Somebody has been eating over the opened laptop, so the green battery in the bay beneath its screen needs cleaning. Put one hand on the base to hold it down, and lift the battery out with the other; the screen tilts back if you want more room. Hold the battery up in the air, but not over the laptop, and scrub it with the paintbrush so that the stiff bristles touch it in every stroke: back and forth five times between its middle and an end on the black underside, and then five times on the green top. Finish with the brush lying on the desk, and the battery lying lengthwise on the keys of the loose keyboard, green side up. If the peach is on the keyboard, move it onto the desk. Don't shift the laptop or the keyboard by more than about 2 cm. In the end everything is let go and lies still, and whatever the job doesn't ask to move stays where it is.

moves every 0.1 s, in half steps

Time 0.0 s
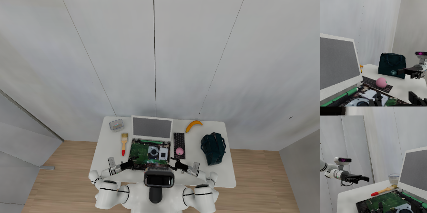C556 R522828341408507539540512591060e575783283 L464824341591513540542484411059e424784282

R504502504496502496500 L506504508490496500463
R510504508492504492500 L511508518478492501463
R512510509489508488500 L519512523472488501475
R515512511489510486500 L521512527468484503493
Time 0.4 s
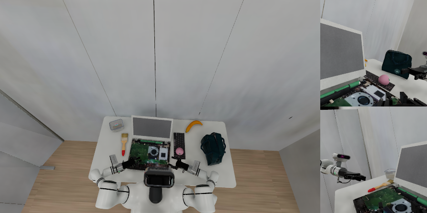C556 R524828343410515542544515589060e572784277 L467826345588521543548469418023e429785279

R515512511489510484500 L523514527466482502500
R515512511487508485500 L523514527468482501500e514502453
R517510511487510487500e500500466 L519512527468480501500
R517510513489510486500e506498464 L515512527468478501500
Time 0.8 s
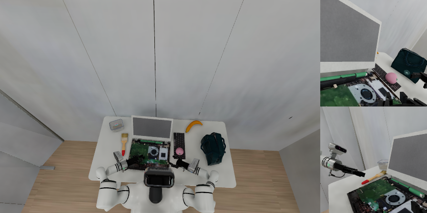C556 R526830345414526544549518585060e569785271 L471829350582532547557452433023e434786272

R525510515489512486500 L515514527470478501500
R523510515487512485500 L517514527470478501500
R519510513487510485500 L517514529470478499500
R517510513489510486500e513494477 L517514529472478499500
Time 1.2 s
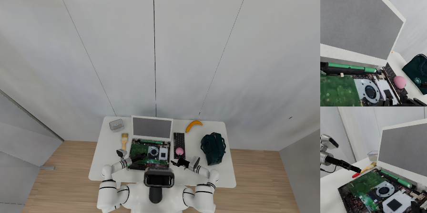C556 R530832349422540548559521578060e569785266 L476832357574544551566436460023e434785267

R517510513489510486500e519492475 L517514527472476501500
R527510513489512484500 L517514527474474501500
R525510513489512484500 L517514527476474501500
R521510513489510486500 L517514527474474501500
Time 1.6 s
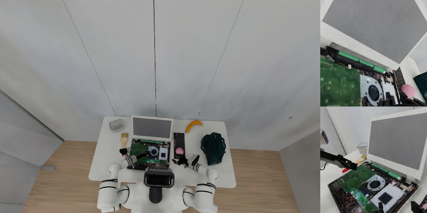C556 R535833351430552550567521571060e571784263 L480835362564555553570430489023e434785266

R517508513491510486500e525490487 L517512529476474501500
R517508515491512484500e533488484 L519508531478474501500
R527510513491512484500 L521510529478472501500e489502527
R527510513491512484500 L521510531480474501500
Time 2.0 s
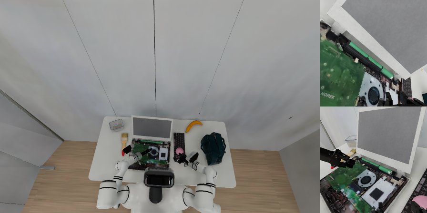C556 R538835354440562551575519564060e575783261 L484838368553565554568429518023e434786271

R519508513489512486500 L517510531482474503500
R517506517491510486500e524494509 L521510529482470501500e496500546
R513506517491510486500e529492511 L525510527484472501500
R523508517493510484500 L517512531484472503500
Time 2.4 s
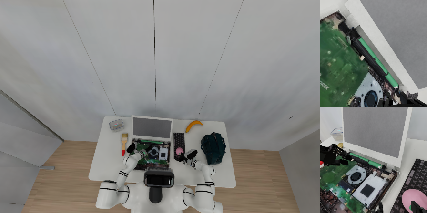C556 R542837357451571551582517555060e577782263 L488841374540573555560434545023e434786280

R521508517493510484500 L521512529484470501500e503492568
R515508515491510484500 L525510529486470501500
R509508514491510486500e511498526 L517512531486470503500
R511508516491510486500e515496527 L523512529486468501500e519480575
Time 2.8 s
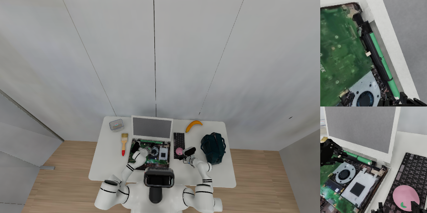C556 R545839360463579549588513546060e578782267 L492844379527580553544440567023e437783293

R519508519493510484500 L523512529488470501500
R513510515493510484500 L517514531490470502500
R500506508496504492500 L513506517494482500500
R500504508496504494500e517494519 L515504515498486500500
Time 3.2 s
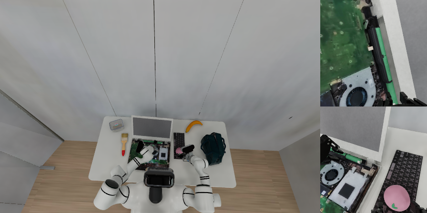C556 R547841362473584548592507539060e577783272 L495847383517584552529445579023e442779305

R506508506494508492500e519492523 L507514516494478500500e518474543
R511506512497506488500 L511510516496482502500
R506504506498502494500 L505502514498490502500
R498506502498502496500e511494514 L504506508498492500500
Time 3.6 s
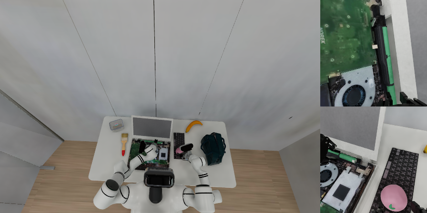C556 R548842363479586547594504535060e579782275 L496849386510585551520448583023e446775311

R500508502496504496500e513494515 L504508506498488498500e507482526
R502504506498502494500 L504508506498488500500e509478528
R502504506498504494500 L501506512498490502500
R498508502498504494500 L500506510498490500500
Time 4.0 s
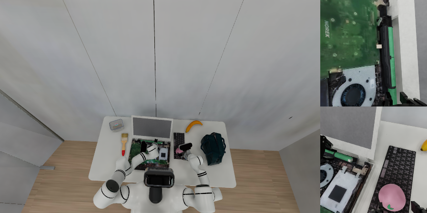C556 R549843364483587546595501532060e579782278 L495851387506586550513450585023e449772315

R498508502498504496500e511494518 L506508506498490498500
R498504500e521488515 L506504502498494500500e507482520
R504498506 L506500500e499486516
R502498504 L500496506
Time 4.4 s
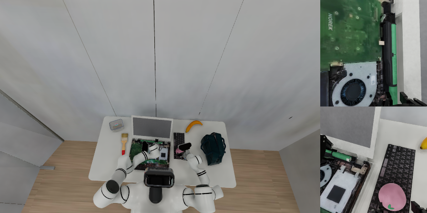C556 R549844364486588545595500530060e581781280 L497852387504587549509451587023e451769318

L496500504
hold
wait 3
R495520514
R491542528
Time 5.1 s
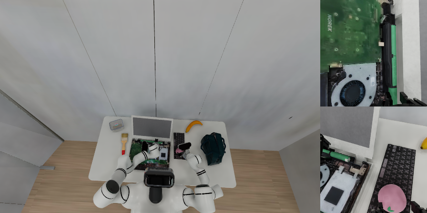C556 R549847366486588545595500530060e581781281 L496852388504587549509451587023e451769318

R489536525
R491524516e505494518
R494516510e513492515
R502510508
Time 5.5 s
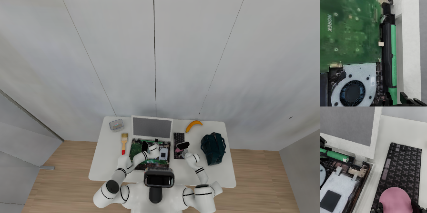C556 R547852369485588545595500531060e581780284 L496852388504587549509451587023e451769318

R502504504500498500460
R500502502500498500460
R500500502500500500460
R500500500500500500460
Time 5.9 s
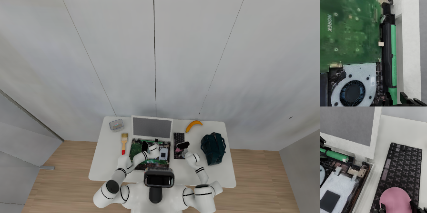C556 R547853370485588545595500531051e581780285 L496852388504587549509451587023e451769318

R500500500500500498460
R512474499
R524446497
R550454500500500500460
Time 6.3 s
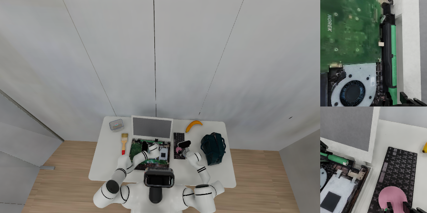C556 R549846370484588545595500532019e584778285 L496852388504587549509451587023e451769318

R568476497500500500473
R580492492498502498490
R578498495
R500500500500500500500
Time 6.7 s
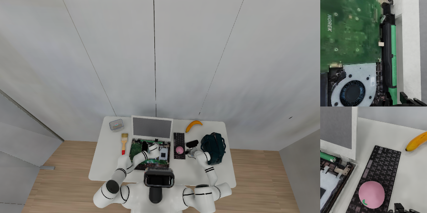C556 R562844370485588545595500532000e591774283 L496852388504587549509451587023e451769318

R500500500
hold
R522500501
hold
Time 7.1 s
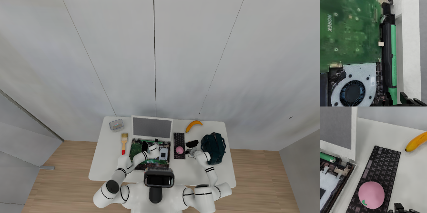C556 R562844370484588545595500532000e591774284 L496852388504587549509451587023e451769318

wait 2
R480494499498490494524
R460490500496480490524
R440488511493470488518
R435490517491466484500
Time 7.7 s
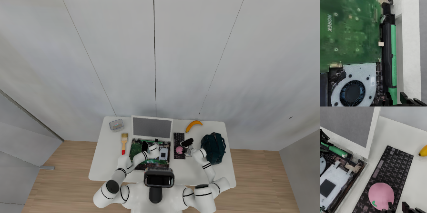C556 R554843370485591539588495547023e590772292 L496852388504587549509451587023e451769318

R431496527491464484500
R429502533491462486500
R437516531491464488500
R441528529494464490500
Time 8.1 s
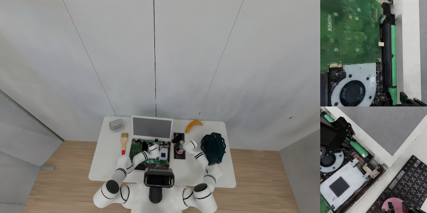C556 R541845376485595528572491569023e582768308 L496852388504587549509451587023e451769318

R457544522494466490500
R471550513494470492500
R482538507494480496500
R488530505496484496500
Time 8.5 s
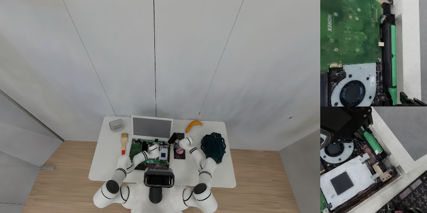C556 R537855378485597521556491582023e574766315 L496852388504587549509451587023e451769318

R492528502498484496500
R494524500498486498500
R502510496498494500500
R508502494
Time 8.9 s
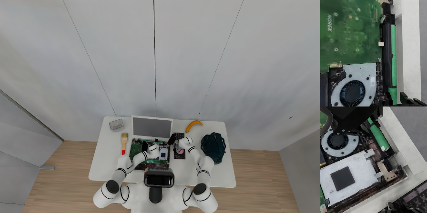C556 R537858378485597519549491586023e571765316 L496852388504587549509451587023e451769318

R512500491
R518502489
R516502489
R518502489
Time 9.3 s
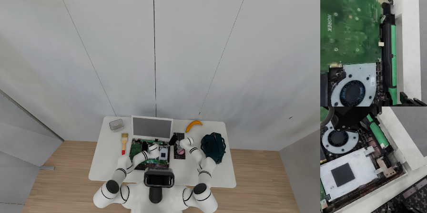C556 R539858377484597519550491586023e573766315 L496852388504587549509451587023e451769318

R516502489
R512504491
R508504494
R504502496
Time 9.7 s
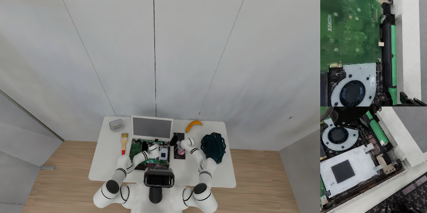C556 R540858377484597519550491586023e574766314 L496852388504587549509451587023e451769318

R504502496
R504502496
R504500496
hold
hold
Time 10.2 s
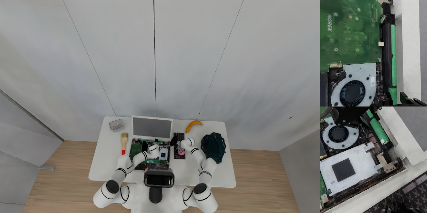C556 R540858376485597519550491586023e575766314 L496852388504587549509451587023e451769318

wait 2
R512500493
R522500489
R533502482
R537500478
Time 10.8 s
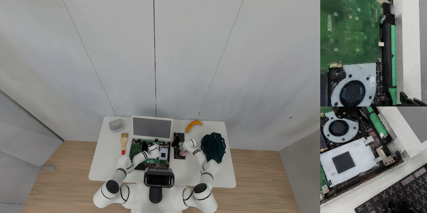C556 R545858374485597519550491586023e579767311 L496852388504587549509451587023e451769318

R539500476
R539502478
R539502478
R539500478
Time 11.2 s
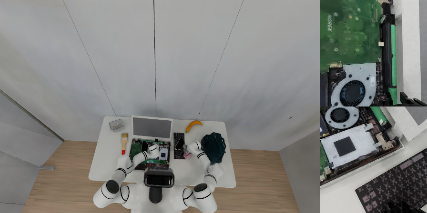C556 R553858369485597519549491586023e585767306 L496852388504587549509451587023e451769318

R539500478
R537500480
R537500480
R537498480
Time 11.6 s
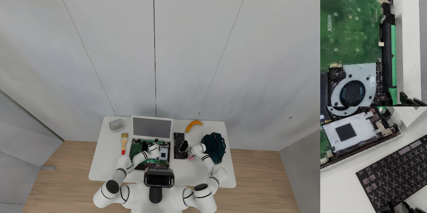C556 R560858365485597518549491587023e590767301 L496852388504587549509451587023e451769318

R535498480
R533498482
R512494495
R492488506
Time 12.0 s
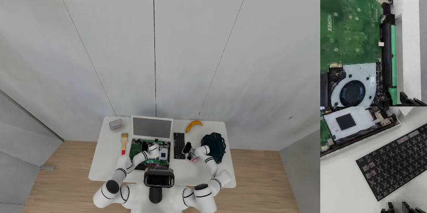C556 R565858362485597518550492586023e593767298 L496852388504587549509451587023e451769318

R475462517502498500511
R469442521502498500511
R481458519502498500507
R494486508
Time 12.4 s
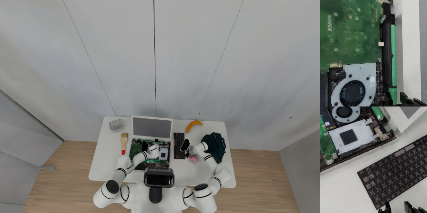C556 R561850364485597518549491587033e593765301 L496852388504587549509451587023e451769318

Re496506496
R498498502e496506496
R496500500
hold
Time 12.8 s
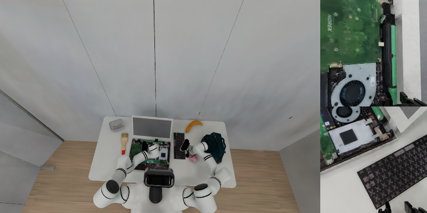C556 R561850365485597518549491587033e593765301 L496852388504587549509451587023e451769318

hold
hold
R480498501504502506500
R462498500506502510500
R446500498509504516500
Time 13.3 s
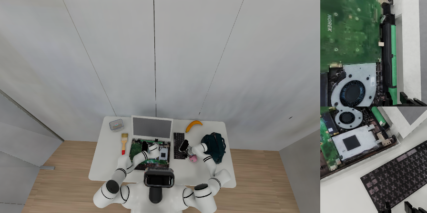C556 R556850364481596521551491586033e592767299 L496852388504587549509451587023e451769318

R440498501509504518500 Le491486516
R436498499509504518500 Le489482521
R434496501509504518500 L498496504
R434498499509504518500
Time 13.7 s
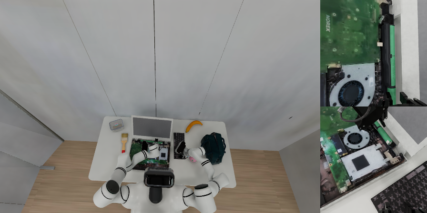C556 R543849364470591528554492584033e590772294 L496852388504587549509451586023e450767320

R434498499509504518500 L500502496
R434498499509504518500 L500502496e491478522
R434498499509504518500 Le491474524
R434498499507504520500e467528469 L498496506
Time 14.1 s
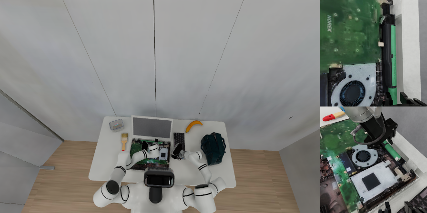C556 R530849364460585534557494582033e585776289 L496852388504587549509451587023e449764323

R434498499507504520500e467526469
R432500499509506520500
R434502499509504518500
R442512499507504518500 Le497486514
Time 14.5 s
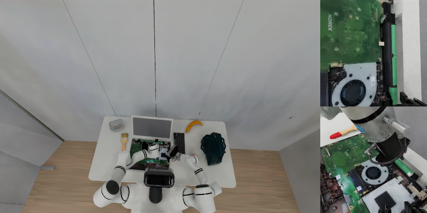C556 R516850364450577539559497581033e579781283 L497853387504587549509451587023e449764323

R454518500505504516500 Le497486512
R468516499503504512500e498502498 L498498504
R482514503502502506500e508496506 L500510506502498498500
R500516506 L500518510
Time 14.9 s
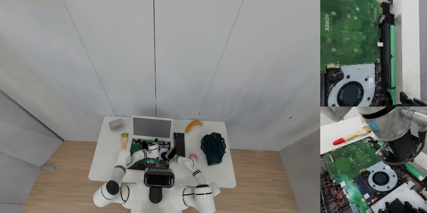C556 R511854363446573541561500580033e578782282 L496853389504587550508450586023e450763324

R502512508 L504516506
R500506502 L504512504
R500502500 L506512504
R502504498e516492505 L504512504
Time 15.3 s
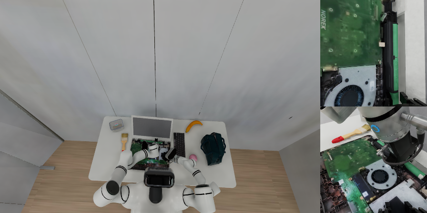C556 R511855362445573541560500580033e578781283 L496856390504587550508450586023e452763323

R502504500e518492507 L506506502
R508502504 L506504502
R510506500 L504506504
R508506500 L504504504
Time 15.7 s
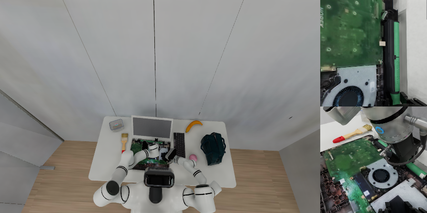C556 R511856362445573541560500580033e580780283 L496858391504587550508450586023e454763323

R508506500 L504502502
R508506500 L504502502
R508506500 Le504488510
R508506500e510494504 Le502488510
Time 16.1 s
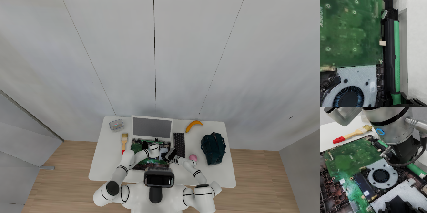C556 R511856362445572542561500580033e580780283 L496858391504587550508450586022e455762323

R508506500e510494504 L504498504
R508506500 L504498502
R506506500 L504498502
R506506500 L504498502
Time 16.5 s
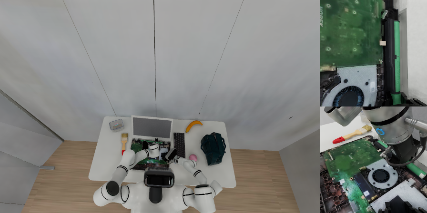C556 R511856362445572542561500580033e581780284 L496858391504587550508450586022e455762323

R506506500 L504500502
R506506500
R506506500 L504498502
R506506500 L504498502
R506506500 L504498502
R506506500 L504500502
R506506500 L504500502
R506506500 L506498504
R506506500 L508500504
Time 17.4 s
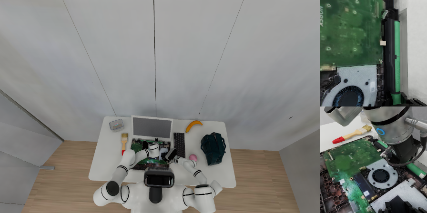C556 R511856362445572542561500580033e581780284 L497858391504587550508450586022e455762323

R506506500 L508500502
R506506498 L506500500
R506506498 L504500500500500498478
R506506498 L504500500500500498478
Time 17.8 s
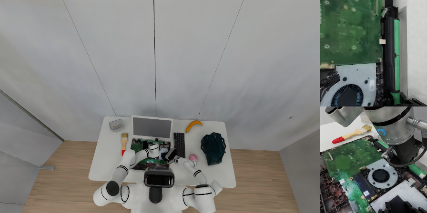C556 R511856362445572542561500580033e581780284 L497858392504587550508450586018e456762323

R506506498 L500500500500498500483
R506506498 L500500500500498500483
R506504498 L500500500500500500483
R506504498 L500492498
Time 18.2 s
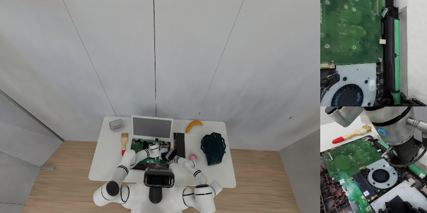C556 R511856362445572542561500579033e581780284 L498858391505587550507450586018e456761324

R506504498 L500484498500500498490
R506504498 L494472498
R506504498 L488464499
R504504498e510494508 L490454492
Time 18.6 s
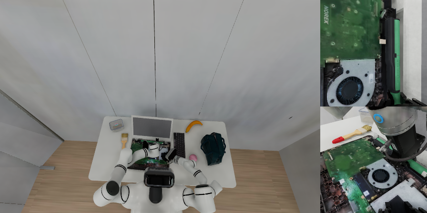C556 R511856362445572542561500579033e582779284 L498852389506587549507451587018e450760326

R504504498e512492507 L489448488
R508468506500492504500 L491448484498510502490
R509432512498486508500 L493450478496520504490
R509412522500486510500 L491456478496520502490
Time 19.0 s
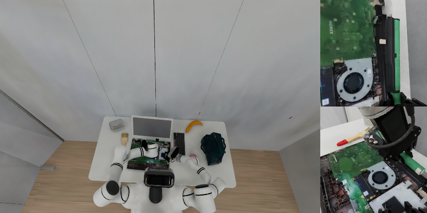C556 R513849363441571538556503583033e588775288 L499842383510588546516453587018e442757329

R509416522502486510500 L493462478496518502490e462490506
R509440514500490508500e519482515 L493472484496514502490e474496503
R503440514500490508500e513484515 L497474482496512500490
R496440508498488508500 L497474482498514500490
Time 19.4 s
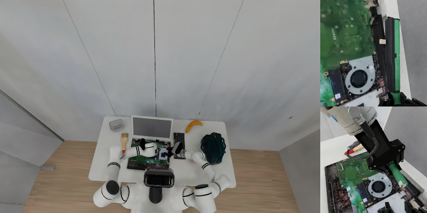C556 R516837365435569532549506587033e592771292 L499836378515590541527456586018e437755330

R499442516500492508500 L497474486500512500490
R496458510502494506500 L496482490500508502490
R486468507502494506500 L496486494500506502490
R476472505500492506500 L498488496500506500490
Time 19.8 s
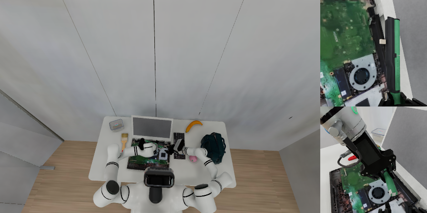C556 R516830367432567530545507589033e594768295 L499833375518590540532457584018e434753331

R474474505500494506500 L498490498
R476476505502494504500 L498492500500502500490
R480480503502496504500 L498494500
R480480505502496506500 L498494500500502502490
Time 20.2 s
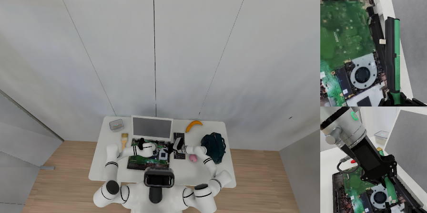C556 R514828368430566528543507590033e593767297 L499832374519590538534457584018e432753331

R482480503500496506500 L498492500500504502490
R480480503 L498492502
R480480503502496504500 L498492502502502500490
R484484503 L500494502
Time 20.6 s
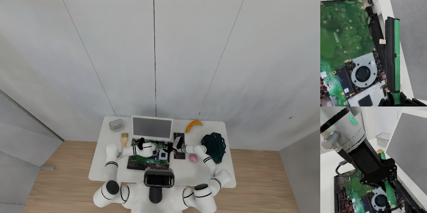C556 R512826369429565527541508591033e593767299 L499831373519591538536458583018e432752331

R488488501 L498498504
R490490500 L496498504
R488490501 L496498506
R488490501 L498498506
R488490501 L498498504
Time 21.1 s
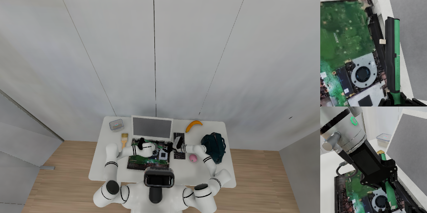C556 R512826369428564527541508591033e593767299 L499831373519590538536457583018e432752331

R492492500
R496494500
R498496500
hold
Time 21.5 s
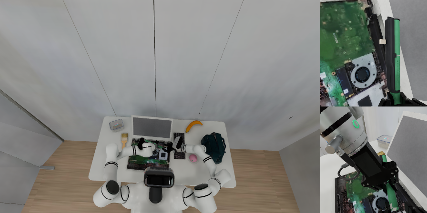C556 R511825369428564527541508591033e592767300 L499831374519590538536457583018e432752331

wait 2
R476518507498500500500
R453534516496502498500
R445534514
R466514510500500500466
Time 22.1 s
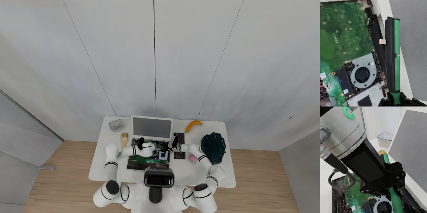C556 R503830371428565526541510591027e587769303 L499831374519590538536457583018e432752331

R490504504500500500466
R500500504500500500479
R500500500500500500482
R500500500500502500482
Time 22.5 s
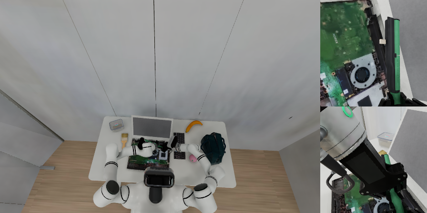C556 R503830371428565526541509591018e586769304 L499831374519590538536457583018e432752331

R502502500500502500482
L502500500500500500515
L500500500500500500515
L500500500500500500512
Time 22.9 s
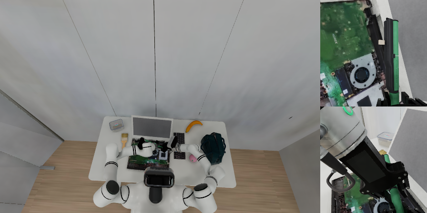C556 R503831371429565526541509591018e586769303 L499831374519590539536457583030e432752331

hold
hold
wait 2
L495478488500500500507
L491454478500500500507
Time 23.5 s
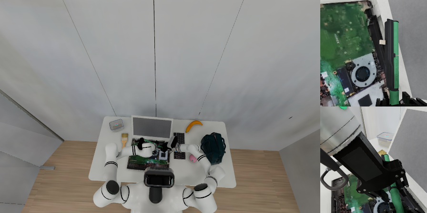C556 R503830371429565526541509591018e586769303 L498828372519590538536457583035e430751332

L467458483500510506505
L446470490503518512500
R516506491504504502490 L432494499503520516500
R533514482508506502490 L432510503501520516500e453502484
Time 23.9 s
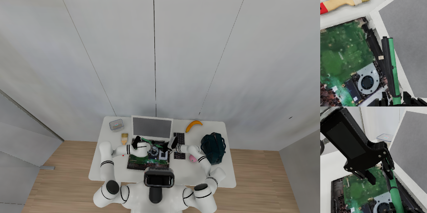C556 R504831370428564528542508590018e587770299 L488823370517591537550459576038e423746332

R555518472510510502490 L430518507501520514500e453508480
R563510467512512503490 L432522505501520512500
R566504463512514503490 L432524507501518514500
R566496465510516504490 L434522507501520514500
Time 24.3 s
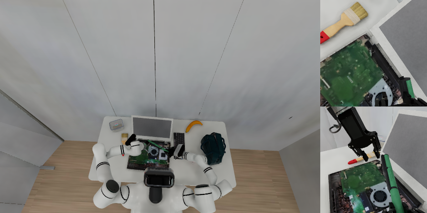C556 R516832363430559540549500587018e593773282 L475827372514592536566465566038e414746328

R566488465512514503490 L436522507501520512500
R567484467512514503490 L432522507501518512500e461500478
R564482465510516504490 L432522507501520514500e465502478
R563480465510514504490e488496410 L434524507501520514500
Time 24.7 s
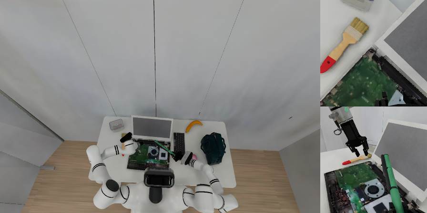C556 R529827357433553552557492582018e595772264 L462832373510593535579471554038e406745324

R563480465512514503490e480496413 L434524507499520512500
R554480460510512506490 L432522505499520512500
R552480458508512508490 L432520507499518512500
R556478463510514506490 L434522507499520512500e477502479
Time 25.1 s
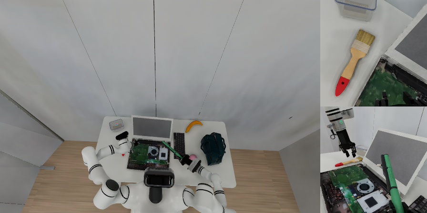C556 R542823350437546563565486575018e591770248 L449836375507594533590480539038e401742321

R554478462510512506490 L434522507501520512500e479506479
R552476462512512505490 L436524503499518512500
R554478462512512505490 L436526505499520514500
R552478462510512508490 L436526509499520512500
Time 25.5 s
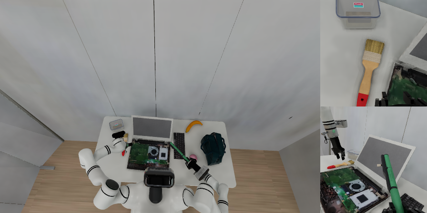C556 R555818343443538573571480567018e585768237 L436841377503595532596489524038e397742318

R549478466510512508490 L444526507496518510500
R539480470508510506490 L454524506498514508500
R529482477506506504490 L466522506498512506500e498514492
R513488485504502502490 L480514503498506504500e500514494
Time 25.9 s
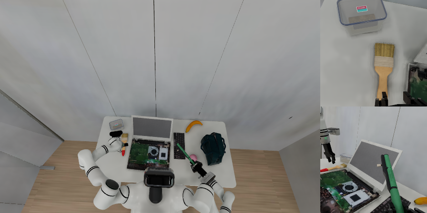C556 R563815338447533578576478561018e581766233 L427846378501595530599495513038e397743317

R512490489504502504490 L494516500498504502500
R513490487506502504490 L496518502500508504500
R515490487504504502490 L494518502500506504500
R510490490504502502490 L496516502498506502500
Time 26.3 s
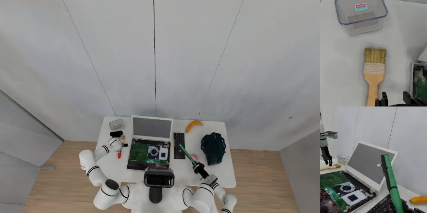C556 R566813336449530580578477558018e580766232 L425849379500595530600498509038e398745317

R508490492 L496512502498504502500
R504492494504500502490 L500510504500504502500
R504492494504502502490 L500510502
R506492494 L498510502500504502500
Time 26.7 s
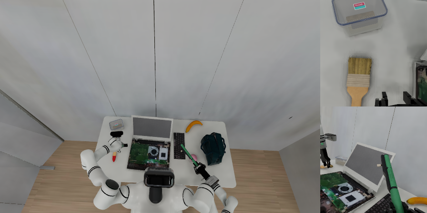C556 R568812335450528582579476557018e580766231 L425851379499595530600499507038e399746318

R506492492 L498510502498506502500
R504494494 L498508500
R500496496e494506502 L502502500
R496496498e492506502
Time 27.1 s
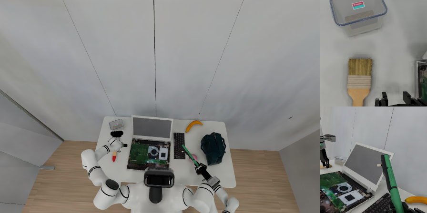C556 R570812334451528582579476556018e579766231 L424852380499596529600500505038e399746318

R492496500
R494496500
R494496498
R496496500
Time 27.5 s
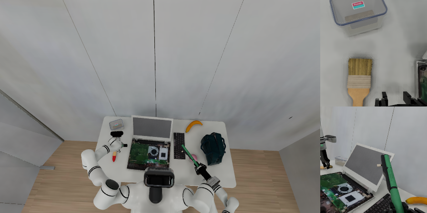C556 R569812334450528582579476556018e579766231 L424852380499596529600500505038e399746318

hold
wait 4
L486502491
L469504481
L449504470
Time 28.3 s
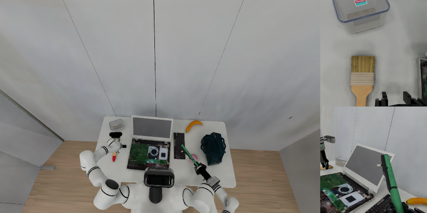C556 R569812334450528582579476557018e579766231 L421852377500596529600499504038e397746316

L442504467500502502500
L438504463
L440504463
L449504470500500500500
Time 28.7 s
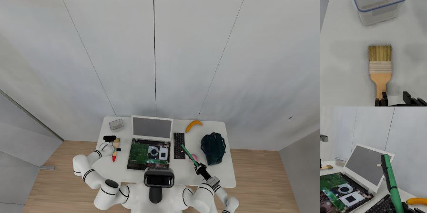C556 R569811334450528582579476557018e579766231 L410853370499596529600500502038e391744309

L457504476e478500467
L476520493e497520482
L490538504
L504536510
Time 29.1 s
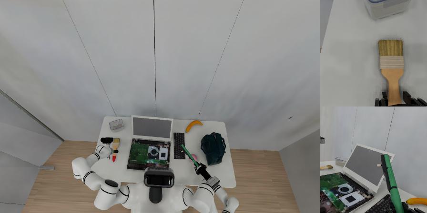C556 R569811334450528582579476557018e579766231 L405858369499596529600500502038e390747306

L506528510
L502514506500500500462
L502504502500500500462
L498500500500500500475
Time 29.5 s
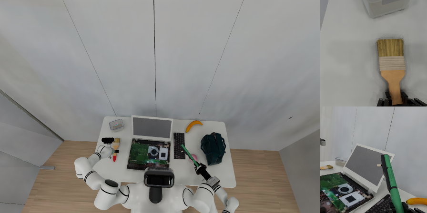C556 R569811334450528582579476557018e579766231 L406861370499596529600500502025e392749307

L498500500500500500475
L498500500500500500475
L504474492
L511446483
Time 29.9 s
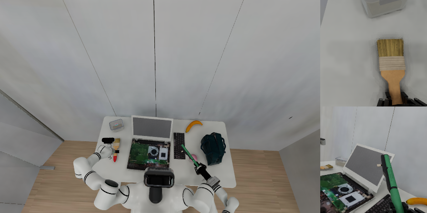C556 R569811334450528582579476557018e579766231 L408857368500596528600499502025e391747307

L529440487502514502490
L546446490502526504490
L558460491500530502490
L558468497500530502490e502498504
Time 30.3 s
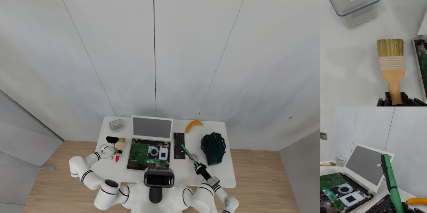C556 R569811334450528582579476557018e579766231 L418848366504596529599501484025e388741307

L560474497502530502490e506506506
L566480495502530502490
L566482495502530502490
L568478499502530502490
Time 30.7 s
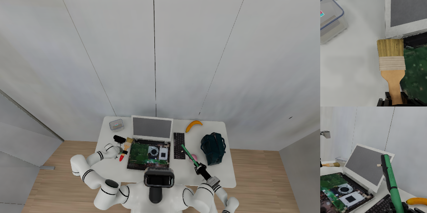C556 R569811334450528582579476557018e579766231 L431843365509596528593502463025e390741309

L568480497502532502490
L568478499504532500490e515508515
L568478497504530500490e517512515
L568480497504530502490
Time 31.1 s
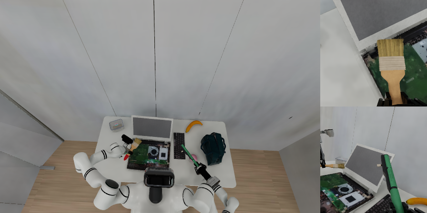C556 R569811334450528582579476557018e579766231 L445839364514595527582504444025e393742313

L568480497504530502490
L570480497504530500490
L568480497506532500490
L570478497506530500490
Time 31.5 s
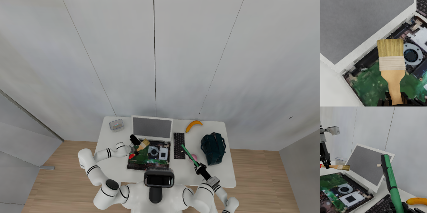C556 R569811334450528582579476557018e579766231 L459835363520594527568507427025e398742319

L568478497506530502490e529512521
L570478497506532502490e531514521
L570480495506530500490
L570480495506530500490
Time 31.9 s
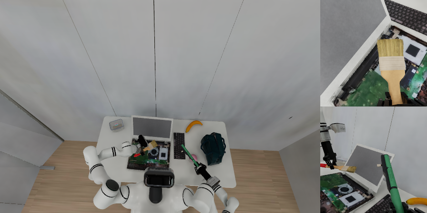C556 R569811334450528582579476557018e579766231 L472831363524593526550511414025e404743323

L570480495506530500490
L570478495508530500490
L568478495508528500490
L568480495508530500490e539508518
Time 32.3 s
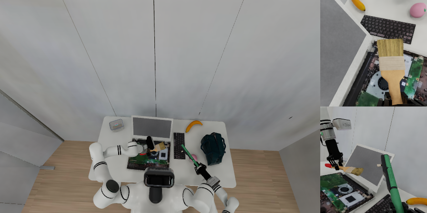C556 R569811334450528582579476557018e579766231 L486827362530592525530516406025e411742329

L568480495508530500490e539510516
L568480495508528500490
L570480495510528500490
L570480495510528500490
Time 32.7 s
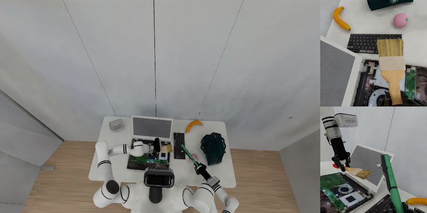C556 R569811334450528582579476557018e579766231 L500823361535591524510522403025e420743332

L570480495510530500490
L570478497510528500490
L570480495510528500490e544506510
L572482495510528500490e546508506
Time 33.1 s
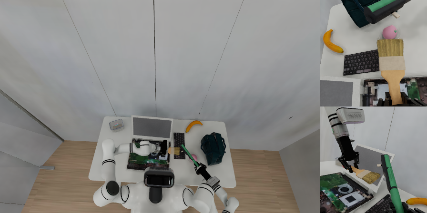C556 R569811334450528582579476557018e579766231 L514820360539589523489530405025e429742335

L564488493510524498490
L556488495510522498490
L544492498508518500490
L526494499504510500490
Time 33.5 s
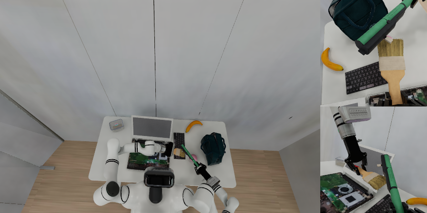C556 R569811334450528582579476557018e579766231 L524818360543587523476536410025e436742336

L522496497502508500490
L522498499504508500490
L524496497504508498490
L520498499502508498490
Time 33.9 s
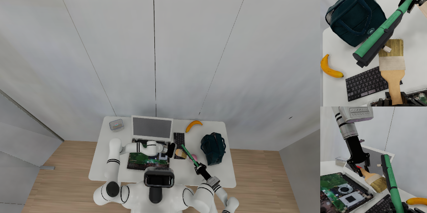C556 R569811334450528582579476557018e579766231 L528817359545587522471538412025e438741336

L516498501502506500490
L514498499502504500490
L514496497502506500490
L514498499502504500490
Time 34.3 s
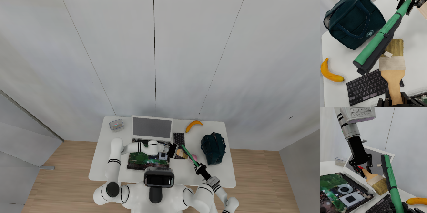C556 R569811334450528582579476557018e579766231 L530817359545587522468539414025e440741336

L514498499502504498490
L510498500
hold
hold
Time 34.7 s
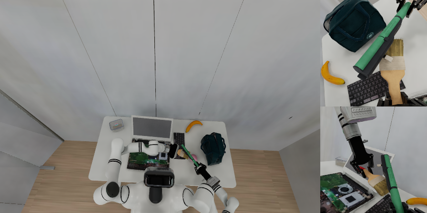C556 R569811334450528582579476557018e579766231 L532817359546586522467540414025e441741336

hold
L502484494498504500508
L501470486494508502500
L502470492494506496500
L500482496496502492500
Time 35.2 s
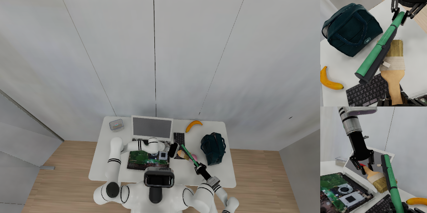C556 R569811334450528582579476557018e579766231 L532813357548586517463537415026e440739337

L479482521498500494500
L464474542
L454472556498498498500
L452472554
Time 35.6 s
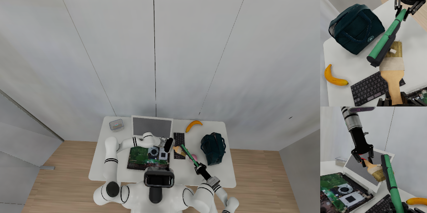C556 R569811334450528582579476557018e579766231 L525808365550585515462537415026e434737337

L454474552498498498500
L454474552e470500495
L454474550498498496500e474500495
L490496508
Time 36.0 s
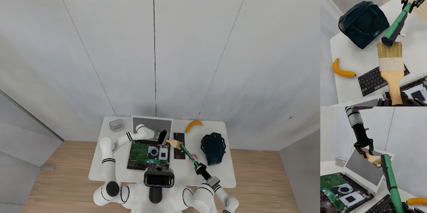C556 R569811334450528582579476557018e579766231 L517804374551584515464537415026e429736337

L525518467
L548524444500504496500
L548524448
L544524450
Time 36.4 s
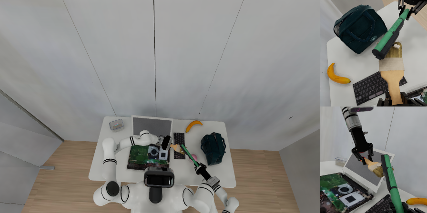C556 R569811334450528582579476557018e579766231 L525808365553584514465537414026e431739336

L544524448500504498500
L548524450
L510504490498502496500e504518494
L475480529e476504495
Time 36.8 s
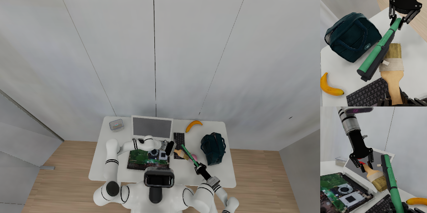C556 R569811334450528582579476557018e579766231 L530811359555583512463537415026e434742336

L452474556
L452474552498498498500
L454472552
L452474552
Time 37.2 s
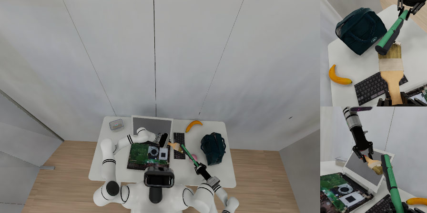C556 R569811334450528582579476557018e579766231 L521805370556582512463537415026e429740335

L454472550498500498500
L490494508
L529516467498498496500
L548526444e514532493
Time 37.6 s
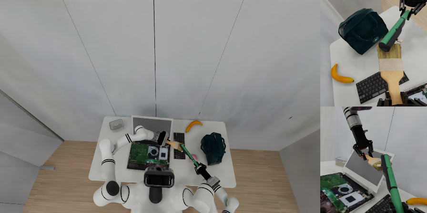C556 R569811334450528582579476557018e579766231 L520805371557581511464537414026e427740335

L544526450
L544526448500502498500
L546524448
L544524450498502496500
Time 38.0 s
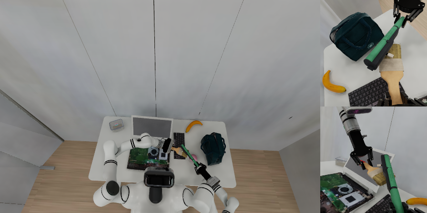C556 R569811334450528582579476557018e579766231 L530811359558581511465537414026e431745334

L510502490
L473482531500502496500
L455472558
L450474554
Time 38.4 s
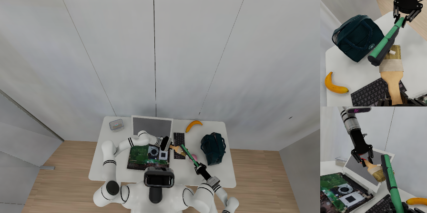C556 R569811334450528582579476557018e579766231 L526808364560580509463538415026e429745334

L454474550498500498500
L454474550e486494499
L454474550
L492496508496500498500
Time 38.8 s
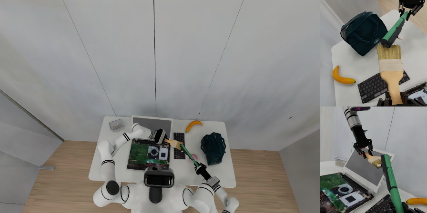C556 R569811334450528582579476557018e579766231 L517804374561579509464537415026e426743334

L529516467498500496500
L548524444
L544526448
L544524452500502498500
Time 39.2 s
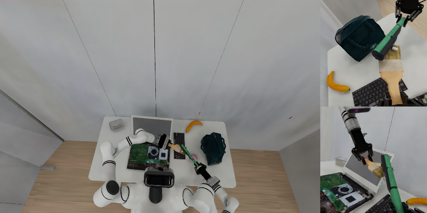C556 R569811334450528582579476557018e579766231 L526808365562578508464537414026e428747333

L544524450
L544524448498502496500
L510502490
L473482531
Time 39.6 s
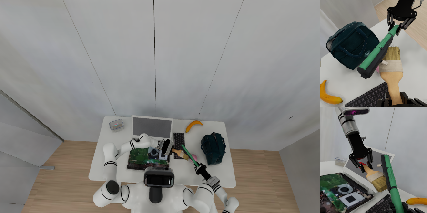C556 R569811334450528582579476557018e579766231 L530811359563577506463537415026e430750332

L455472558500498498500e478492499
L454474552e482492499
L454476548496498498500
L454474548
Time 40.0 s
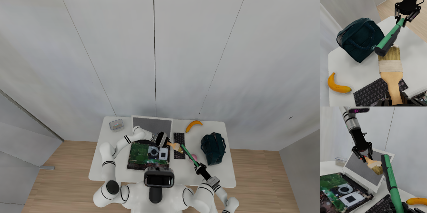C556 R569811334450528582579476557018e579766231 L521806370564576505463537415026e427748332

L456472552498498496500
L494492508
L529514467498500498500
L546524444
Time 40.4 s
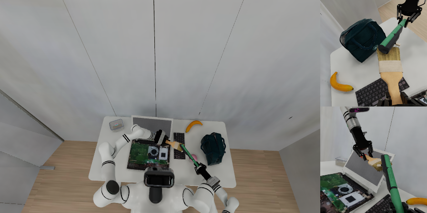C556 R569811334450528582579476557018e579766231 L521805369566575505464537414026e427748332

L544526450500502498500
L544524450
L544526450500502496500
L544524450e519536483
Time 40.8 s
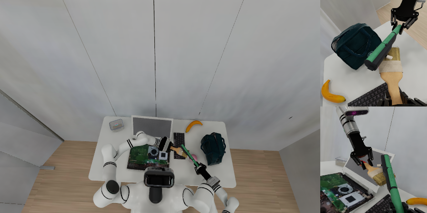C556 R569811334450528582579476557018e579766231 L530811359567574504464537415026e428752331

L508504490
L473482529498502496500
L454472556
L454472552
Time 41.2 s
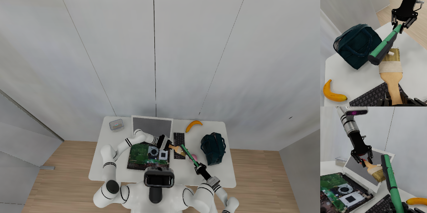C556 R569811334450528582579476557018e579766231 L525808364568573503463537415026e428752330

L456472550
L456472550498500498500
L456472550498500496500
L494492508
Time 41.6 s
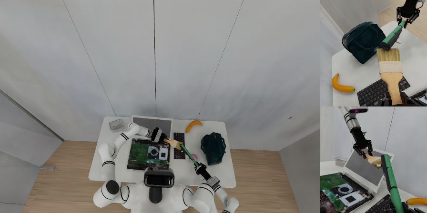C556 R569811334450528582579476557018e579766231 L517803374569572502464537414025e427749332

L531514467498500498500
L546524444
L544526450500502496500
L544524450
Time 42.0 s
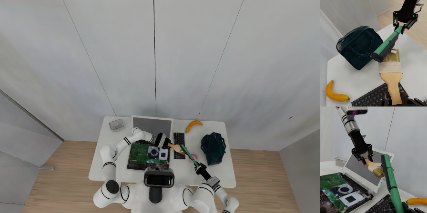C556 R569811334450528582579476557018e579766231 L526808364570571501464537415025e427753330

L542526450
L544524450500502498500
L508502492498502496500e508518490
L473480531e496500500
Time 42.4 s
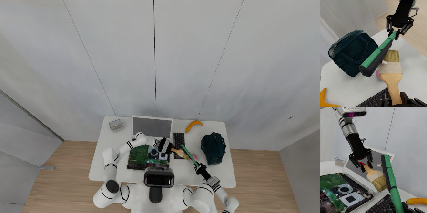C556 R569811334450528582579476557018e579766231 L531811357571570499462537415025e430757328

L456474554
L454474550500500498500
L456470552
L456472548498500498500
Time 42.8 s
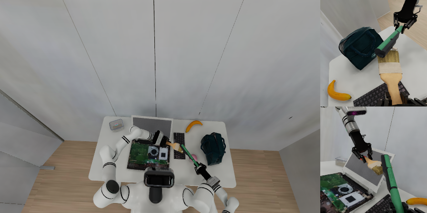C556 R569811334450528582579476557018e579766231 L521806370572569499464537415025e427753330

L462472544
L475482529
L481484523
L481484523
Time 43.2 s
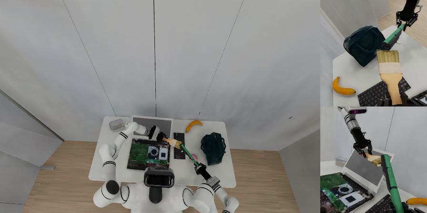C556 R569811334450528582579476557018e579766231 L515802376573569499464537415025e428749332

L481484525
L485486519
L489488517
L491488512
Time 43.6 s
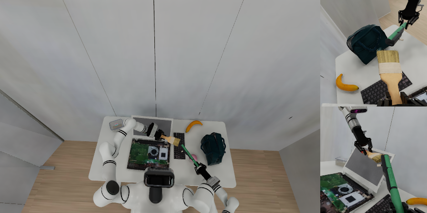C556 R569811334450528582579476557018e579766231 L512800380573569499464537414025e429746334

L492490510
L492492510
L492492508
L494492508
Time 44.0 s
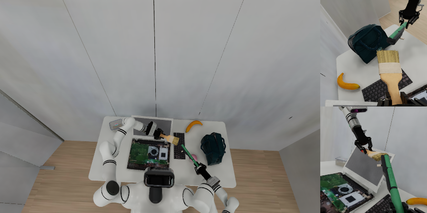C556 R569811334450528582579476557018e579766231 L511800381573569499464537414025e429745334

L494492508
L498492504
L500494502
hold
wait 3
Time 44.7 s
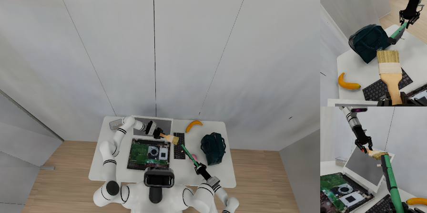C556 R569811334450528582579476557018e579766231 L510799382573569499464537415025e429743335

hold
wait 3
L499458484505496512500
L501414468509492526500
L510410460517494531500
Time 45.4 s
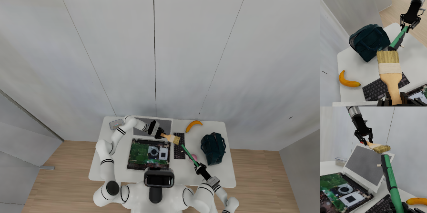C556 R569811334450528582579476557018e579766231 L511787377564576504464535413025e426738335

L514430457518494533500
L524458455517494531500
L530478461517494531500
L534496460516494533500
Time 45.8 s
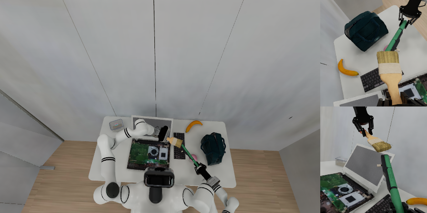C556 R569811334450528582579476557018e579766231 L516780368544588516463534414025e432725338

L540498464516494533500
L525506479511498524500
L510508498507500512500e540498498
L513518487502498508500e532512499
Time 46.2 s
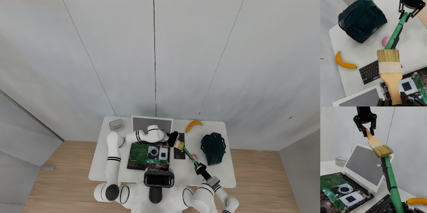C556 R569811334450528582579476557018e579766231 L520781365530592523461534415025e445719339

L532524463
L544526448502502502500
L546528448
L540524454502502502500
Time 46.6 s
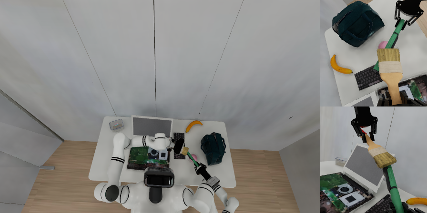C556 R569811334450528582579476557018e579766231 L528786355529593524461534414025e453721338

L536522458
L538522456502502504500
L508504492
L473484531502502504500
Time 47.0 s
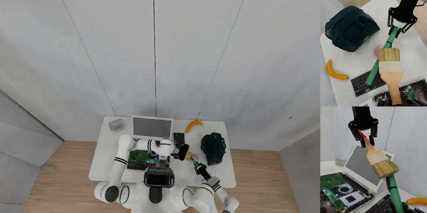C556 R569811334450528582579476557018e579766231 L532788351527593524459534416025e458721337

L452474556
L454474554
L454476554500496500500
L454476552502496502500
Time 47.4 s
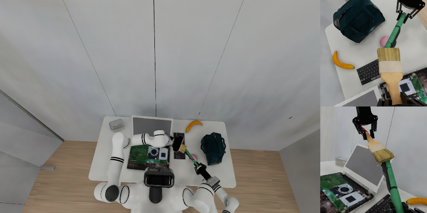C556 R569811334450528582579476557018e579766231 L522783362526593525459534415025e451719338

L454476552
L492496510500496502500e504508500
L527518469e536518496
L547530442500504502500
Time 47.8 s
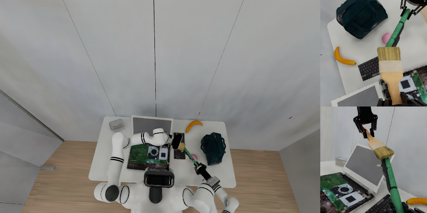C556 R569811334450528582579476557018e579766231 L522783362524593526461534414025e452720338

L546528446502502504500
L546528448
L546528448
L544528448502502504500
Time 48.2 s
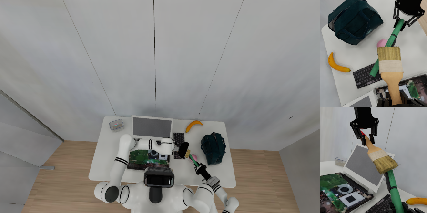C556 R569811334450528582579476557018e579766231 L531788352522594527461534414025e460721336

L510506490
L473484531
L452474556502496502500
L454474554
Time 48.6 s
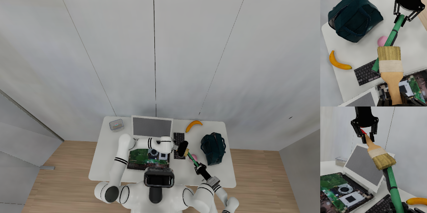C556 R569811334450528582579476557018e579766231 L527785357521594528459534415025e459720336

L456474552
L454474552502496502500
L454476552e474496505
L490496510e504508500
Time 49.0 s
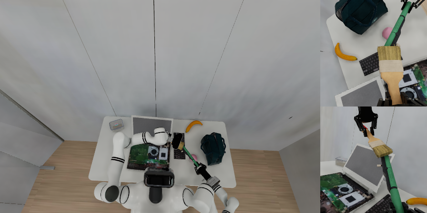C556 R569811334450528582579476557018e579766231 L519780366519594529460535415025e454718338

L525520469500496504500
L548530444
L548528446
L544526450
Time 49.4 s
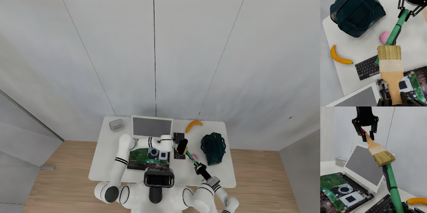C556 R569811334450528582579476557018e579766231 L527785357517594529461534414025e461720336

L546528448502502502500
L546528448
L510506490502502504500
L473484533
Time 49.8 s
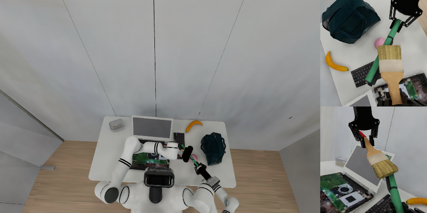C556 R569811334450528582579476557018e579766231 L531788351516594530459534415025e467721333

L454474556502496502500
L452474554
L454476552502498502500
L454476552
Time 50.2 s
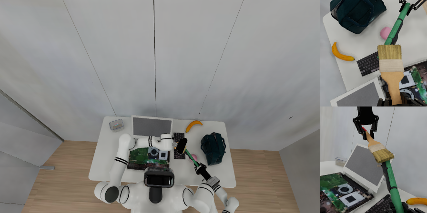C556 R569811334450528582579476557018e579766231 L522783362515594531459535416025e460719336

L456474552500498502500
L491496512500496502500e504506500
L527518469502496502500e536518490
L547530442
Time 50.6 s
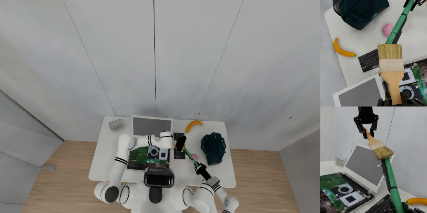C556 R569811334450528582579476557018e579766231 L522783362513594532461534414025e461719336

L546528446
L544528448502502504500
L546528448
L546528448502502504500
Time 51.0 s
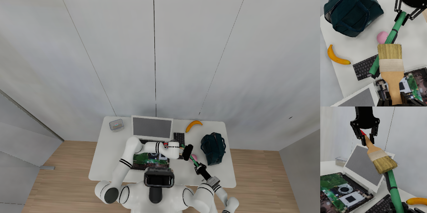C556 R569811334450528582579476557018e579766231 L530787353511594533461534415025e470721332

L508506492
L473484531502500502500
L452474556
L454474552500498502500
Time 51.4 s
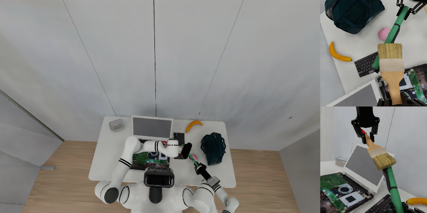C556 R569811334450528582579476557018e579766231 L526785357510594534460535415025e468720333

L456474552
L456474552502498502500
L454476552
L490496510500498502500
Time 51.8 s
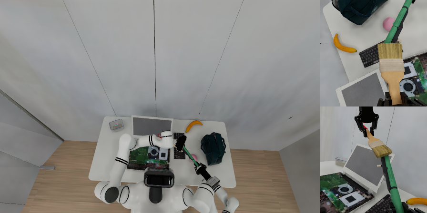C556 R569811334450528582579476557018e579766231 L518781366508594534460535415025e462718335

L527518469500496502500
L548528446
L546528448502502504500
L544526450e551520474
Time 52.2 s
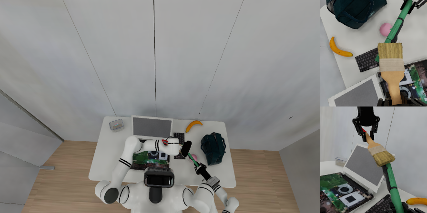C556 R569811334450528582579476557018e579766231 L526785357506594535461534415025e470719332

L546528448e551520472
L544530448502500504500
L510506490
L473484531
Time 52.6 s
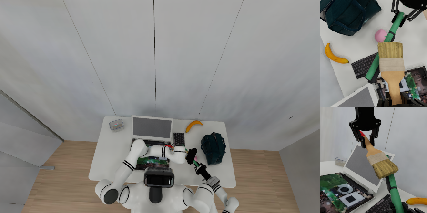C556 R569811334450528582579476557018e579766231 L531788351505593536459534415025e476721328

L452474556502496502500
L454474554
L456474550
L454474552500498502500
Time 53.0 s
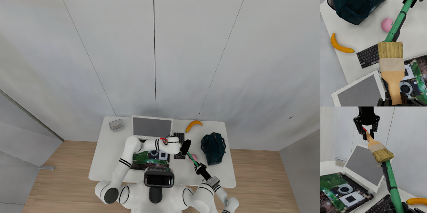C556 R569811334450528582579476557018e579766231 L522783362503593536460534415025e469718332

L454476552
L490496510502498502500
L527518469
L548528446502502504500
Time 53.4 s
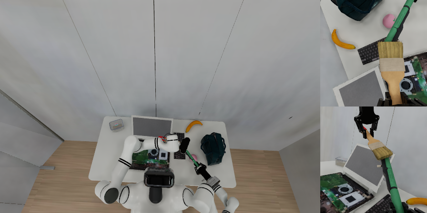C556 R569811334450528582579476557018e579766231 L522783362501593537461534415025e470718332

L548528448
L546528448
L544528450
L540526454502502504500
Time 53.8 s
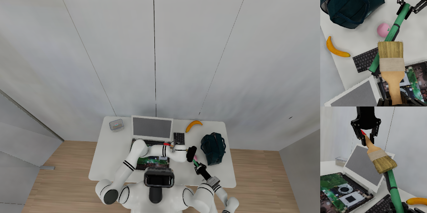C556 R569811334450528582579476557018e579766231 L531788352500593537461534415025e478719327

L527516471
L488474507
L456438538
L467454533
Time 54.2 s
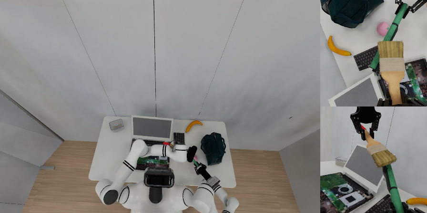C556 R569811334450528582579476557018e579766231 L528782353499592538460535415025e478717326

L490486510
hold
hold
hold
R494504508504510506490 L480496503500492496500
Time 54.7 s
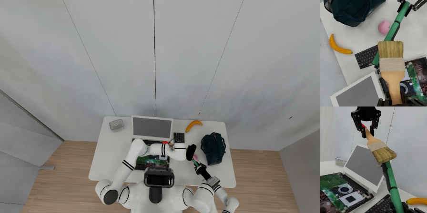C556 R569811335450527583580476556018e578767231 L527781354499592538461535415025e476716328

R491508516506520510490 L460490506500484494500
R489514521507524512490 L439492513498478492500
R489514523506524510490 L432496511497474488500
R485514525504524510490 L427506513499472488500
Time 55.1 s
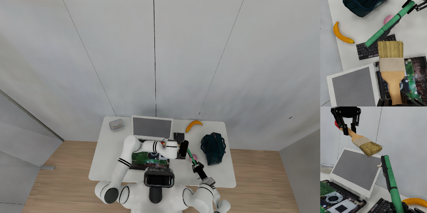C556 R567813338460520590588479543018e568771231 L517780355500593537475536410025e468718333

R485516527504522510490 L428514511500474490500
R485516527504522508490 L432524511498474490500
R485518527502522508490e462504502 L434530511497474488500e431518519
R485516527502520508490e472502501 L436538511499472488500e431518515
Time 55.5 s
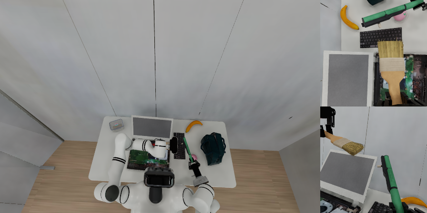C556 R562816345475514596595483528018e556773233 L502785357501593537499537407025e453724338

R493518524500520506490 L440540511500474490500
R491520524500520506490 L444544509498474490500
R483520525500518506490 L442546509498472490500
R485520525498516506490e488502507 L442546509500474490500
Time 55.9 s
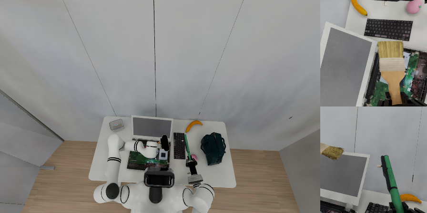C556 R560820350487513598598487515018e549775235 L490794358501593536520535408025e441731338

R487520525498516506490 L442546509499474488500
R491524522498514504490 L442546509497472488500
R487522523496514504490 L442546509498472490500e435532483
R485518525496512504490 L444546509500474490500
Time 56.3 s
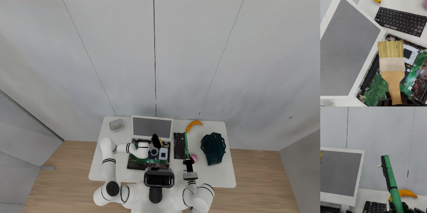C556 R557824355497515599599489505018e550776236 L479803360501594535540532414025e428738336

R485520523496512506490 L442544509500474490500
R487522523494510506490 L440544507497472488500
R485522523494508506490 L442546507497472488500
R487522523494508504490 L440546507498472490500
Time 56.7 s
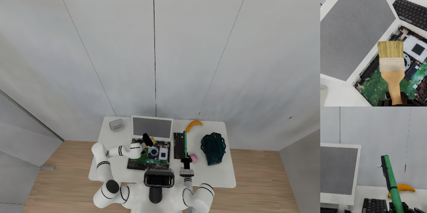C556 R555829359504519598600491497018e551778239 L468812361502594534558527423025e415745329

R485522521492508504490 L442546507498472490500
R487522519490506504490 L442546507500472490500e452542448
R485522521490506506490 L442546505500472490500e453540444
R485520521490504506490 L444548503497472488500
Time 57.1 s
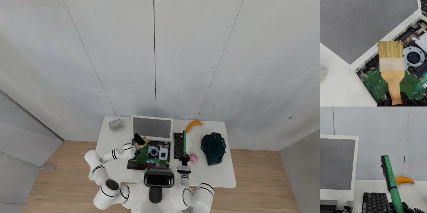C556 R553834362509526596599493492018e554780243 L457822362503594534574521436025e405752319

R483522519490502506490 L444546505497472488500
R487522517488502505490 L438546507498472490500
R485522517486502505490 L442546507498472490500
R487522515486500505490 L440544507498472490500
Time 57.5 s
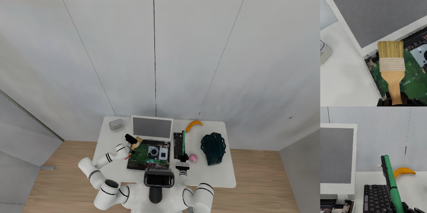C556 R551840365511536593599494491018e556781246 L445831364504594533586513451025e398756309

R485524515486500507490 L442544505498472490500
R487524513484498505490 L440546505498472492500e490528450
R487522513484498507490 L442546505498472490500e494528452
R489522513484498507490 L448548502497472488500
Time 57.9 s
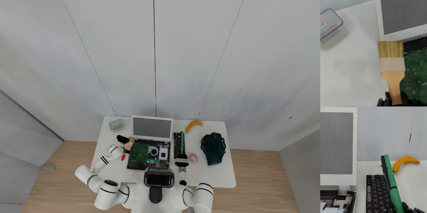C556 R550846367509548587600495492018e558783250 L433840366504595532595507470025e396761300

R488524511482496507490 L448548502498474490500
R488522509482496507490 L452550502498474490500
R496522508482496505490e576504553 L458546504498476490500
R498514506488496501490e572500549 L474532501498484494500
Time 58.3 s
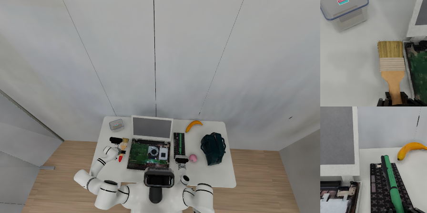C556 R548852368505560580600499495018e566784257 L423849366504595531599501487025e395763295

R504506510498496496490 L486528501500486494500
R502508506 L492530500500486494500
R498510504 L490530498498488496500
R494506504e521498519 L494524502500490496500
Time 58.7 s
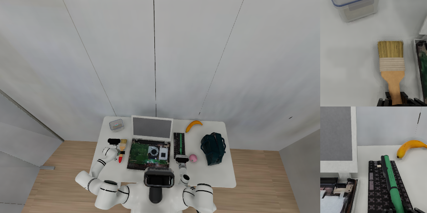C556 R548854368505560580600499495018e569784260 L421855367504595531600497495025e397765294

R494504504e527498525 L494518502500492496500e514516491
R504498508502496496490 L496512500
R506504504 L500512496
R498508502 L500512498
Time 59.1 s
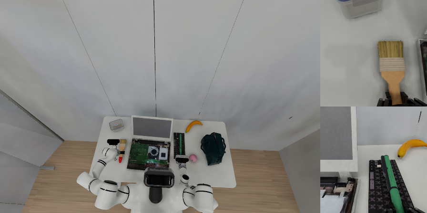C556 R549856368505560580600498495018e572784263 L421857367505595531600496498025e399767293

R496508504e511500518 L500512500
R494506506e515498521 L500512498
R502506506 L502512500
R504504504 L500510500
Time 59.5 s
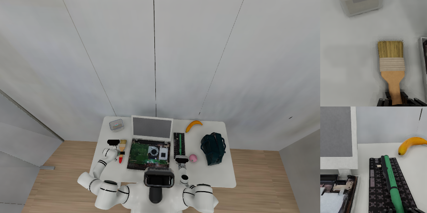C556 R549858368504560580600499495018e574784266 L420859367505595531600496498025e399768293

L500504500
R494496504e506498510
R494496504e506498510
R500498504
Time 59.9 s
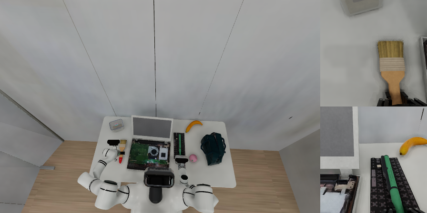C556 R548858369504560580600499496018e574784266 L420859367505595531600496498025e400768293

hold
hold
hold
hold
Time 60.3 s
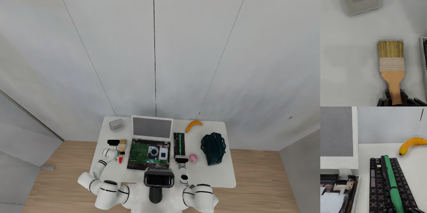C556 R548858369504560580600498496018e574784266 L420859367505595531600496498025e400768293

hold
hold
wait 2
R500502500 L500500498500500500490
R500504500498500500490 L500500498
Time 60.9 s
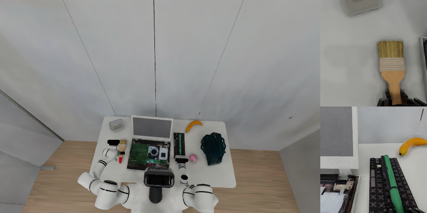C556 R548858369504560580600498496018e574783267 L420860367505595531600496498025e400768293

R500502500498500500517 L500500500500500500514
R500500500498500500517e508498510 L500500500500500500514
R502502498498500500514e506498508 L500500500500498500511
R502502500
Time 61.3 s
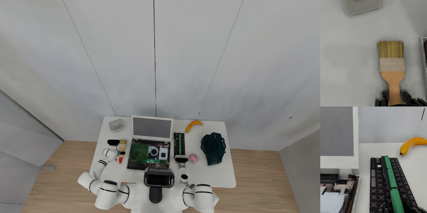C556 R548858369504561580600498497033e575783268 L420860367504595531600496499037e400768293

hold
hold
hold
R498474490 L500480498
R497444480 L500460496
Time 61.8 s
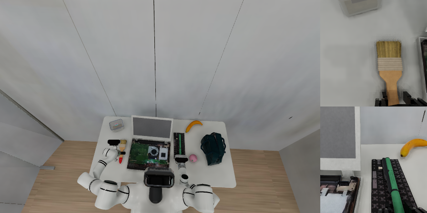C556 R547854368503561580600498498034e577783267 L421857366505595531600495498038e399768293

R505424470 L494442494
R510416462 L492434490
R509450476e530486495 L494448494
R510490490e518492507 L494470496
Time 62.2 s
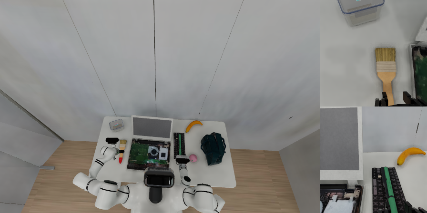C556 R547841363503561579600499497034e583780263 L421846365505595531600496498038e395764292

R508502500 L496480496
L496482498
L496486498e500502494
L496488498e502504494
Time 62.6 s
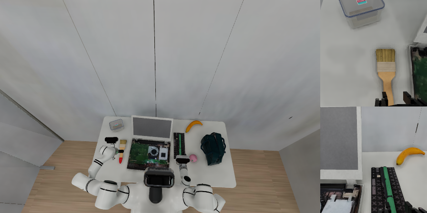C556 R548841363504561579600498497034e583780264 L420842365504595531600496499038e394763292

L500490496
L500488498
L498488498
L496492500
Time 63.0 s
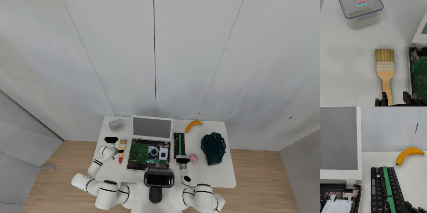C556 R548841363504561579600498497034e583780264 L421840364505595531600496498038e394763291

hold
hold
hold
hold
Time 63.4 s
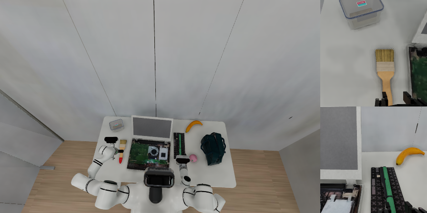C556 R548841363504561579600498497034e583780264 L420840364505595531600496499038e394763291

hold
hold
hold
hold
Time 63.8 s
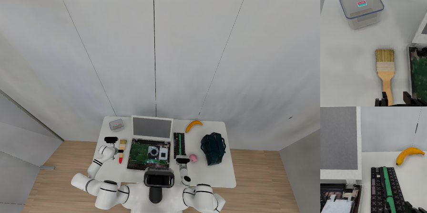C556 R548841363504561579600498497034e583780264 L420840364504595531600496499038e394763291

hold
hold
hold
hold
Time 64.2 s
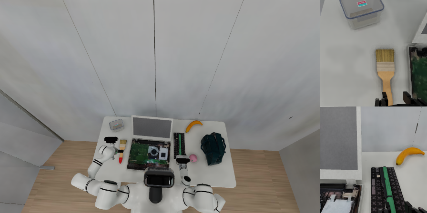C556 R548841363504561579600498497034e583780264 L420840364504595531600496499038e394763291

done
